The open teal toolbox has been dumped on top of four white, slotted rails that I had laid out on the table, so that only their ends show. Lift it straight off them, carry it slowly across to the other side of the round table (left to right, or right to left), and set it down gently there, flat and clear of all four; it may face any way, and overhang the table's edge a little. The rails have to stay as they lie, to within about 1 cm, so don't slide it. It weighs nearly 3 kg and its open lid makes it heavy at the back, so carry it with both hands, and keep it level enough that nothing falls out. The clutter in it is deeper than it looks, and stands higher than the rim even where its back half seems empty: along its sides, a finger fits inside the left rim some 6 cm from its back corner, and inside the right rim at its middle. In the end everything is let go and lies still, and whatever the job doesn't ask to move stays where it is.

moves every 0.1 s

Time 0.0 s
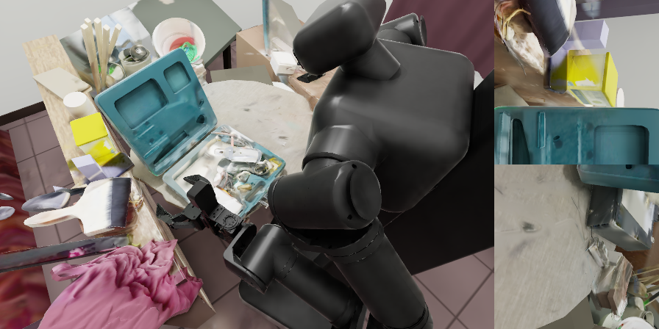C556 R546659469418557508512502599095e628639387 L442657338423526558560499580095e566634253

R501500500e503498501
R502498501502499498500e511491503
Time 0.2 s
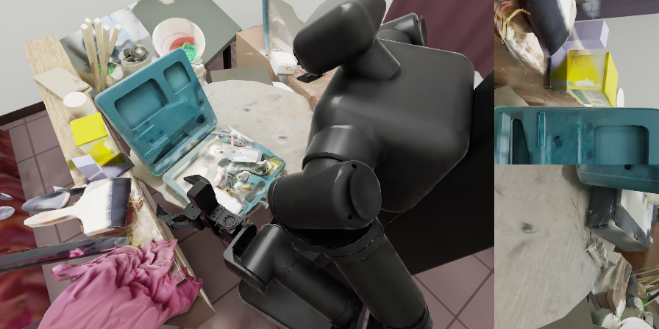C556 R546659469418557508512502599095e630638388 L442657338423526558560499580095e566634253

R504497501505497496500e522482507
R504494499506495496500e531471510
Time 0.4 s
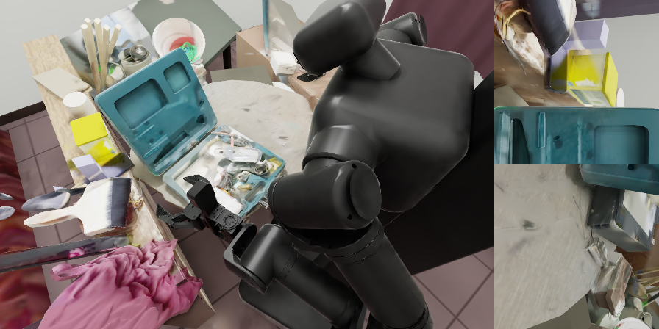C556 R546658470419558509510499599095e632635388 L442657338423526558560499580095e566634253

R503494496506494495500e537461514
R499495491505493494500e539451518
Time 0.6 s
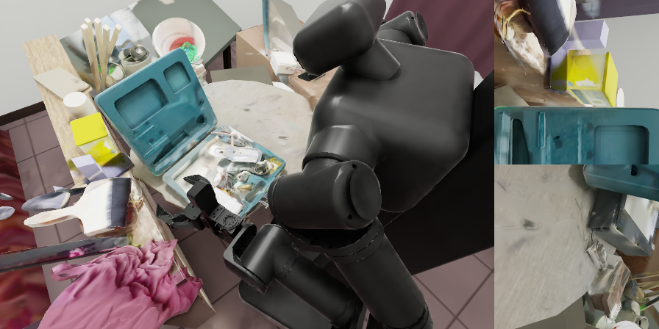C556 R546656469420559508505493600095e641626392 L442657338423526558560499580095e566634253

R494496484503491495500e538443523
R489498478501491496500e533437528
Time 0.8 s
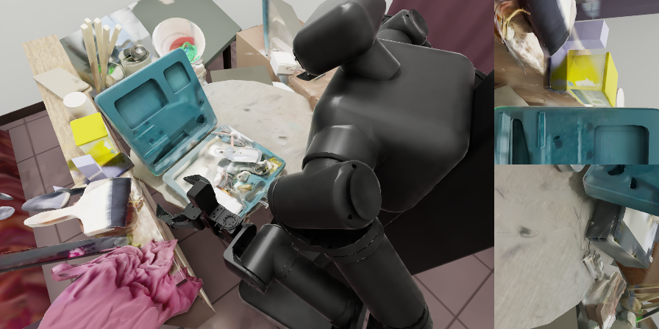C556 R543654466420560505500491600095e648614397 L442657338423526558560499580095e566634253

R486502472497493496500e525433532
R483506465493494497500e516433536
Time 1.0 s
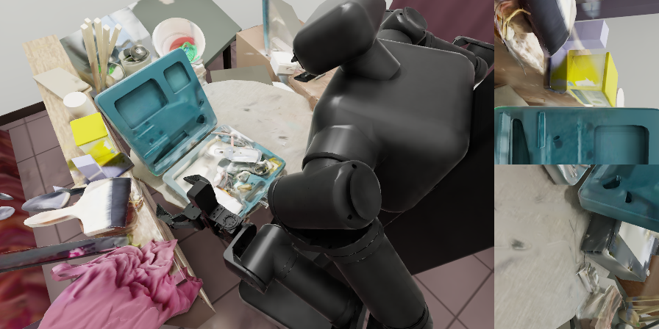C556 R540653462420560502497493600095e652605401 L442657338423526558560499580095e566634253

R483511462491496497500e507437538
R485516460488498496500e499443539
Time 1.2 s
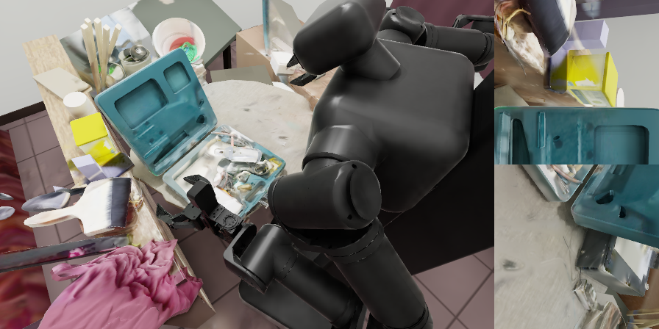C556 R535655454420560496496501600095e654590411 L442657338423526558560499580095e566634253

R488519459486500495500e492450540
R491521462486503495500e487459537
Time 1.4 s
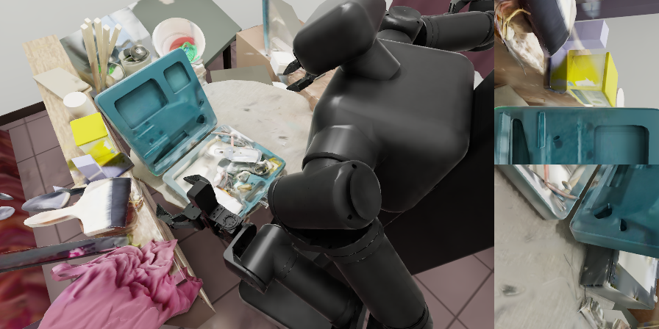C556 R532658447421561492498511599095e652581418 L442657338423526558560499580095e566634253

R495522466486504494500e485469532
R499521471488504494500e485477527
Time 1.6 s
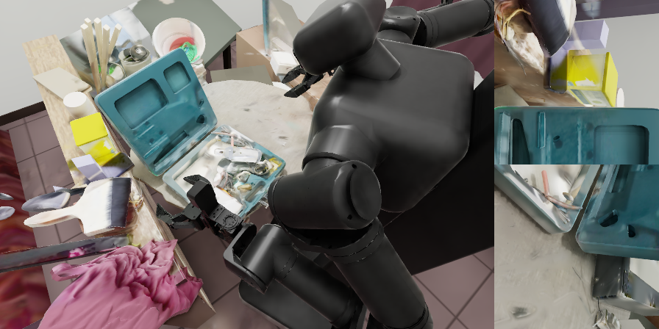C556 R531662441423563489503520598095e649575424 L442657338423526558560499580095e566634253

R500516479491503495500e488485520
R502511485494502497500e492491512
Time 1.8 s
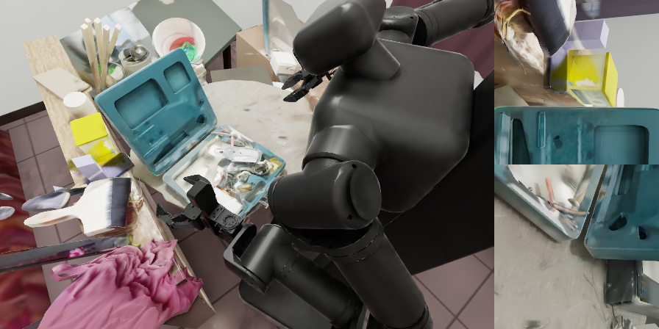C556 R531664437425565487506526596095e647572428 L442657338423526558560499580095e566634253

R501504494e496496505
R501502497
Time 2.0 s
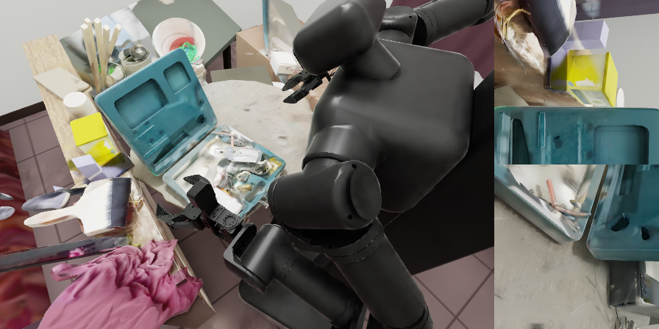C556 R531665436425565487506527596095e647571429 L442657338423526558560499580095e566634253

R500501498
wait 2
L499498503501500500500e498501500
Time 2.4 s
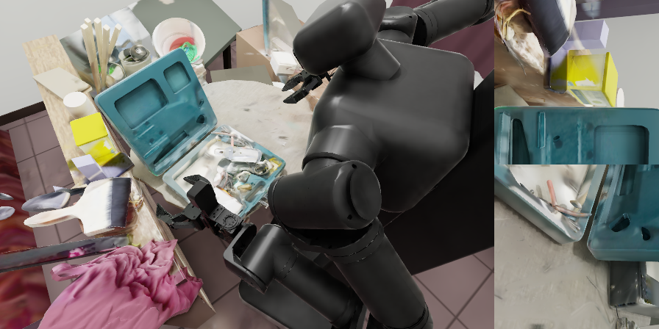C556 R531665436425565487506527596095e647571429 L442657338423525558560498580095e566634253

L498492513504500501500e492505500
L496484526507501503500e483511500
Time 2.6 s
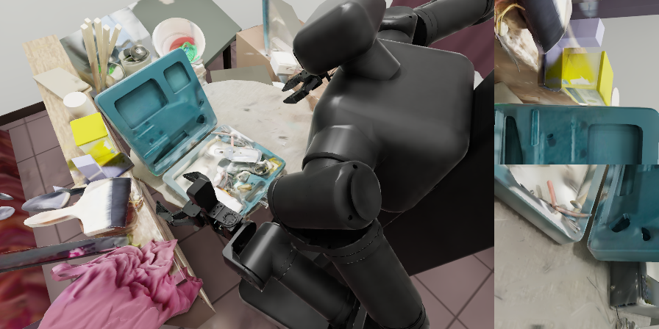C556 R531665436425565487506527596095e647571429 L442655341422523559560496580095e564635253

L496477537511501504500e475515500
L497471545513501504500e467518500
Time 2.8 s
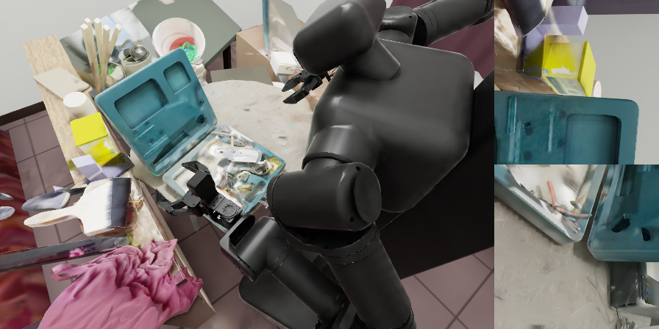C556 R531665436425565487506527596095e647571429 L441651346422517560559493580095e561637253

L500470551514502503500e459519501
L504470553515502502500e452519501
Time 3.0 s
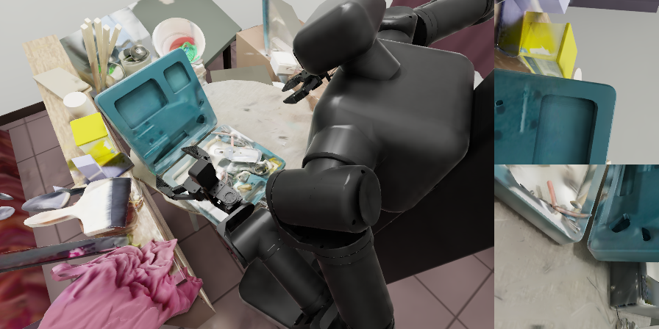C556 R531665436425565487506527596095e647571429 L441644358421508561560484579095e550642253

L508474551514502501500e448516502
L511482547512503499500e444512502
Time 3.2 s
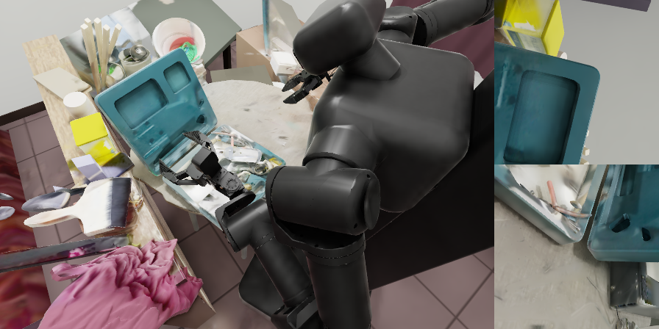C556 R531665436425565487506527596095e647571429 L442639367422502562560476576095e540645253

L512493540509502497500e442508502
L512504532504500496500e440503502
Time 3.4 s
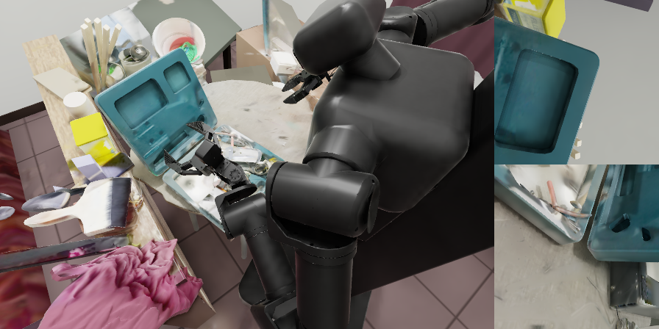C556 R531665436425565487506527596095e647571429 L444639374421501562558470575095e528646254

L510515523500499495500e441497502
L506524512497498494500e444492501
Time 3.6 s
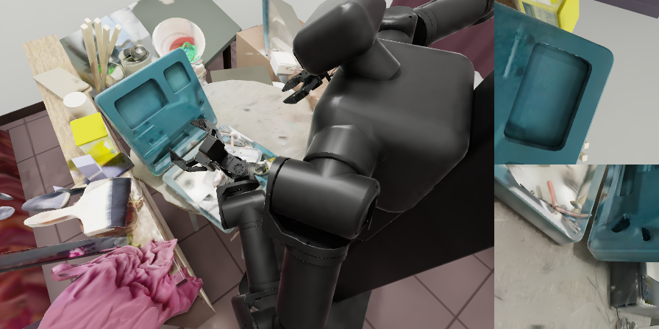C556 R531665436425565487506527596095e647571429 L445643377420506560555467577095e517645254

L500533499494496495500e448487499
L493537487492494496500e453484498
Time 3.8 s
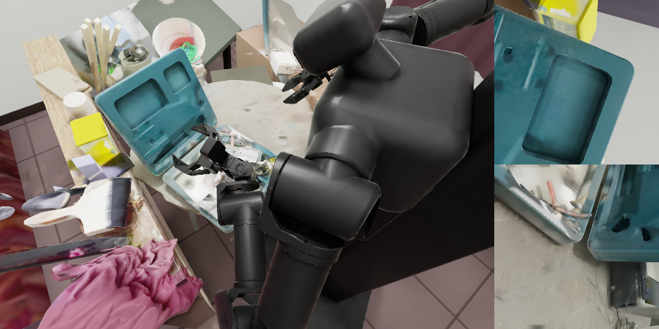C556 R531665436425565487506527596095e647571429 L445651375418512556550468581095e507643254

L488539477490492496500e458482497
L484535471489491497500e465481497
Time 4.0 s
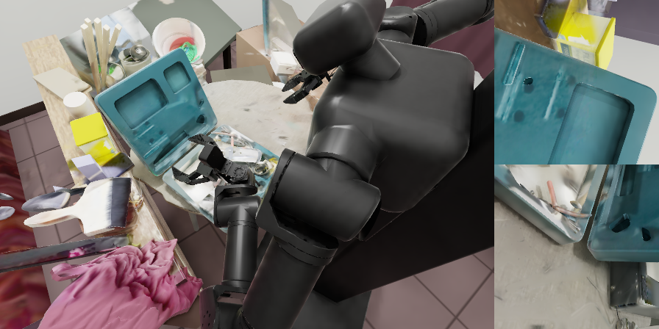C556 R531665436425565487506527596095e647571429 L442659369415519549543473586095e499639253

L483530468489491498500e471482496
L483523469491492499500e478484496
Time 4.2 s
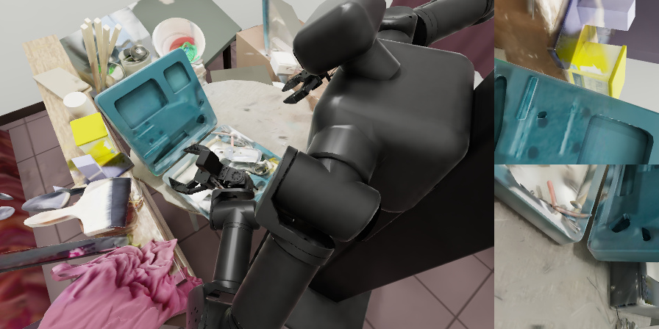C556 R531665436425565487506527596095e647571429 L439664364412523543538477590095e494636253

L486516475493494500500e484487497
L491509484496496500500e490492498
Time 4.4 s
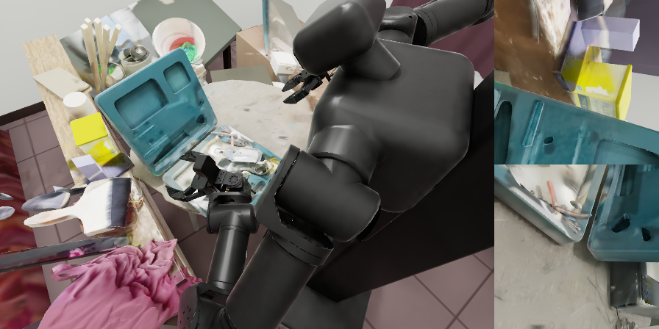C556 R531665436425565487506527596095e647571429 L436668358410526537533482593095e491634252

L496503494e496497499
L498500498
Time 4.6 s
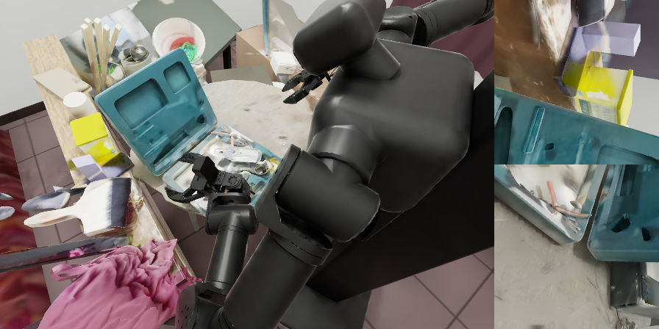C556 R531665436425565487506527596095e647571429 L436669357410526536532483593095e490633252

hold
hold
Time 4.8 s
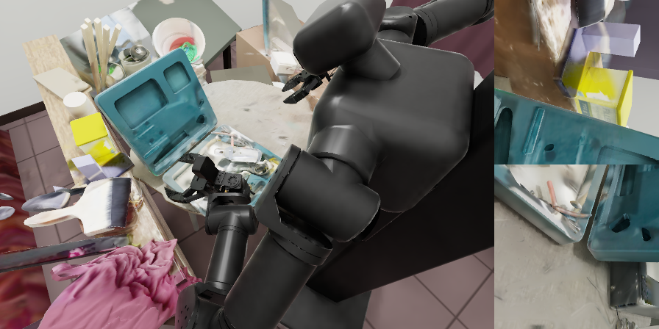C556 R531665436425565487506527596095e647571429 L436669357410526536532483593095e490633252

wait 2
R498500498500501498500 L500501500499501499500
R496500496500502496500 L500501501498502497500
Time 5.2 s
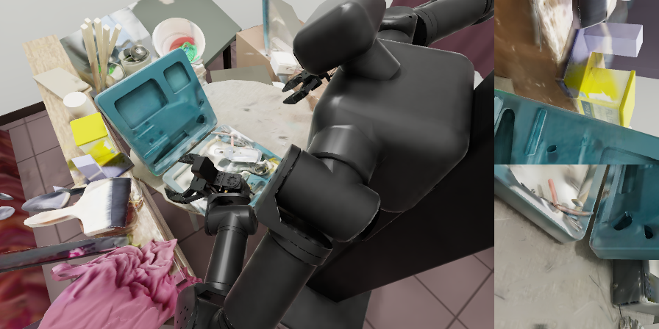C556 R531666436426566487508527596095e646571429 L435669357411527536532483593095e490633251

R492498492500502494500 L499500502497504496500
R490498490500503493500 L498500502497505495500
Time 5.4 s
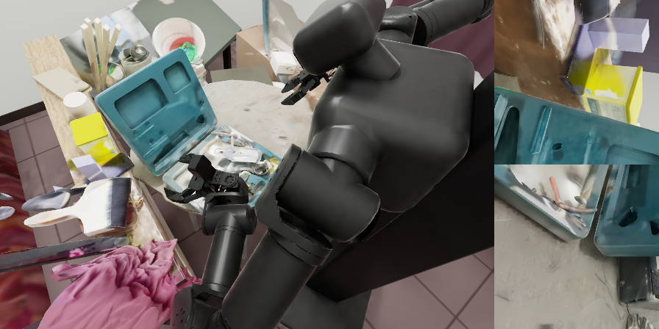C556 R530666434430570490513527596095e645572431 L435670357413532538535484592095e488630250

R491497492501502496500 L498499501498503497500
R491497493501502496500 L499499501498503497500
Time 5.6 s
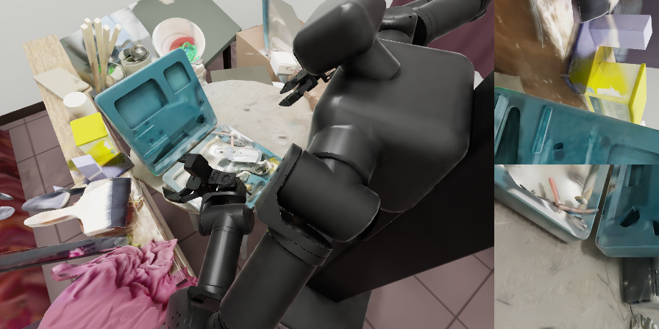C556 R528666432432573491516526595095e643572434 L435670357415534539536485592095e487628249

R491499492500504494500 L500502502497505494500
R489497491500502495500 L498500501498505495500
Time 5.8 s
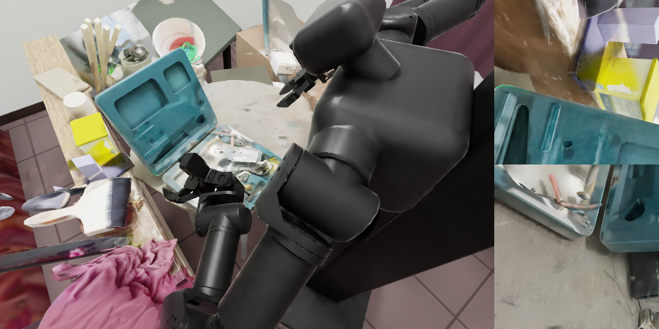C556 R527666431435576493520525595095e641573437 L435671358418539542539485591095e486626248

R489497490500502495500 L498498501498505496500
R488498490501503494500 L499501501496505495500
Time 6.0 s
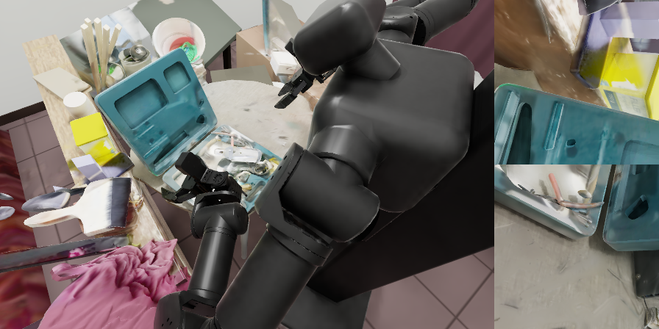C556 R526666430438578495523525594095e639574439 L435671358420542543541485590095e485624247

R489498490501502494500 L498499502497504496500
R488498490500502494500 L498498502498504496500
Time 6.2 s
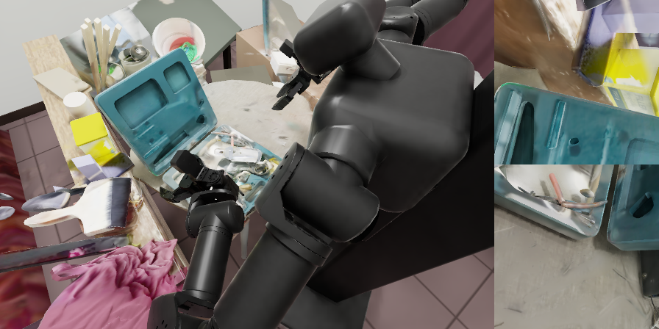C556 R524666427443582497528523593095e634575445 L435672358424546545543485589095e483621246

R487498490500503494500 L499501501497505495500
R488499491500502495500 L498499501497505496500
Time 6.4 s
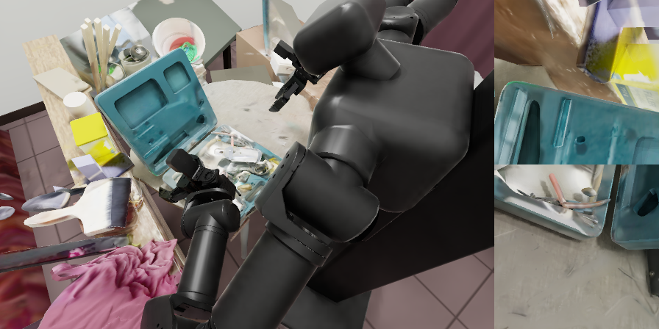C556 R522666425447585498531522593095e629577449 L435672358427550546546486588095e482619245

R488499491500503495500 L498499502497504495500
R488500492501504494500 L499500502497505494500
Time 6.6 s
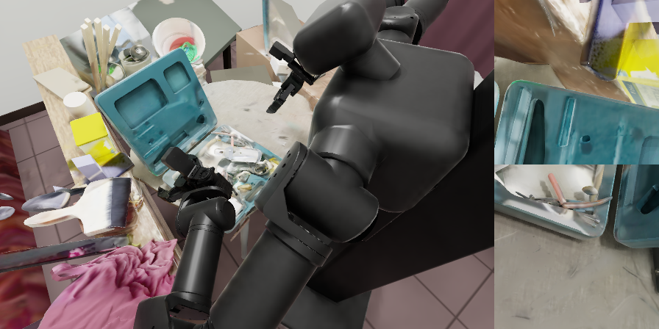C556 R520667423452587500536520591095e624578453 L435673359431555547548485587095e481617244

R489500491501503495500 L498498502498505496500
R488500491500503494500 L497499501497504496500
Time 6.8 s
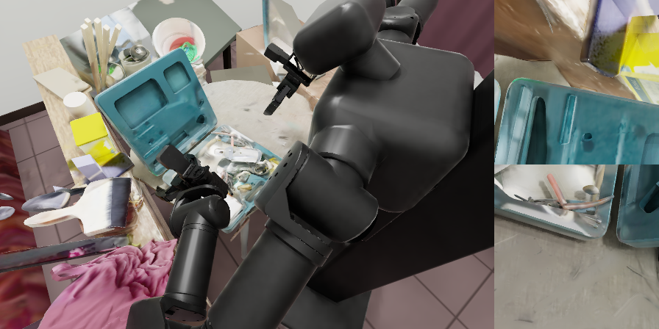C556 R519667421456590502539518590095e618580456 L434673359434558548550485585095e480614244

R488501490500503493500 L499501501497505495500
R487500491500502495500 L497498502498504496500
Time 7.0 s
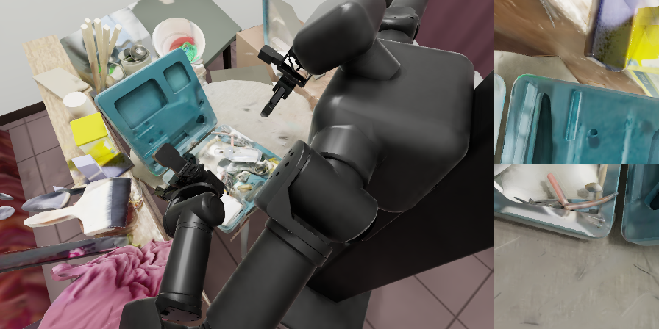C556 R518667420460592503542516589095e612581459 L435673359438561550552485584095e479613243

R488501491500503495500 L497500500497504496500
R488502492500504494500 L498501501497505495500
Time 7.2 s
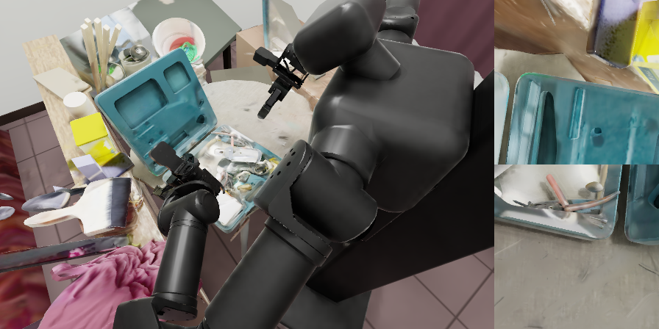C556 R516668418465594504546514588095e605583462 L435674360443565550555485582095e478611243

R488502491500503494500 L496500500497504496500
R488502492500503495500 L496499500497504496500
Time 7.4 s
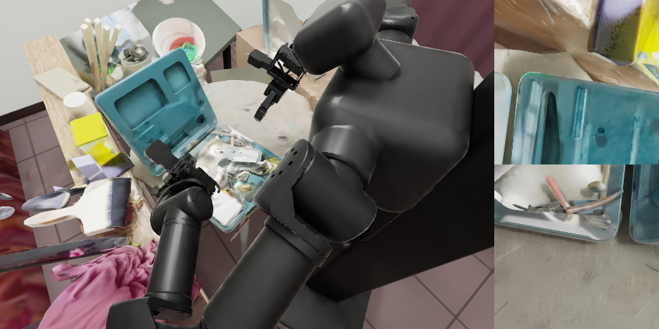C556 R514669416470595504549511587095e598584463 L434674360446568551557484581095e477610243

R489502492500503495500 L497500501497504496500
R490502492500503495500 L496500501497503496500
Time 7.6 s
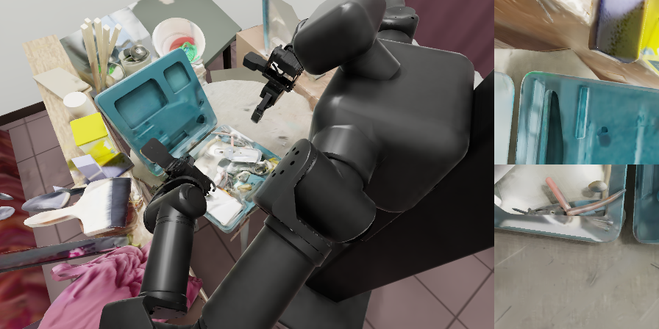C556 R513670414474597505552509585095e592585464 L434675360450571550558485580095e476609244

R491501494500502497500 L498500501498503497500
R491501495501502497500 L499499502499503498500
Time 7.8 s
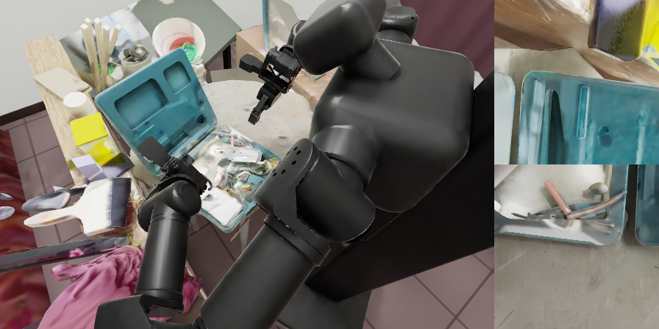C556 R511670413476597505553508585095e589586465 L434675360452572550559484579095e475608244

R492501496501502497500 L499501501499503497500
R492501494500502497500 L499501501498502497500
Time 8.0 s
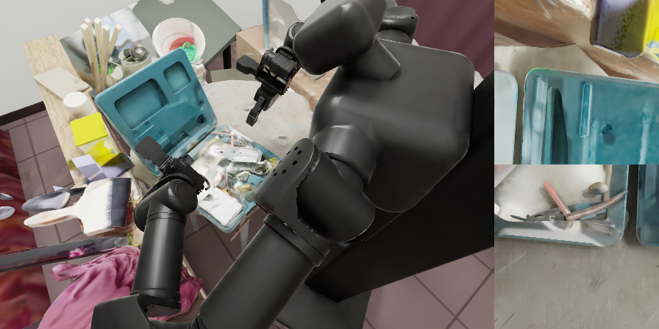C556 R510671412480598506555506584095e584587465 L434675360455574551561484578095e475608245

R493501496500502497500 L498500500498502497500
R493501496500502497500 L500499502499502497500
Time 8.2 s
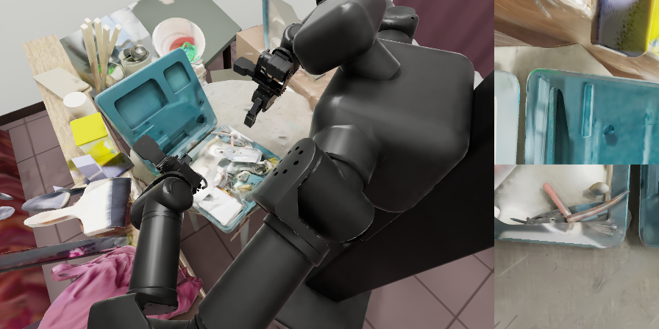C556 R509671411483598507556504583095e581588465 L434675360457575550562484577095e474607245

R494501497 L498499501499502498500
R495500497500501499500e487494500
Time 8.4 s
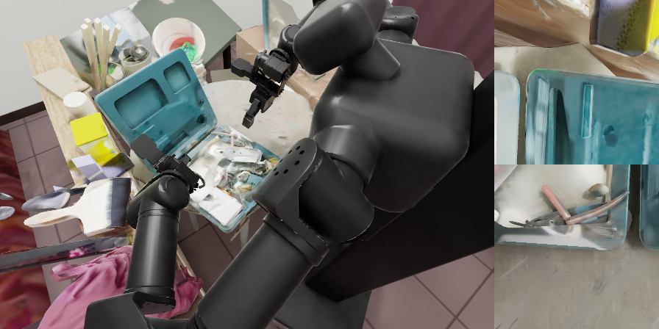C556 R509672410484599507557504582095e578588465 L433675360459576550562483576095e473607246

R496501498500502498500e486492500 L500500501499502498500
R494500499500501498500 L502501502499502498500
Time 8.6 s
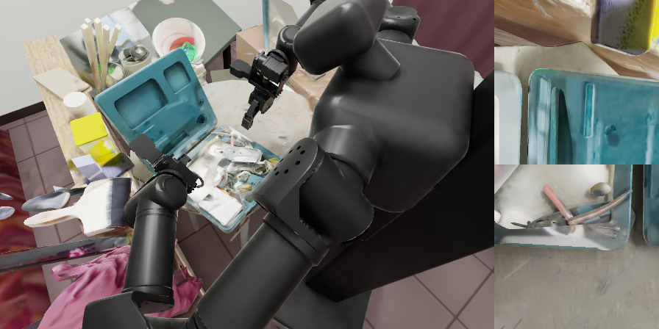C556 R508672409486599507558503581095e575586465 L433676360460577550563483576095e473607246

R494500499500501498500 L499500502500501499500
R495500499 L501501501499502498500
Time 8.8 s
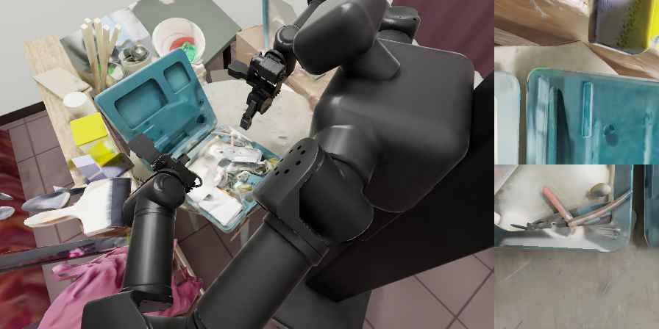C556 R508672409488599506558502581095e573586464 L433676360462578550564483575095e473607246

R495500498500501499500 L501501501499502498500
R496500498500502498500 L500499502500501498500
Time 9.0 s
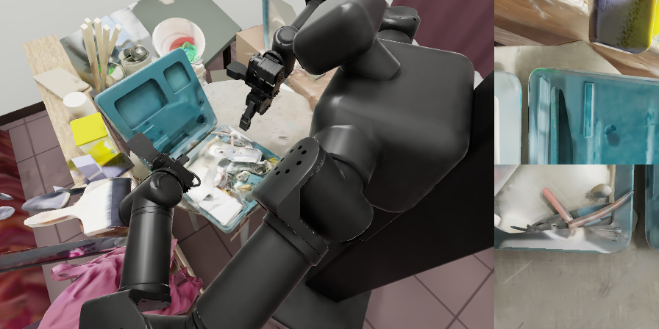C556 R507673408489599506559502581095e572586464 L433676360463578550564483575095e472607247

R495500499e487491499 L501500501499501498500
R495500498500501499500e487489499 L500500501499502498500
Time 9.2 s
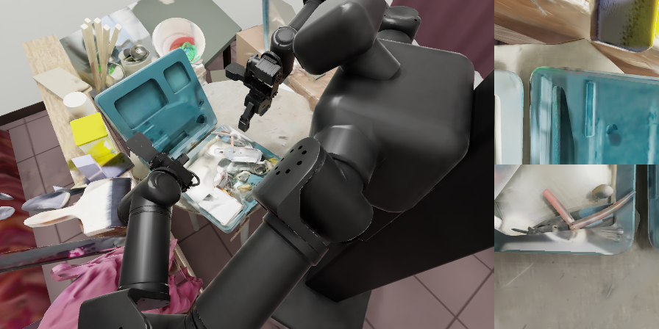C556 R507673407491599506560501580095e569585464 L433676360464579550564482574095e472606247

R494499500501501499500
R494500499501501499500 L500500501499502498500
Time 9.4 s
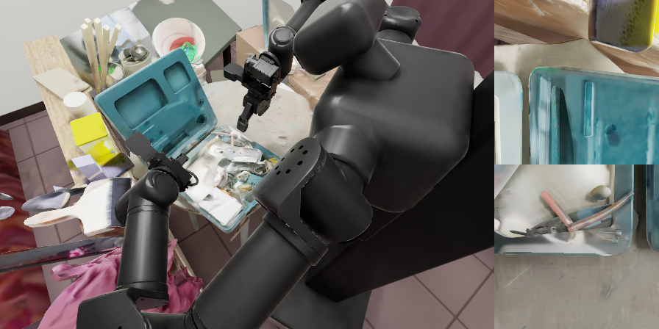C556 R506673407491599507561500580095e567584464 L433676360465580550565482574095e472606247

R496501499501501498500 L501501501499502498500
R497500499
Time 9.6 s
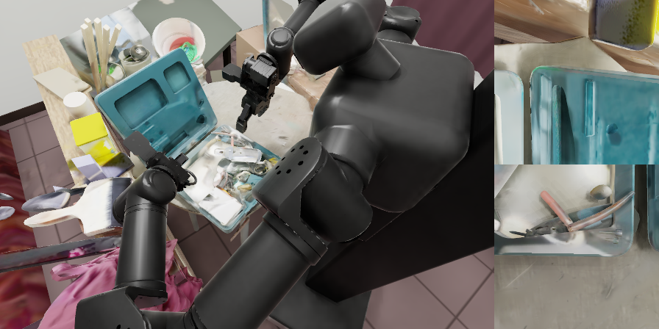C556 R506673407493599507561498579095e566584463 L433676360466580550565482574095e471606248

R497499500e495492499
R498499501e497492500
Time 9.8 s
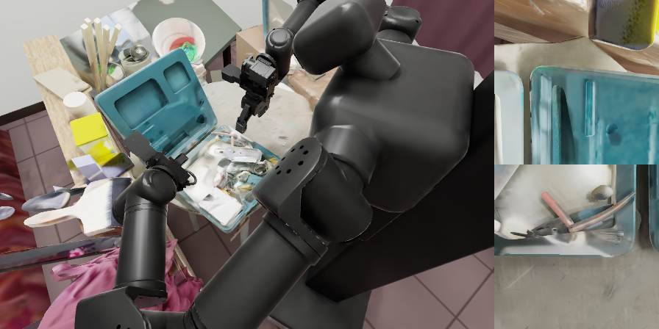C556 R506673407494600507561498579095e565583463 L433676361466580550565482574095e471606248

R498498502
R498499501
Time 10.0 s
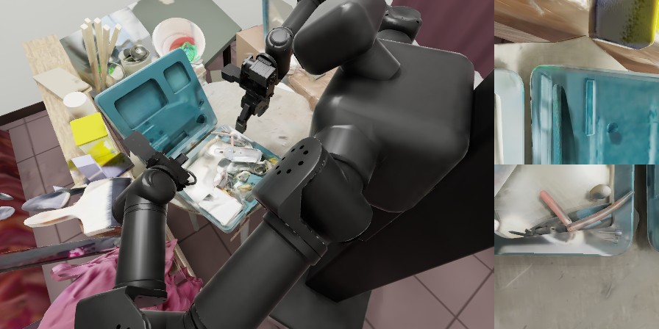C556 R506673407493599508561498579095e564582463 L433676361467580550565482573095e471606248

R498499500
hold
hold
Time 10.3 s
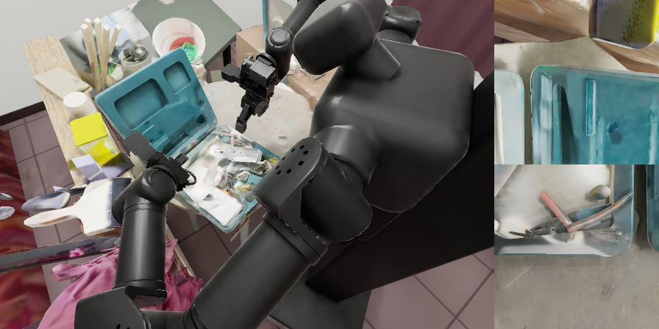C556 R505673407493599508561498579095e564582463 L433676361467580550566482573095e471606248

R499505501500500500460 L500506500500500499460
R499511501500500500460 L501511500500500500460
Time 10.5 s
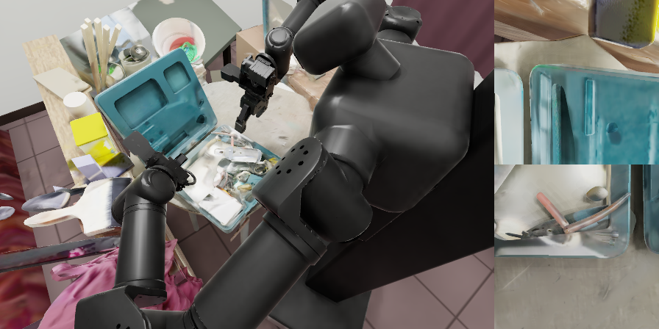C556 R504674407492599508561499579082e564583463 L433677361467580550566481573084e471607248

R501515500500500499460 L502516499499500500460
R502517499499500499461 L504517500499500499472
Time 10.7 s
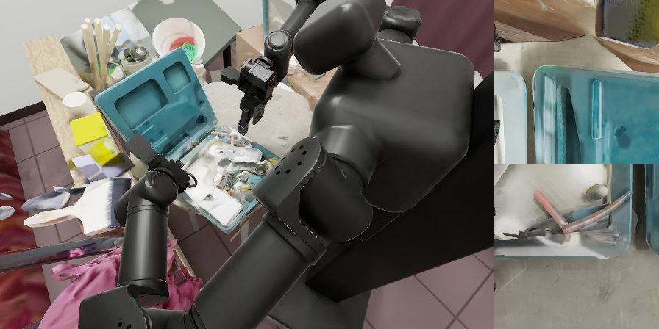C556 R504677407492599507561499579054e563584463 L433680361467580550566482573056e471608249

R502514500499500499476 L502514500500500499487
R503514500500500499486e494497498 L502514499500500500495
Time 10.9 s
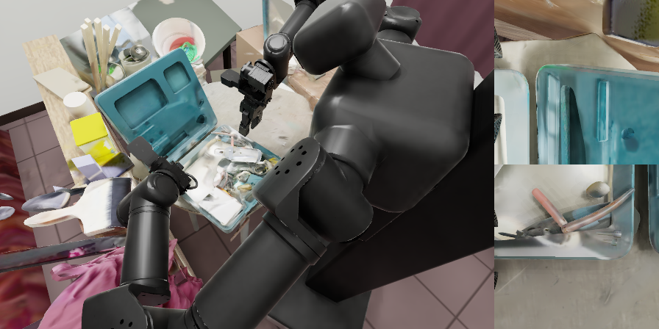C556 R504680407493600507561499579038e563584463 L433682361467580550566482573049e472609249

R502515500500500500495e492497498 L501515499
R501512502 L503514500
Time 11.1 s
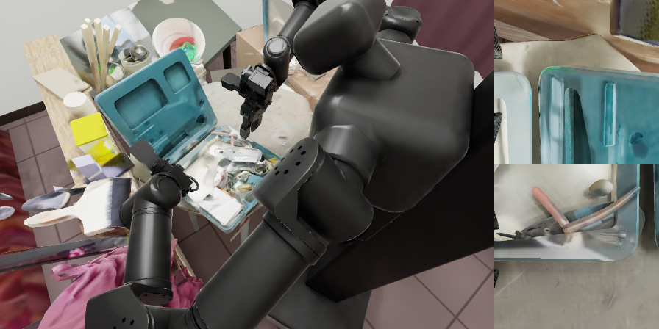C556 R504682407492599507561499579036e562584462 L433685361467580550566482573048e472610249

R501512502 L502513499
R501512500 L501513499
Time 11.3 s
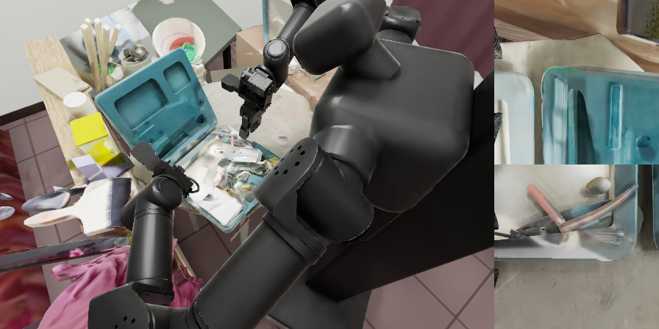C556 R504684407492599507561499579036e561584462 L434687361467580550566482573048e472611250

R503512499 L501512499
R503511499 L501510499
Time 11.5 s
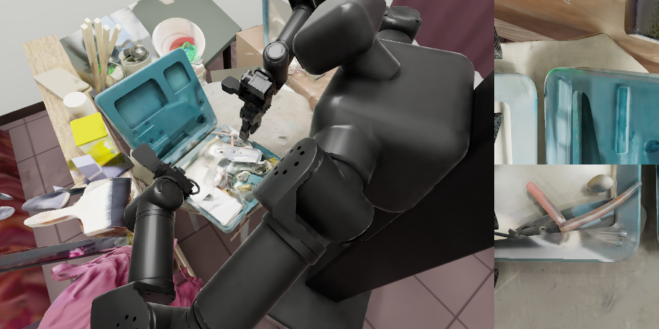C556 R504686407492599507561499579036e560585462 L434689361467580550566482573048e472612250

R502511500 L501510499
R502510500 L502510499
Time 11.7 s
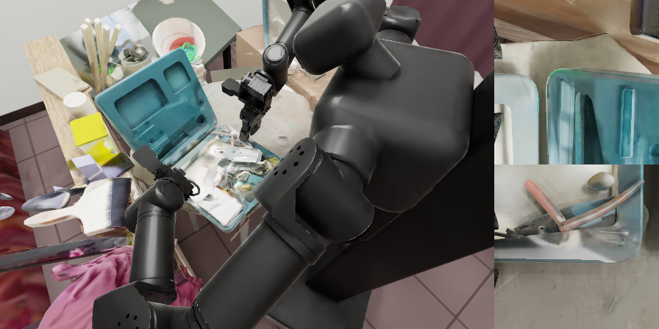C556 R504687407492599507561499579036e560586462 L433690361467580550566482573048e473612250

R502507499 L502508499
R502507499 L502507500
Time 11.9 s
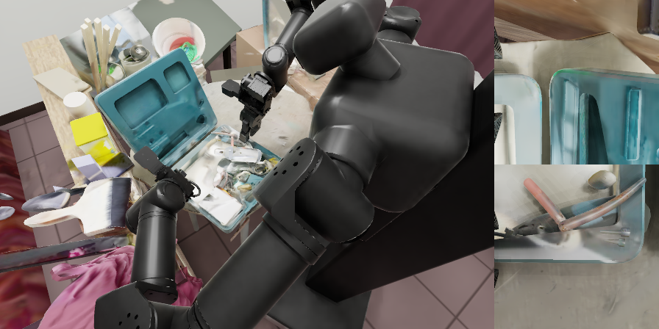C556 R504689407492599507561499579036e560586461 L434692361467580550566482573048e473613250

R502508499 L501507500
R502508499 L502507500
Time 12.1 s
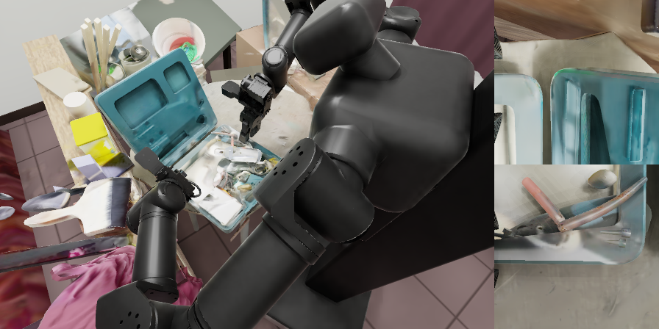C556 R504690407492599507561499579036e559587461 L434693361467580550566482573048e473613251

R502507499 L501507500
R502506500 L501506500
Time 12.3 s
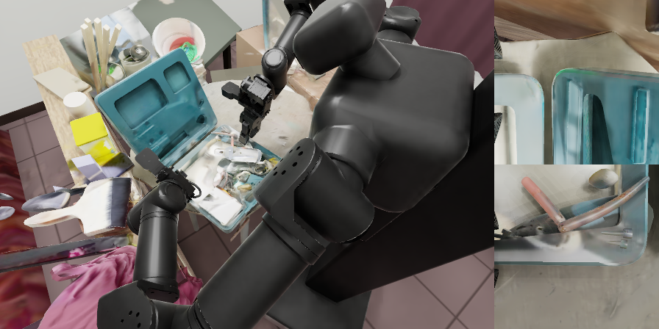C556 R504691407492599507561499579036e559587461 L434694361467580550566482573048e473614251

R502505500 L501505499
R502506499 L501505500
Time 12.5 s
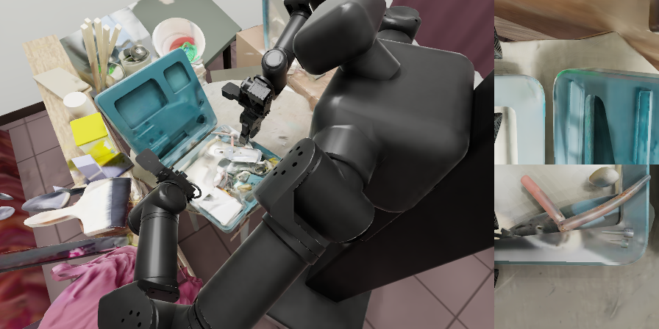C556 R504691407492599507561499579036e559588461 L434694361467580550566482573048e473614251

R501506499 L502506500
R502506499 L502506500
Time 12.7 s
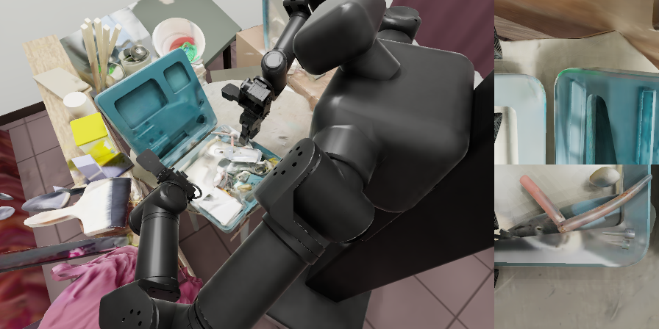C556 R504692407492599507561499579036e558588461 L434695362467580550566482573048e473614251

R502506499 L501505499
R502506499 L501505500
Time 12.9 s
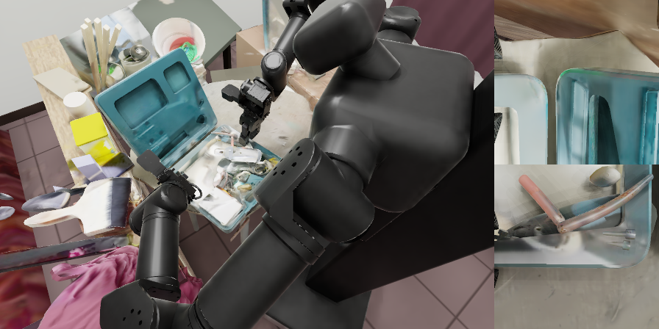C556 R504693407492599507561499579036e558589461 L434696362467580550566482573048e473615251

R502506500 L501506500
R502506500 L502506500
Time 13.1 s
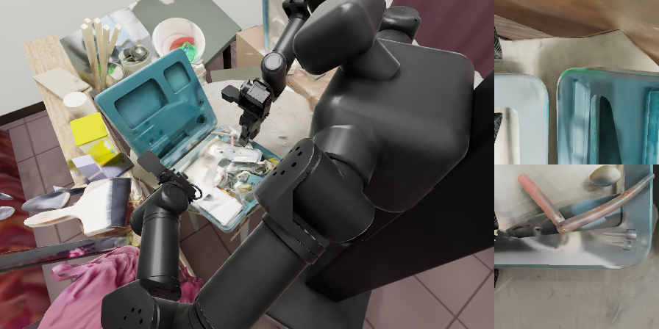C556 R504694407492599507561499579036e558589460 L434697362467580550566482573048e473615252

R502506499 L501505499
R502505499 L501505499
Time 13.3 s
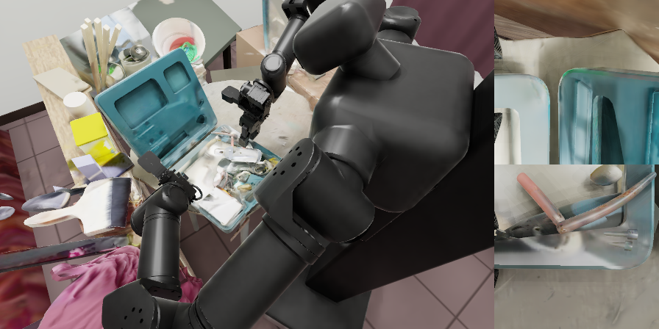C556 R504695406492599507561499579036e557589460 L434698362467580550566482573048e473615252

R502505499 L501505500
R502504500500500499464 L502504500500500499460
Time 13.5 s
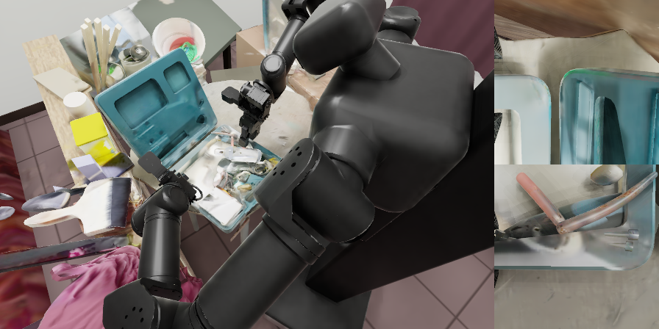C556 R504695406492599507561499579031e557590460 L434698362467580550566482573044e473616252

R502503500500500499464 L501502499500500499460
R502502499500500499474 L501502499500500500461
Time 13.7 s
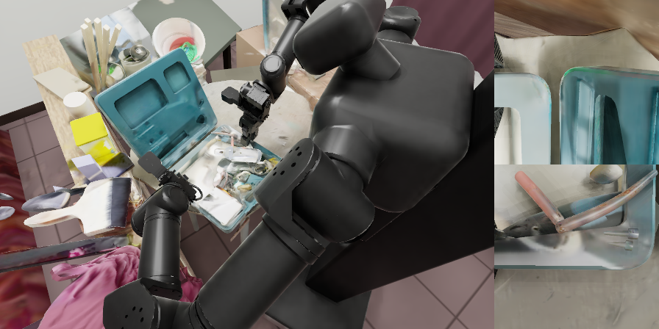C556 R504695407493599507561499579015e557590460 L434698362467580550566481573032e473616252

R502502499500500500486 L500502498499500500469
R502502499500500500486 L500502498499500500469
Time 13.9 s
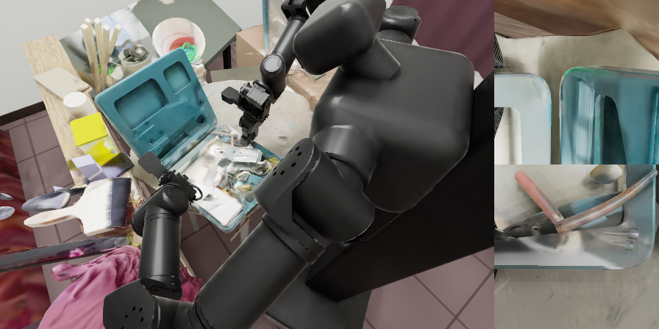C556 R504695407493599507561499579015e557590460 L434698362467580550566481573032e473616252

R502502499500500500486 L500502498500500500469
R502502499 L500502498
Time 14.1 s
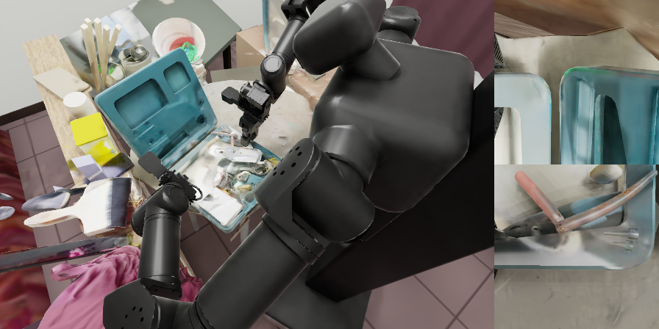C556 R504695407492599507561499579015e557590460 L434698362467580550566481573033e473616252

R502502499 L501502498
R502502499 L501502498
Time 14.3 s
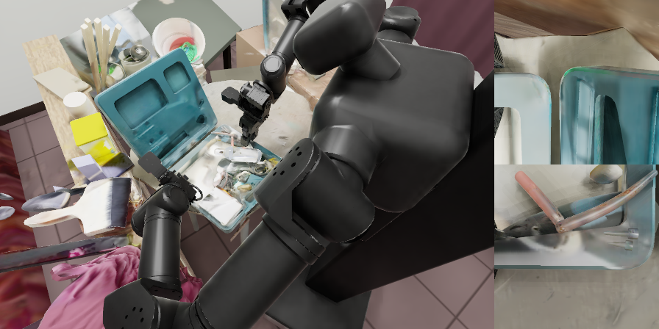C556 R504695407492599507561499579015e557590460 L434698362467580550566481573033e473616252

R502502499 L500502498
R502502499 L500502498
R502502499 L501502498
R502502499 L501502498
R502502499 L500502498
R501501499 L500501499
R501500500 L500499499
R500499500 L499498499
R500497500 L499496500499500500490
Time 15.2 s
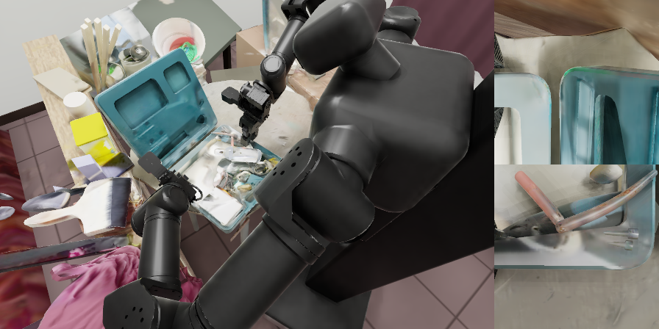C556 R504695406493599507561499579015e557590460 L435698362468581550566481573033e473616252

R499496501500499499490 L498494501
R498494502 L497493502
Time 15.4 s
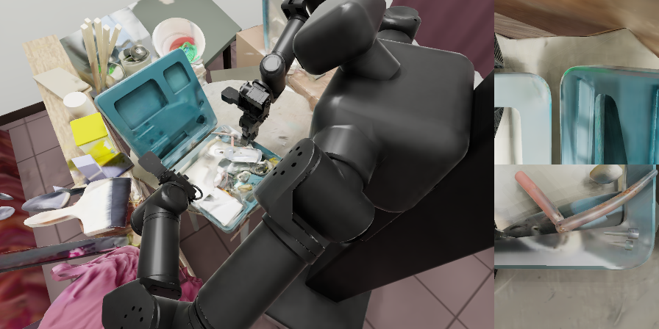C556 R504695406493600507561499579015e557589460 L435698362468581549566482573032e473615252

R497493502500500500490 L495490503500500500490
R496493502 L494488504
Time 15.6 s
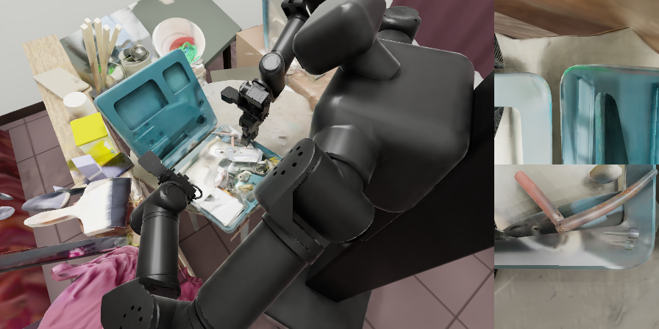C556 R504694406494600506561499579015e557589460 L436698361470582548566482573032e473615252

R494491503500500500490 L491485506
R492490504 L490483508
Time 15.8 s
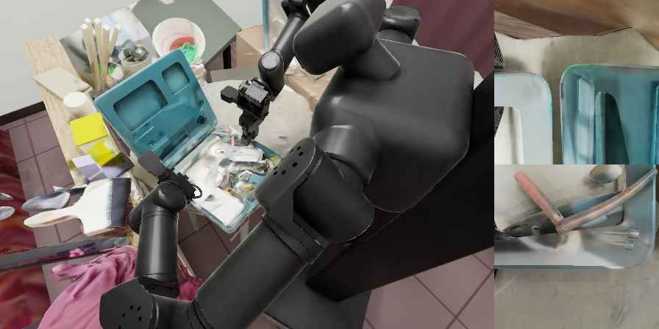C556 R504694406495600506560498580015e557588460 L436698361470583547566482573032e472615253

R492490504500501501490 L489481508501499502490
R493490503 L490481508
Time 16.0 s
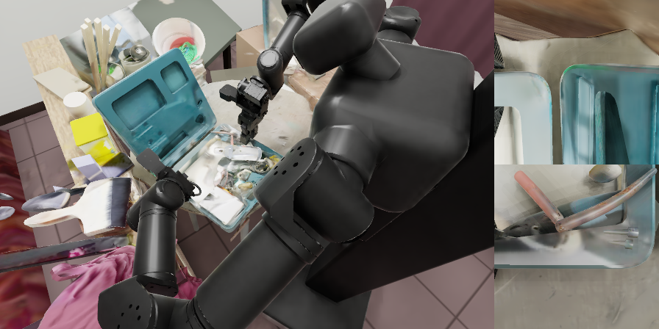C556 R504692407496600505561499579015e557588460 L435697361470584546566483574032e472615253

R495490503 L491481508
R495489503500500501490 L491481508
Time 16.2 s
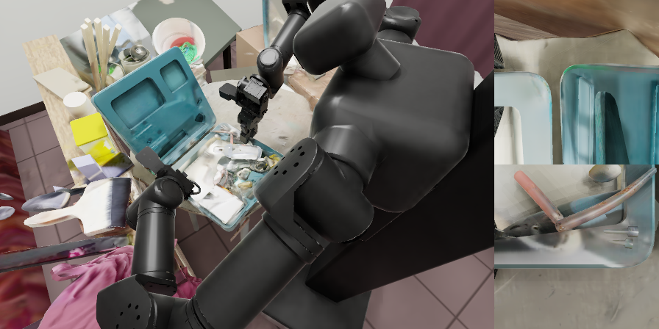C556 R503691407496600505561499579015e557587461 L435696361470584546566483574032e472614253

R496489502 L492481507
R495489502 L491480507
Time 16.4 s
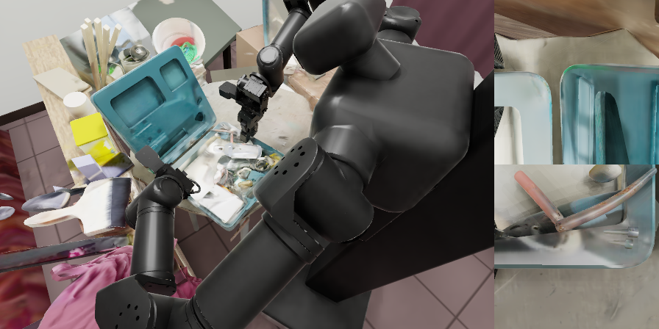C556 R504690407496600505561499579015e558586461 L435695361470584546566483574032e472614253

R495489501 L491481506
R495490501 L491481506
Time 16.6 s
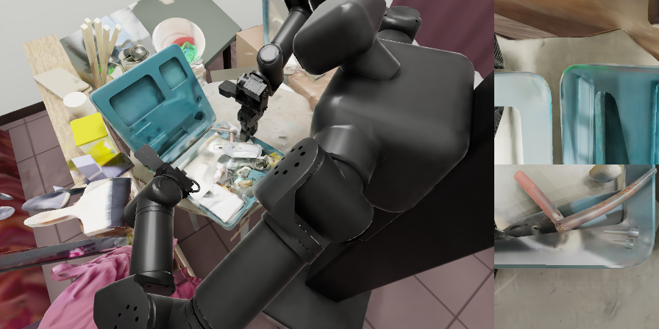C556 R503689407496600505561499579015e558586461 L435693361470584546566483574032e471613253

R496490501 L492482506
R496490502 L492482507
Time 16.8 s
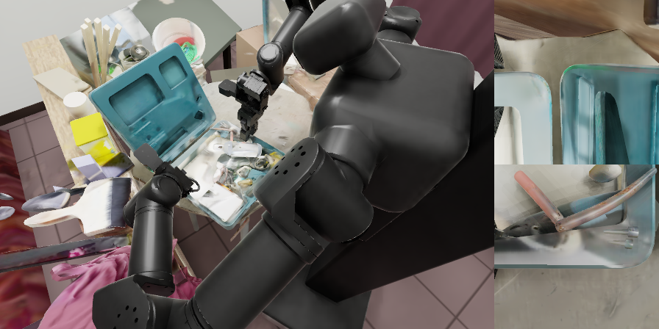C556 R503688407496600505561499579015e558585461 L435692361470584546566483574032e471613253

R495491502 L492482506
R495492501 L491483506
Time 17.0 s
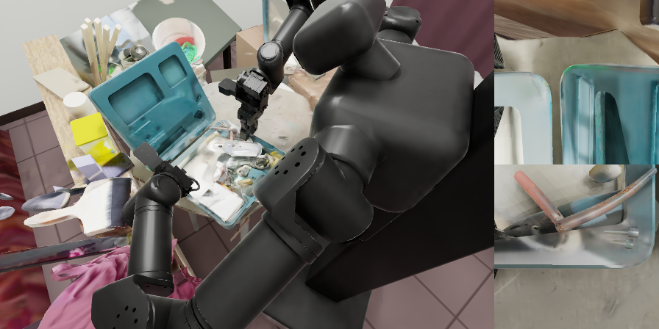C556 R503687407496600505561499579015e559585461 L435691361470584546565483574032e471613253

R495494501 L492485506
R496495501 L492486506
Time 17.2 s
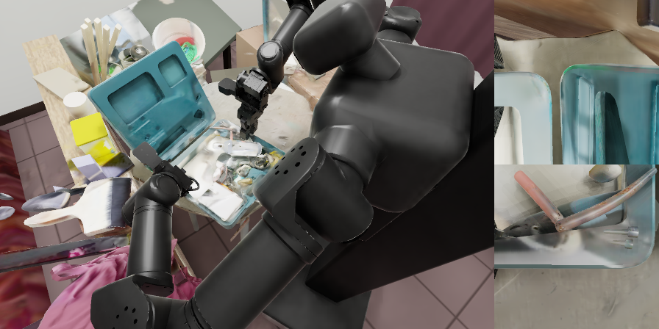C556 R503687407496600505561499579015e559585461 L435691361470584546566483574032e471613253

R496495501 L492487506
R496496502 L492487507
R496496502 L492487507
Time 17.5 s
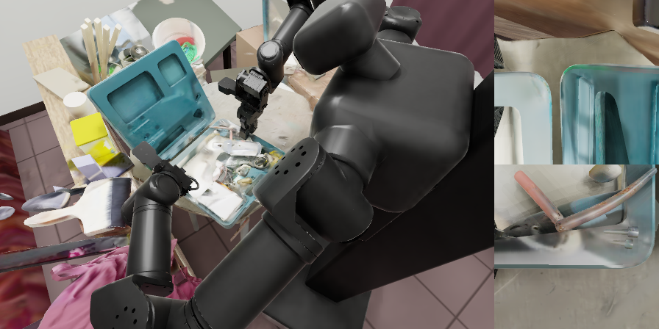C556 R503686407495600505561499579015e559585461 L434690362470583546566483574032e471612253

R497497501 L494490505
L497493504
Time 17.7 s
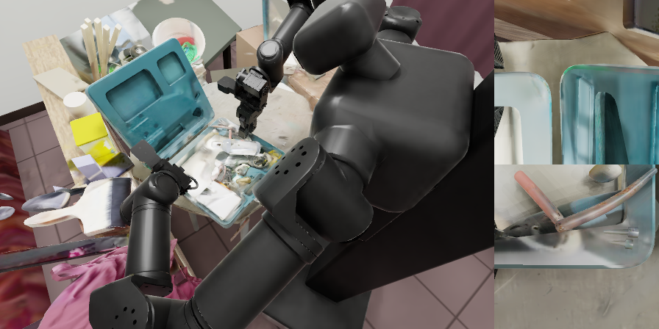C556 R502685407495600505561499579015e559584461 L434689362469583547566483574032e471612253

L498495504
L499496503
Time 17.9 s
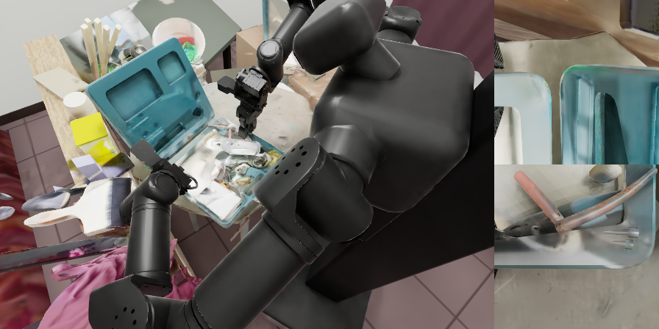C556 R502685407495600505561499579015e559584461 L433688362469583547566483574032e471612253

L499497503
L500499502
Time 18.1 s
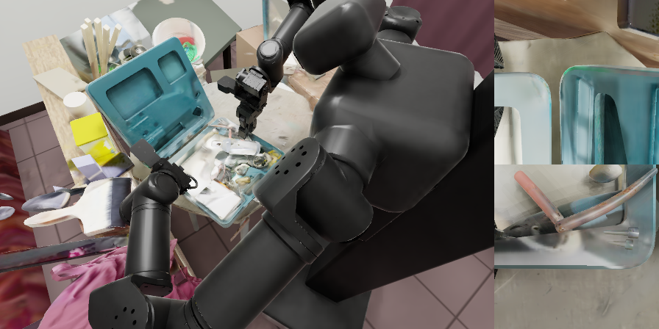C556 R502685407495600505561499579015e559584461 L433688362468582547566483574032e471612253

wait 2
R504501500 L502499502
R506501501 L505499503
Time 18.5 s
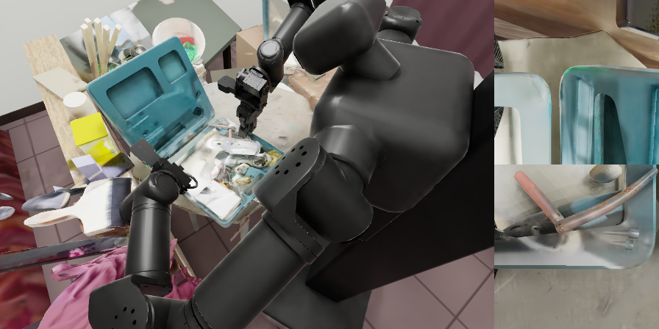C556 R502685407494600505561499579015e559584461 L433688363468582547566483574032e471612253

R510501504 L510500505
R514501506 L513501506
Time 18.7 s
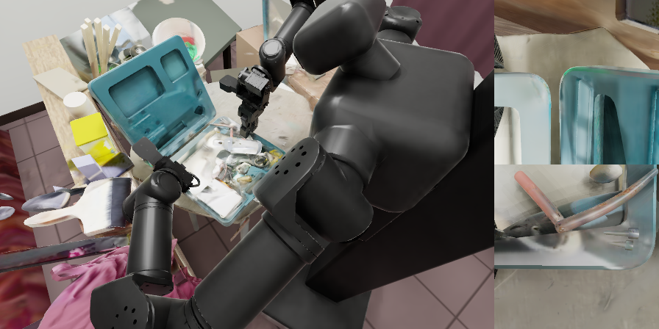C556 R504685409494600505561500579015e561584462 L435687364468582548565483574032e471613253

R511501504 L511502504
R510502505 L510503505
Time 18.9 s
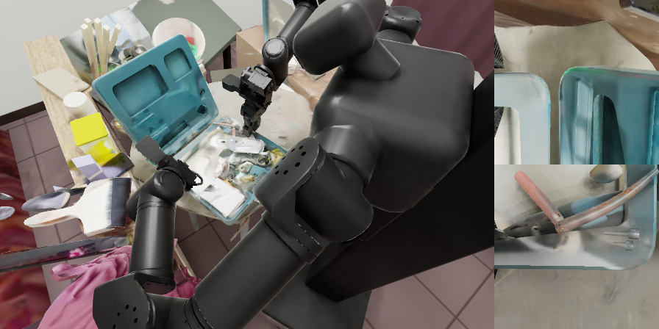C556 R506685410494600505561499579015e564584463 L436687365468582548566482573032e471613254

R511501507 L511503507
R514501509 L514504509
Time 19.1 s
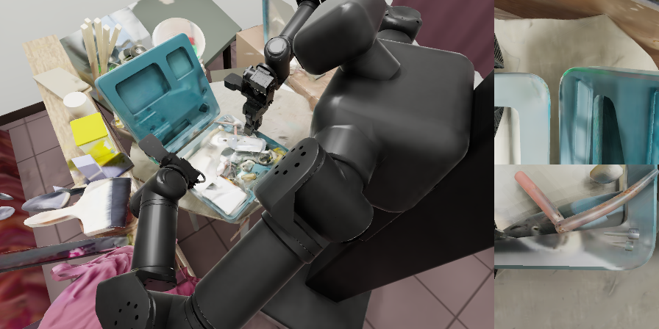C556 R508685411494600505561499579015e566584463 L438687367468582548565482574032e471614255

R514501509 L515504508
R513501509 L514503508
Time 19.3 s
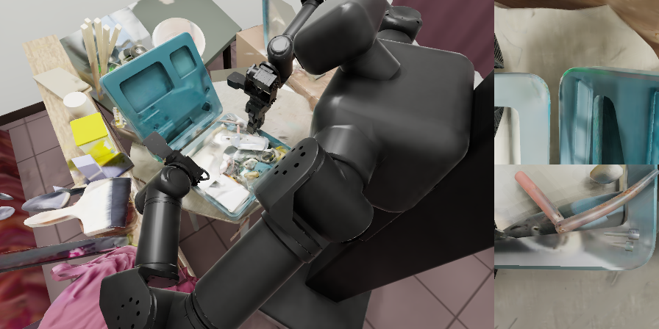C556 R509685413494600505561499579015e569583464 L440687369468582548565482574032e471615256

R513501509 L514503508
R509501505 L510504505
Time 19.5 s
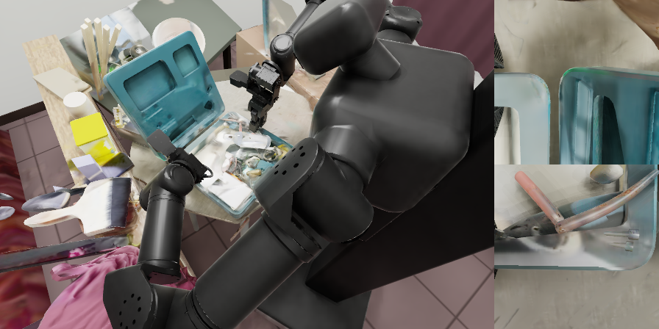C556 R512685415494600505561499579015e572583464 L443687371468582548565482574032e471617257

R508501506 L509504506
R508501509 L509503508
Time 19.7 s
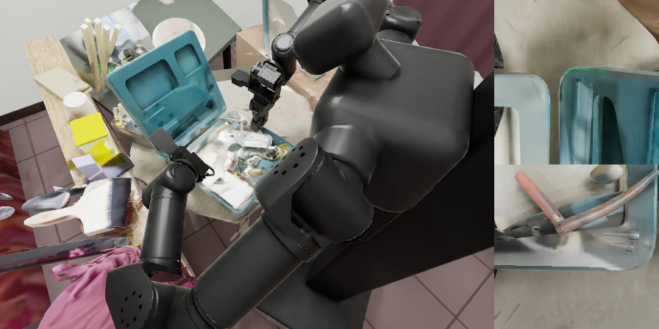C556 R513685416494600505561499579015e574583465 L444687372468582548565482574032e471618259

R510501512 L511503511
R510501512 L511503511
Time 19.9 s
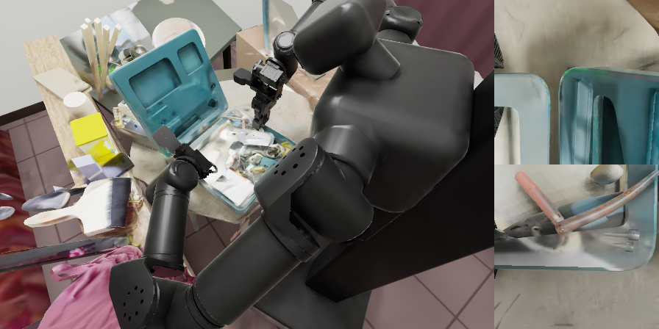C556 R515685419495600505561499579015e577582465 L446687375468582548565482574032e471619261

R510501512 L511503511
R508501511 L509503510
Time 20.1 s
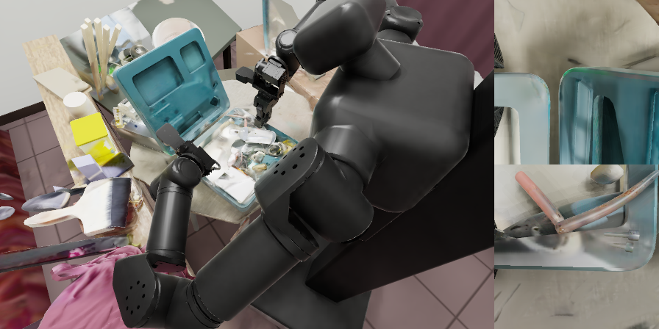C556 R517685421495600505561499579015e580582465 L447687377468582548565482574032e470621263

R508501511 L509503510
R508501512 L509502511
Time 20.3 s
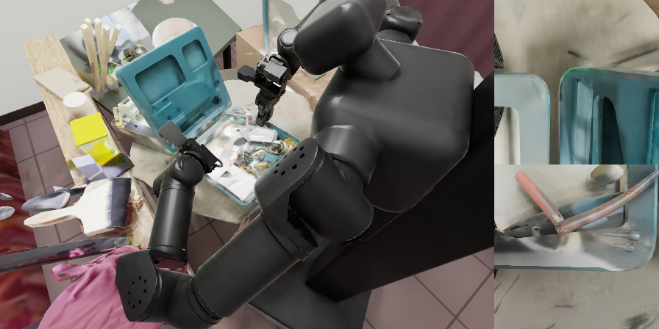C556 R518685423495600505561499579015e583582465 L449687379468582548565482574032e470622265

R508501513 L509502512
R508501514 L509503513
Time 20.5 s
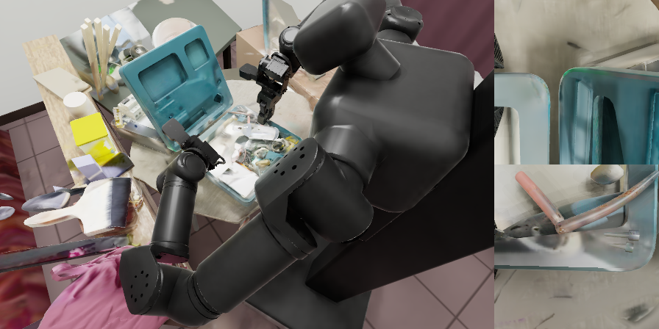C556 R520685426495600505561499579015e586582465 L450687382468582548565482574032e470623267

R508501514 L509503513
R507501512 L508502511
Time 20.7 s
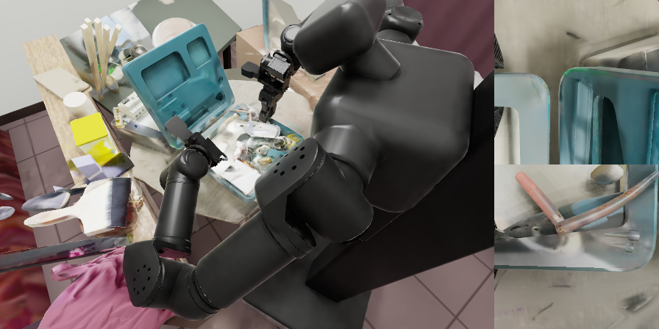C556 R521685428495600505561499579015e589581465 L452687384469582548565482574032e470624269

R506501511 L507502510
R507501513 L508502511
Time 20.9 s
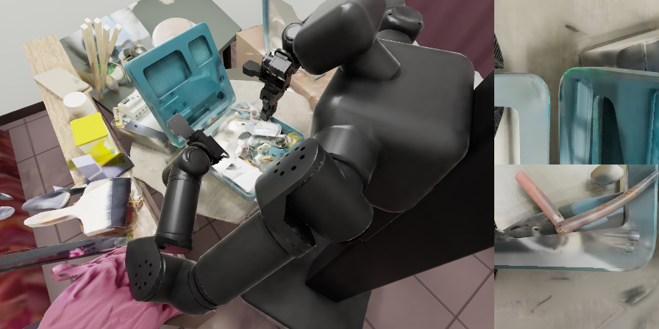C556 R523685431495600505561499579015e591581465 L453687386468582548565482574032e470625272

R508501514 L509502513
R508501514 L509502513
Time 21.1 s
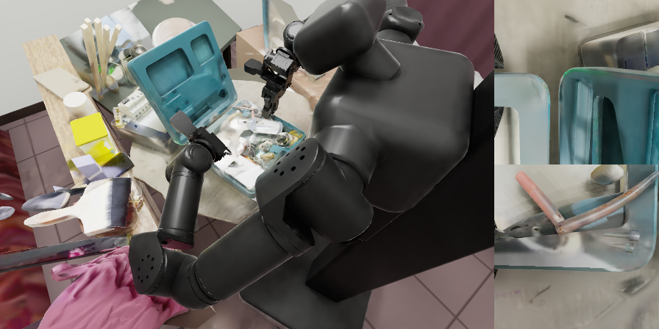C556 R524685433495600505561499579015e594581464 L455687389469582548565482574032e470627274

R507501514 L508502513
R507501512 L508502511
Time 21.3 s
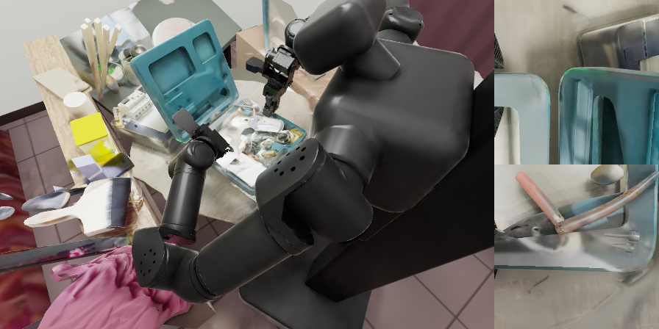C556 R525685436495600505561499579015e596581464 L456687392469582548565482574032e471628277

R507501512 L508502511
R507501513 L508502512
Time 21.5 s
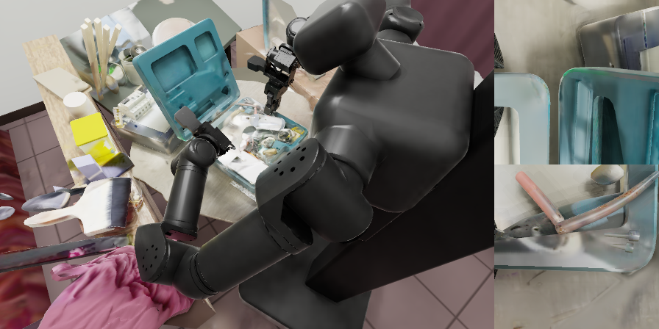C556 R527685438495600505561499579015e598581464 L457687394469582548565482574032e471628279

R507501514 L508502513
R508501514 L508502513
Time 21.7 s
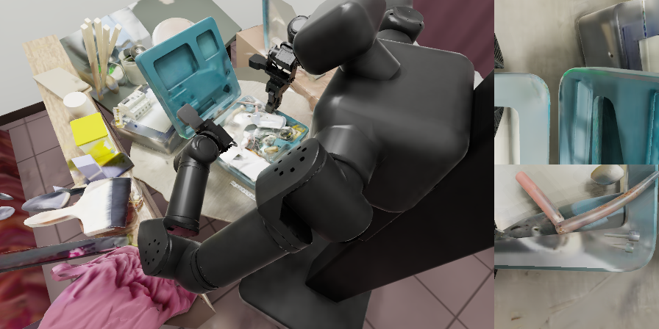C556 R528685441495600505561499579015e600581463 L458688397469582548565482574032e471629282

R508501514 L509502513
R507500512 L508502511
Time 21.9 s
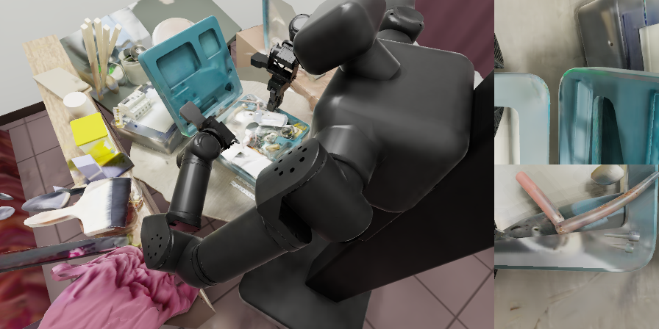C556 R530685443495600505561499579015e602581463 L460688399469582548565482574032e471630284

R506500512 L507501511499501500490
R506500513 L507501512
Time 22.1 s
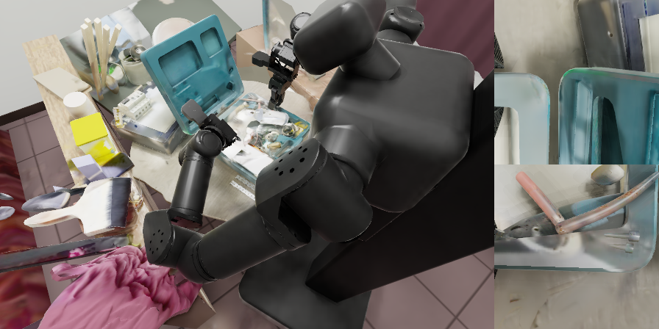C556 R531685445495600505561499579015e604581462 L461688402469582548565482574032e472631287

R507500514 L508501513
R507501514 L509502512
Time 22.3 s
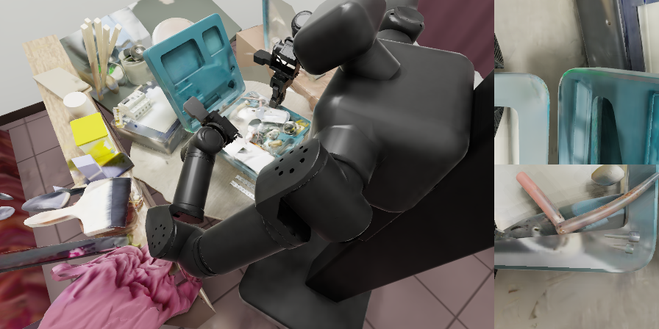C556 R532685448495600505561499579015e605581462 L462688404469582548565482574032e472631290

R507501515 L509502512
R506500513500501500490 L508502511
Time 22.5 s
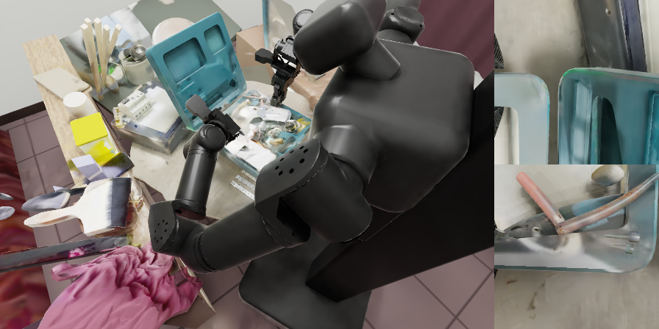C556 R534686450495600505561499579015e607581461 L464688407469582548565482574032e473632292

R506500514 L508501512
R506500514 L508501512
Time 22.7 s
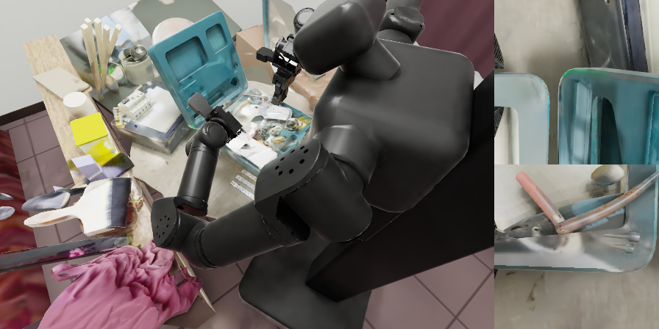C556 R535686453495600504561500579015e608581461 L465688409469582548565482574032e473632295

R507500515 L509501513
R507500515 L509501513
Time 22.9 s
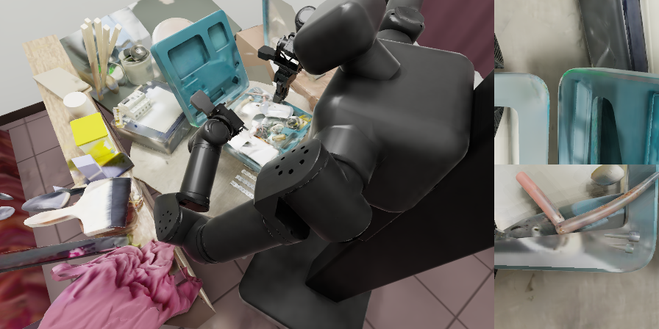C556 R536686455495600504561500579015e609582460 L466688412469582548565482574032e474633297

R507500515 L509501513
R506500513 L508501511
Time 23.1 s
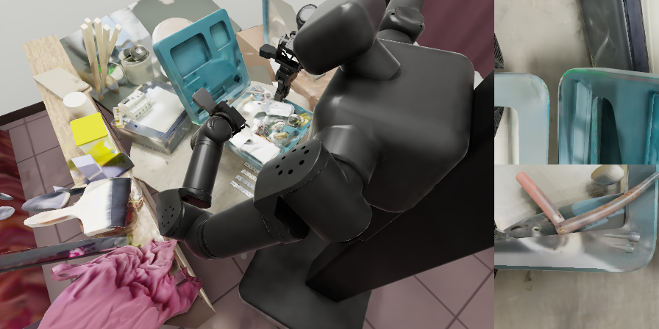C556 R538686458495600504561500579015e610582460 L468688414469582548565482574032e474633300

R506500513 L508502511
R507500514 L509502512e499496514
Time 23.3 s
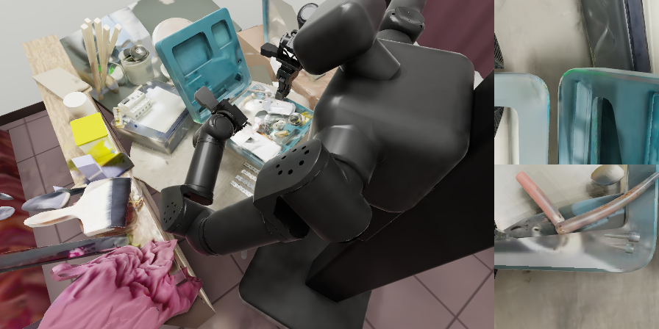C556 R539686460495600505561499579015e611582459 L469688417470582548565482574032e475633302

R507499515 L509501513e499495515
R507499515 L509501513
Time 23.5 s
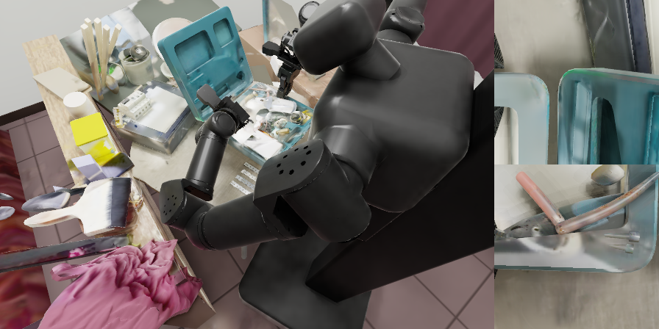C556 R541686463495600504561500579015e612582459 L471688419470582548565481574032e475632305

R507500515 L509501512
R506500513 L509502510
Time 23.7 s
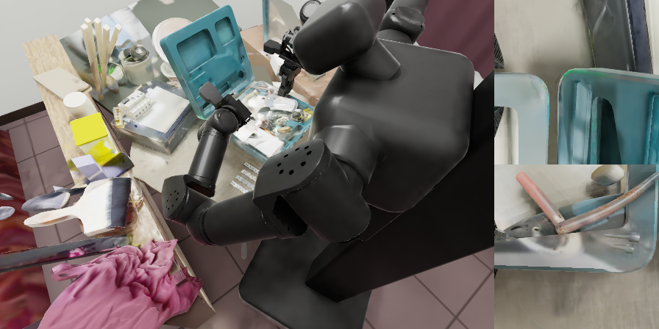C556 R542686465495600504561500579015e613582459 L472688422470582548565481574032e475632308

R506500513 L508502511
R507499514 L509501512
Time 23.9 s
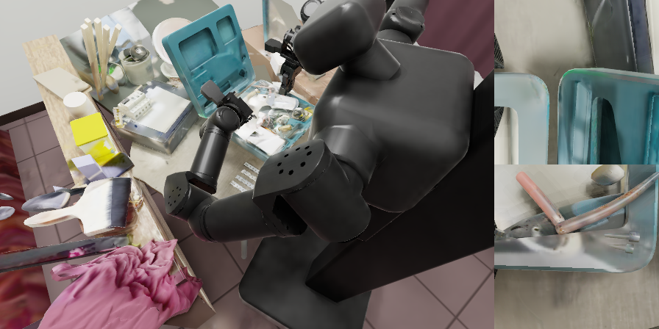C556 R543686467495600504561500579015e614582458 L473688424470582548565481574032e476632310

R508499515 L510501512e500494515
R507500515 L510501512e499493515
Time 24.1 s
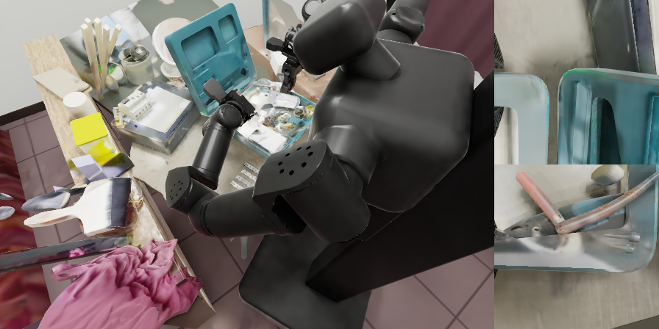C556 R545686470495600504561500579015e614582458 L475688426470583547565481574032e476631313

R506500514 L508501512
R506499513 L508501511
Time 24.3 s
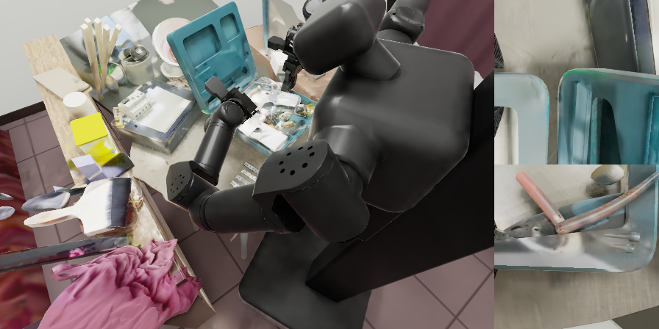C556 R546686472495600504561500579015e615582458 L476687428469582547565482574032e476630315

R507500512 L509503510
R506501511 L508503509
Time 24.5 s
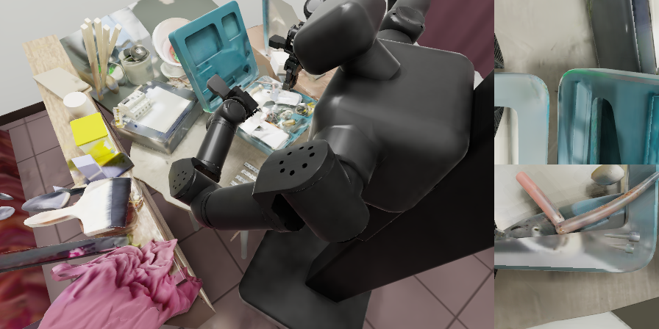C556 R547686474495600504561500579015e615582458 L477688431470583548565481574032e477630317

R505501510 L507503508
R504501509 L506503507e499493510
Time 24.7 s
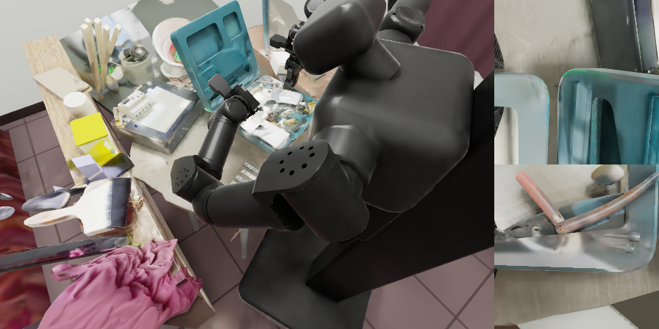C556 R548686476495600505561500579015e615582458 L478688433470583547565481574032e478630319

R503500507 L505503505e497492507
R503501506 L504503504
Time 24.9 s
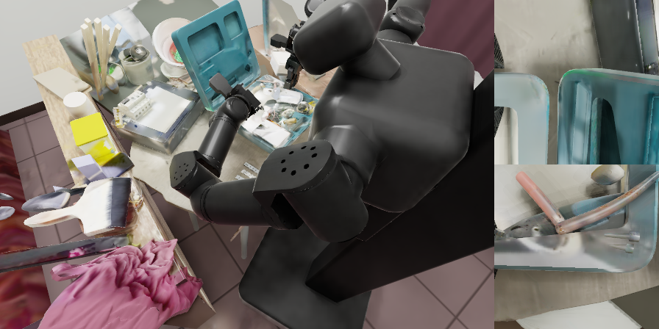C556 R549686477495600505561500579015e615582458 L479688434470583548565481574032e477628320

R503502506 L505504504
R503503506 L506505504
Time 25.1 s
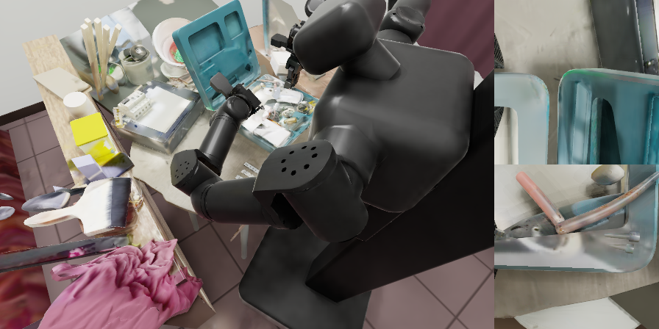C556 R549687478495600505561500579015e615582458 L479688435469582548565481574032e478628321

R503503506 L505505503
R503503505 L505505503
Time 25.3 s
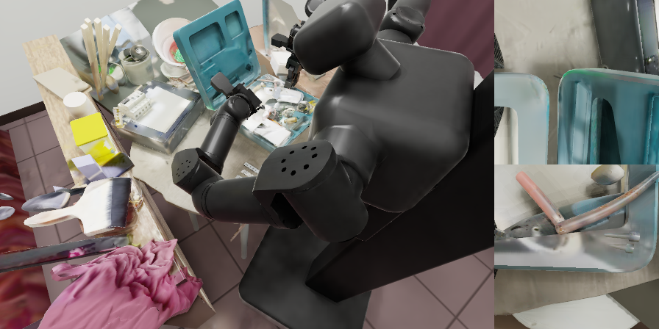C556 R550687479494600505561500579015e615582458 L480689436469582548565481574032e478628322

R503503504 L505505502
R503503503 L505505501e498495504
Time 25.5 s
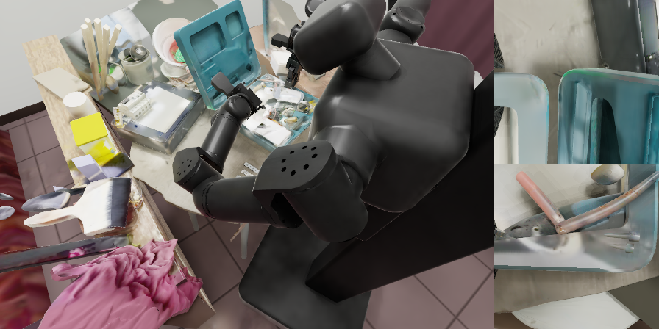C556 R550687480495600505561500579015e615582458 L480689436469582548565481574032e478628323

R503504502 L505506500e497494504
R502504502 L504506501
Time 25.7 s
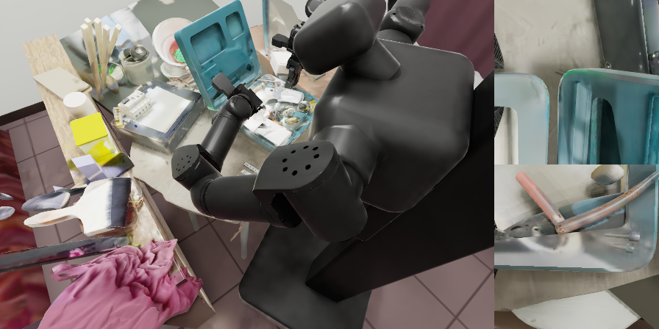C556 R550688480495600505561499579015e615582458 L480690436469582548565481574032e478627323

R502504503 L503506501
R502505503 L504506501
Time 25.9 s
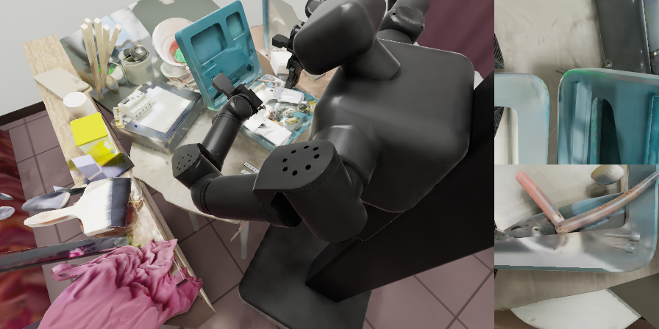C556 R551689480495600505561500579015e615582458 L481691437469582548565481574032e478626324

R502504502 L504506500
R502504502 L504506500
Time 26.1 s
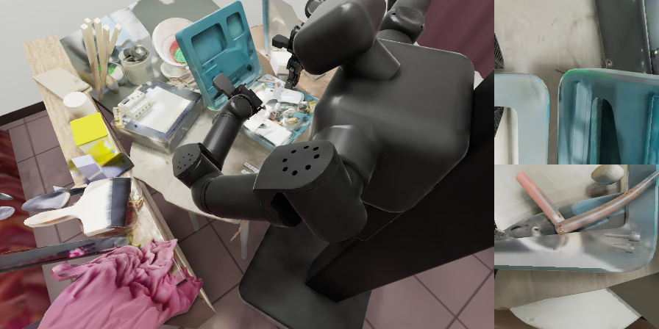C556 R551689481494600505561500579015e615582458 L481691437469582548565481574032e478626324

R502505501 L504507500
R502506501 L504508499
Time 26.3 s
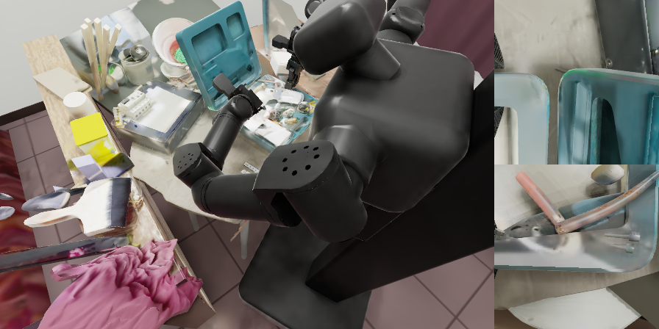C556 R551690481494600505561500579015e615582458 L481692437469582548565481574032e478627325

R502506501 L504508499
R502504501 L504507499
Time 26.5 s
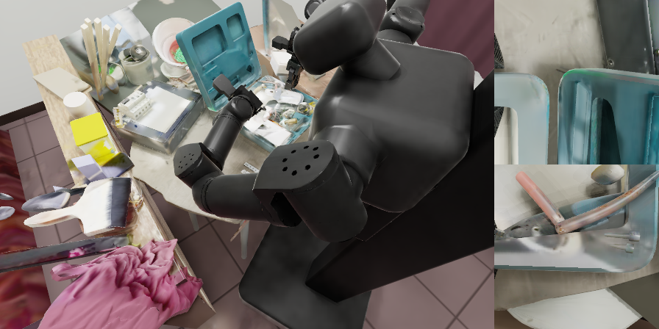C556 R551691481494600505561500579015e614582458 L481692438469582548565481574032e479627325

R502503501 L504505499e499497502
R502502500 L504504498e498497502
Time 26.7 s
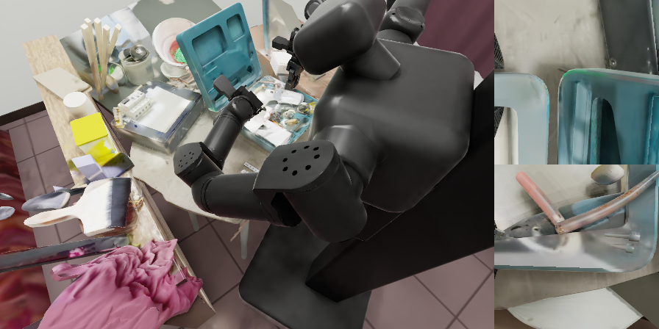C556 R551691481495600505561499579015e614582458 L481693438469582548565481574032e478626325

L503503499
L502502499
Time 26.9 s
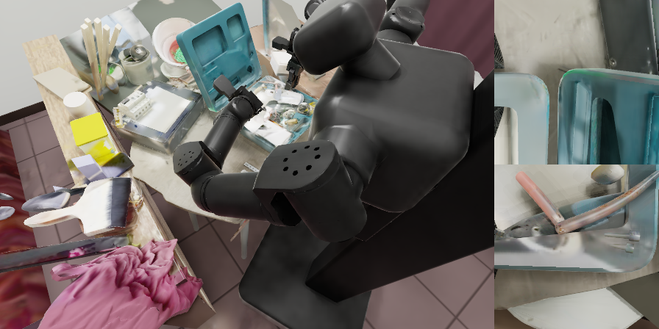C556 R551691481495600505561499579015e614582458 L481693438469582548565481574032e478626325

L503503499
L503503498
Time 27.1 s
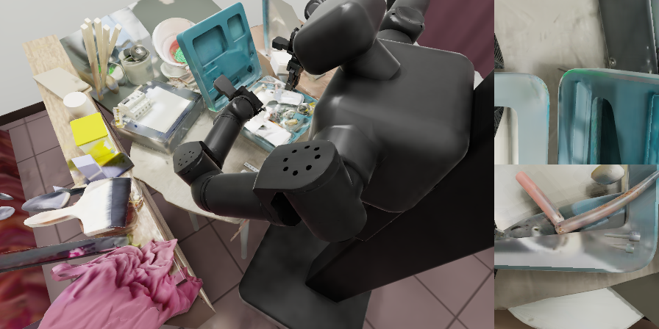C556 R551691481495600505561499579015e614582458 L481693438469582548565482574032e478626325

L502503498
L502502499
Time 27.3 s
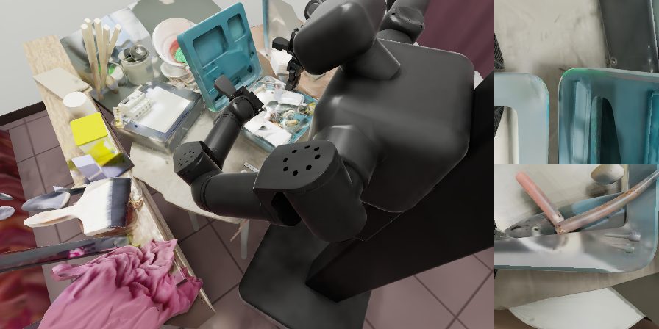C556 R552691481495600505561499579015e614582458 L481693437469582548566482573032e478626325

L501501499
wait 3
R499501501 L500502499
R499503501 L500504499
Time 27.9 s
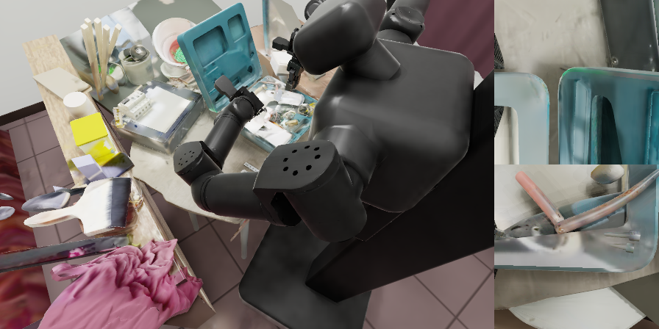C556 R552692481495600505561499579015e614582458 L482693437469582547566483573032e478626325

R499503501 L500504500
R500503501 L500505500
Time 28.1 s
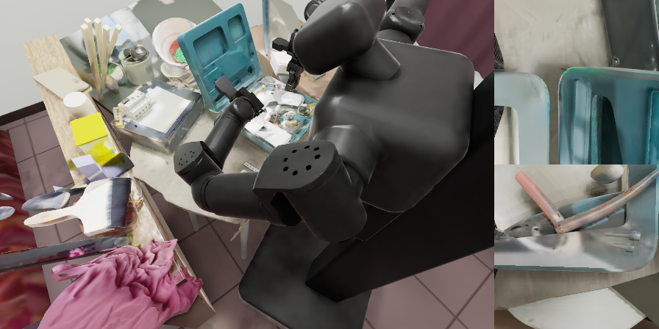C556 R552692481495600505561499579015e614582458 L482694437469582548566483573032e478626325

R499504500 L500505500
R499503500 L500505499
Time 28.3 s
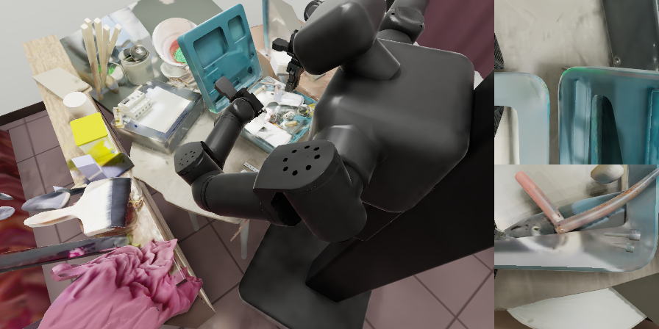C556 R552693481495600505561499579015e614582458 L482695437469582547566483573031e479626325

R500503500 L500505499
R499504500 L500505500
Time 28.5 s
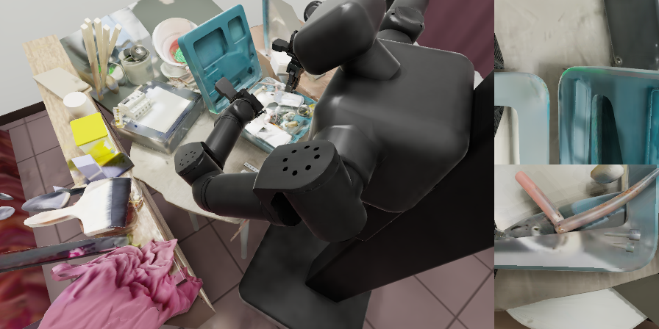C556 R552694481495600505561499579015e613582458 L482696437469582548566483573031e479626325

R499503500 L500504500
R499503500 L500504500
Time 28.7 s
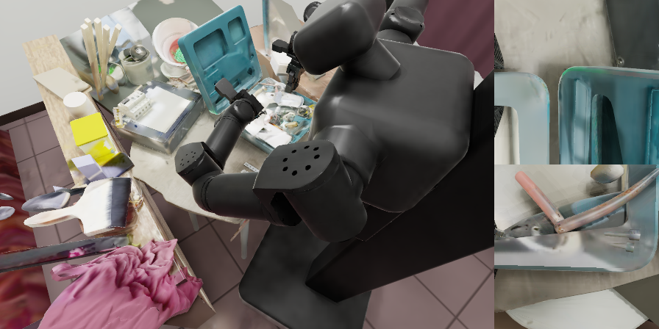C556 R552694481495600505561499579015e613582459 L482696437469582547566483573031e479627325

R499503501 L500504500
R500503500 L500504500
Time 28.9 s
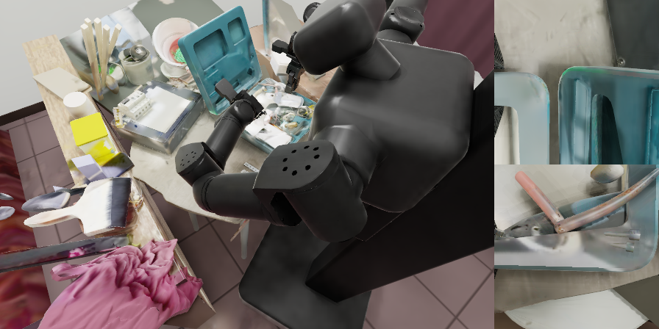C556 R552695481495600505561499579015e613582459 L482697437469582547566483573031e479627325

R500503500 L500504500
R500504500 L500505500
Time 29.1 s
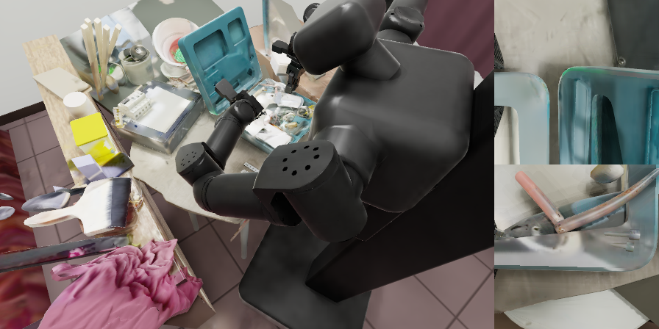C556 R552695481495600505562499579015e613582459 L482697437469582547566483573032e479627325

R500503500 L500505500
R500500500 L500500500
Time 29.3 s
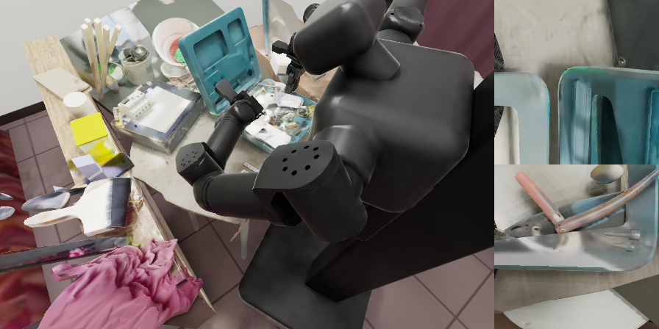C556 R551695481495600505562499579015e613582459 L482697437469582547566483573032e479627325

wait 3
R500501500 L500501500
L500502500
R500502500 L500502500
R500503500 L500503500
R500503500 L500503500
R500503500 L500503500
R500503500 L500503500
R500503500 L500503500
R500503500 L500503500
R500503500 L500503500
R500503500 L500503500
R500503500 L500503500
R500503500500500500521 L500503500500500500517
R500503500500500500521 L500503500500500500517
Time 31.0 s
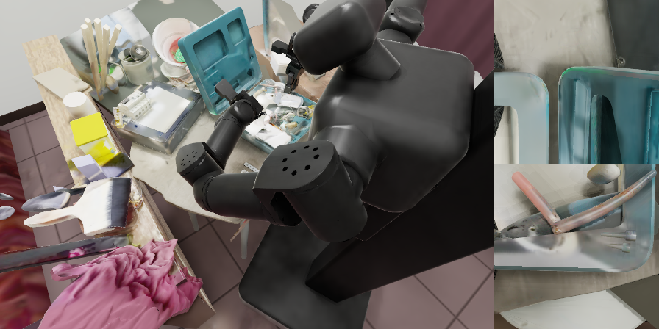C556 R551696482494600505561500579016e612582459 L481697438469582548566483573032e479627325

R502502498500500500518 L500503500500500500515
R504502498500500499508 L499507495498500500507
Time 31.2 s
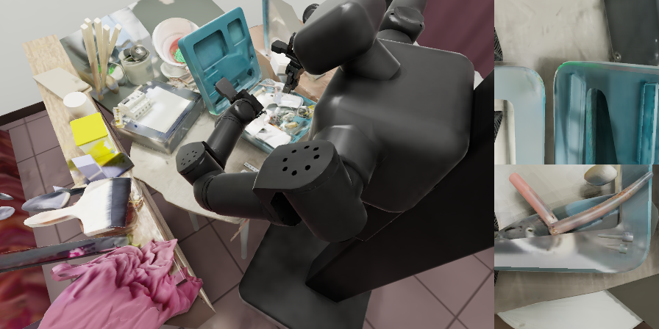C556 R550696482494600505562500579033e612582459 L482696439469582549566482573046e479627326

R504502498 L499507495
R503501499 L500505496
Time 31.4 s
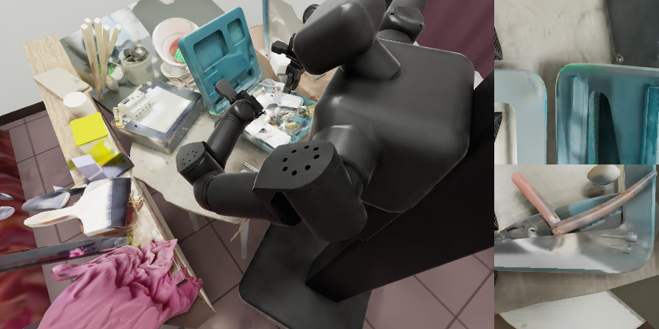C556 R551696481494600505561499579034e612582459 L482697438469582548566482573047e479627326

R502501499 L500504497
L500503498
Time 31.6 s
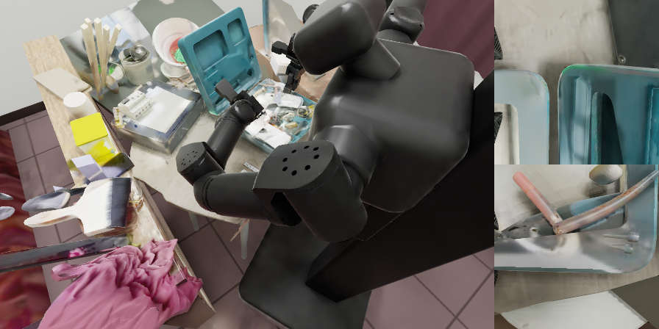C556 R551696481495600505561499579035e612582459 L482697438469582548566482573047e480627326

R501497500 L499498498
R501493501 L499493499
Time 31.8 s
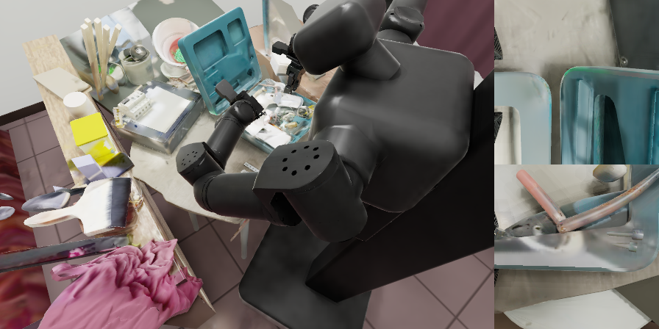C556 R552696481496600505561499579035e613582459 L482697437469583547566483573047e479627325

R500484502 L498484499
R498478504 L497478499
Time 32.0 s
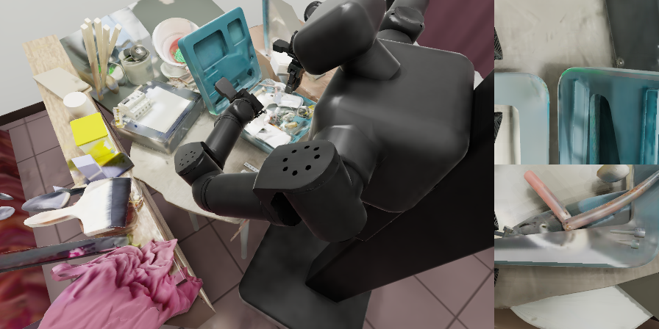C556 R553693481496600505561499579035e614582458 L482694437469583547566483573047e478626325

R496471504 L497471500
R496467503 L498467501
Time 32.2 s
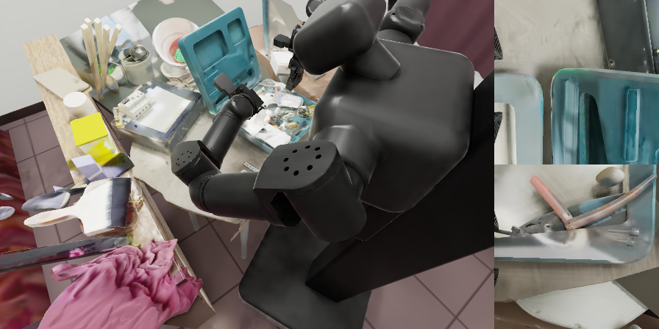C556 R553689481496600504561499579035e615582458 L481691436469583547566483573047e477625325

R495469503 L498469503
R495474503 L498473502
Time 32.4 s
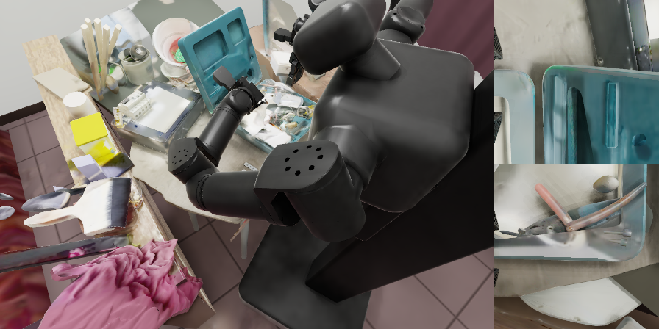C556 R553682481496600505561499579035e617582457 L481683437469583547566483573047e475623325

R496482502 L499481501
R497488502 L499487502
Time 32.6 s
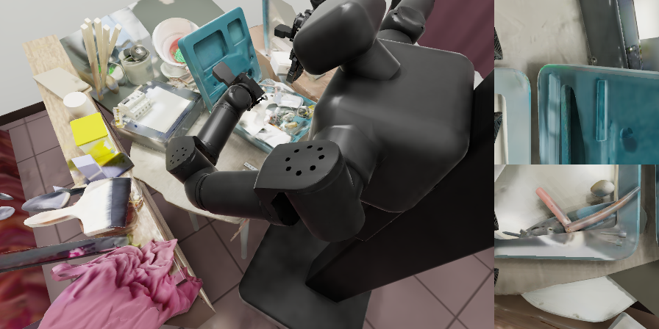C556 R553679482496600505562499579035e618582456 L481680437469583547566483573047e475622325

R498493501 L499494501e494491501
R498496501 L500496501e495492501
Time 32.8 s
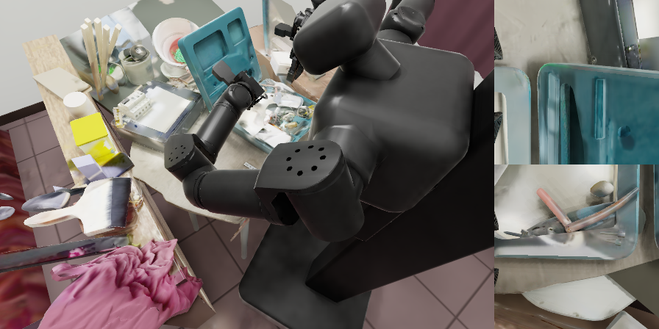C556 R553678482495600505562499579035e618582456 L481679437469583547566483573047e474621325

R498498501 L498497501
R498498501
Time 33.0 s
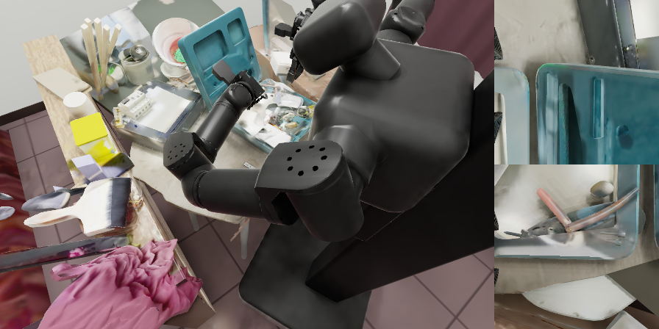C556 R553678482495600505562499579035e618582456 L481679437469583547566483573047e473620325

R498498501
R498498501
R498498501
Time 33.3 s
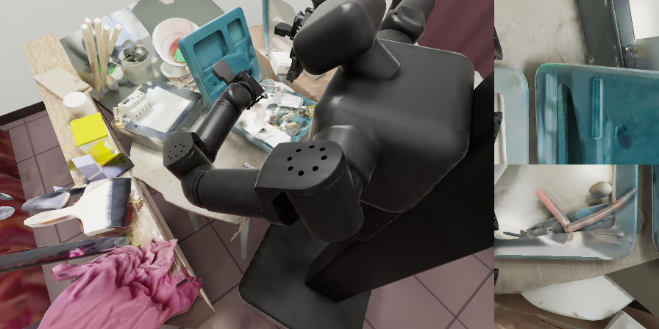C556 R552678482495600505562499579035e618582456 L481679437469582547566483573047e473620325

hold
hold
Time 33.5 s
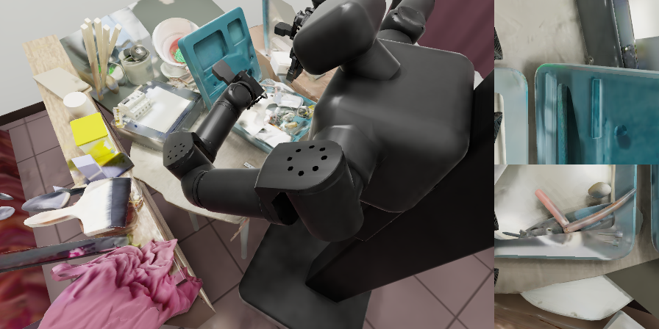C556 R552677482495600505561499579035e618582456 L481679437469582547566483573047e473620325

hold
hold
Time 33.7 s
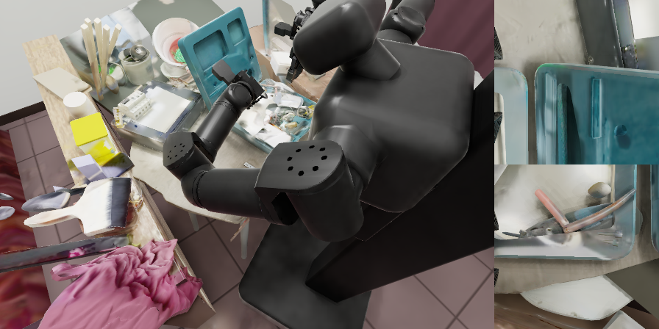C556 R552677482495600505561499579035e618582456 L481679437469582547566483573047e473620325

hold
hold
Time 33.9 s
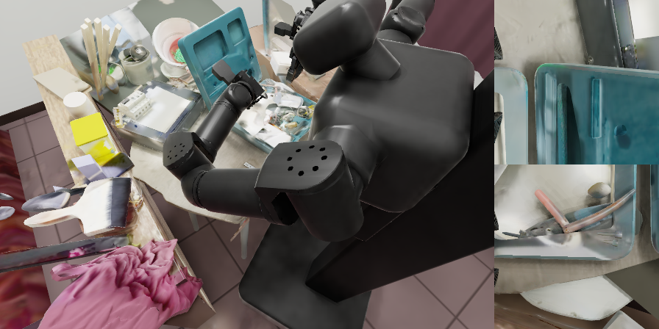C556 R552677482495600505561499579035e618582456 L481679437469582547566483573047e473620325

hold
hold
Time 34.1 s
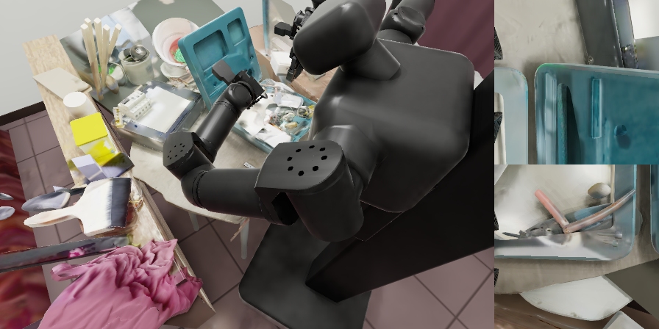C556 R552677482495600505561499579035e618582456 L481679437469582547566483573047e473620325

hold
hold
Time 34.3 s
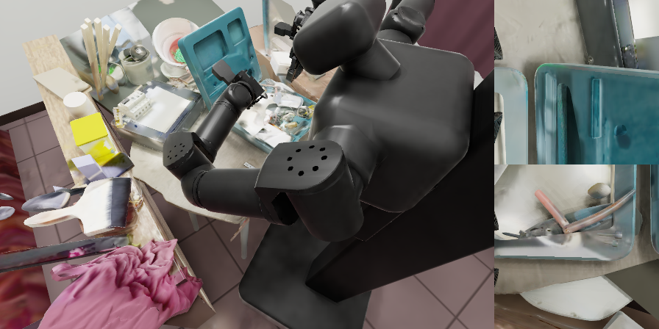C556 R552677482495600505561499579035e618582456 L481679437469582547566483573047e473620325

hold
hold
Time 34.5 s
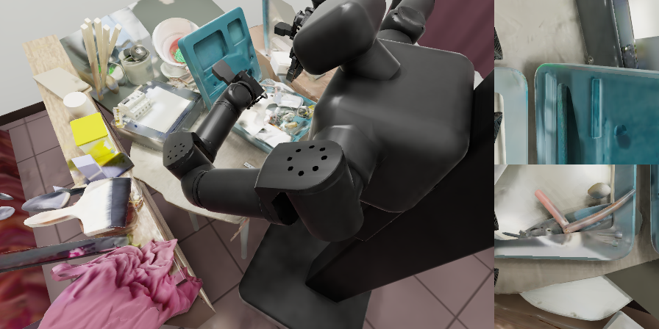C556 R552677482495600505561499579035e618582456 L481679437469582547566483573047e473620325

done
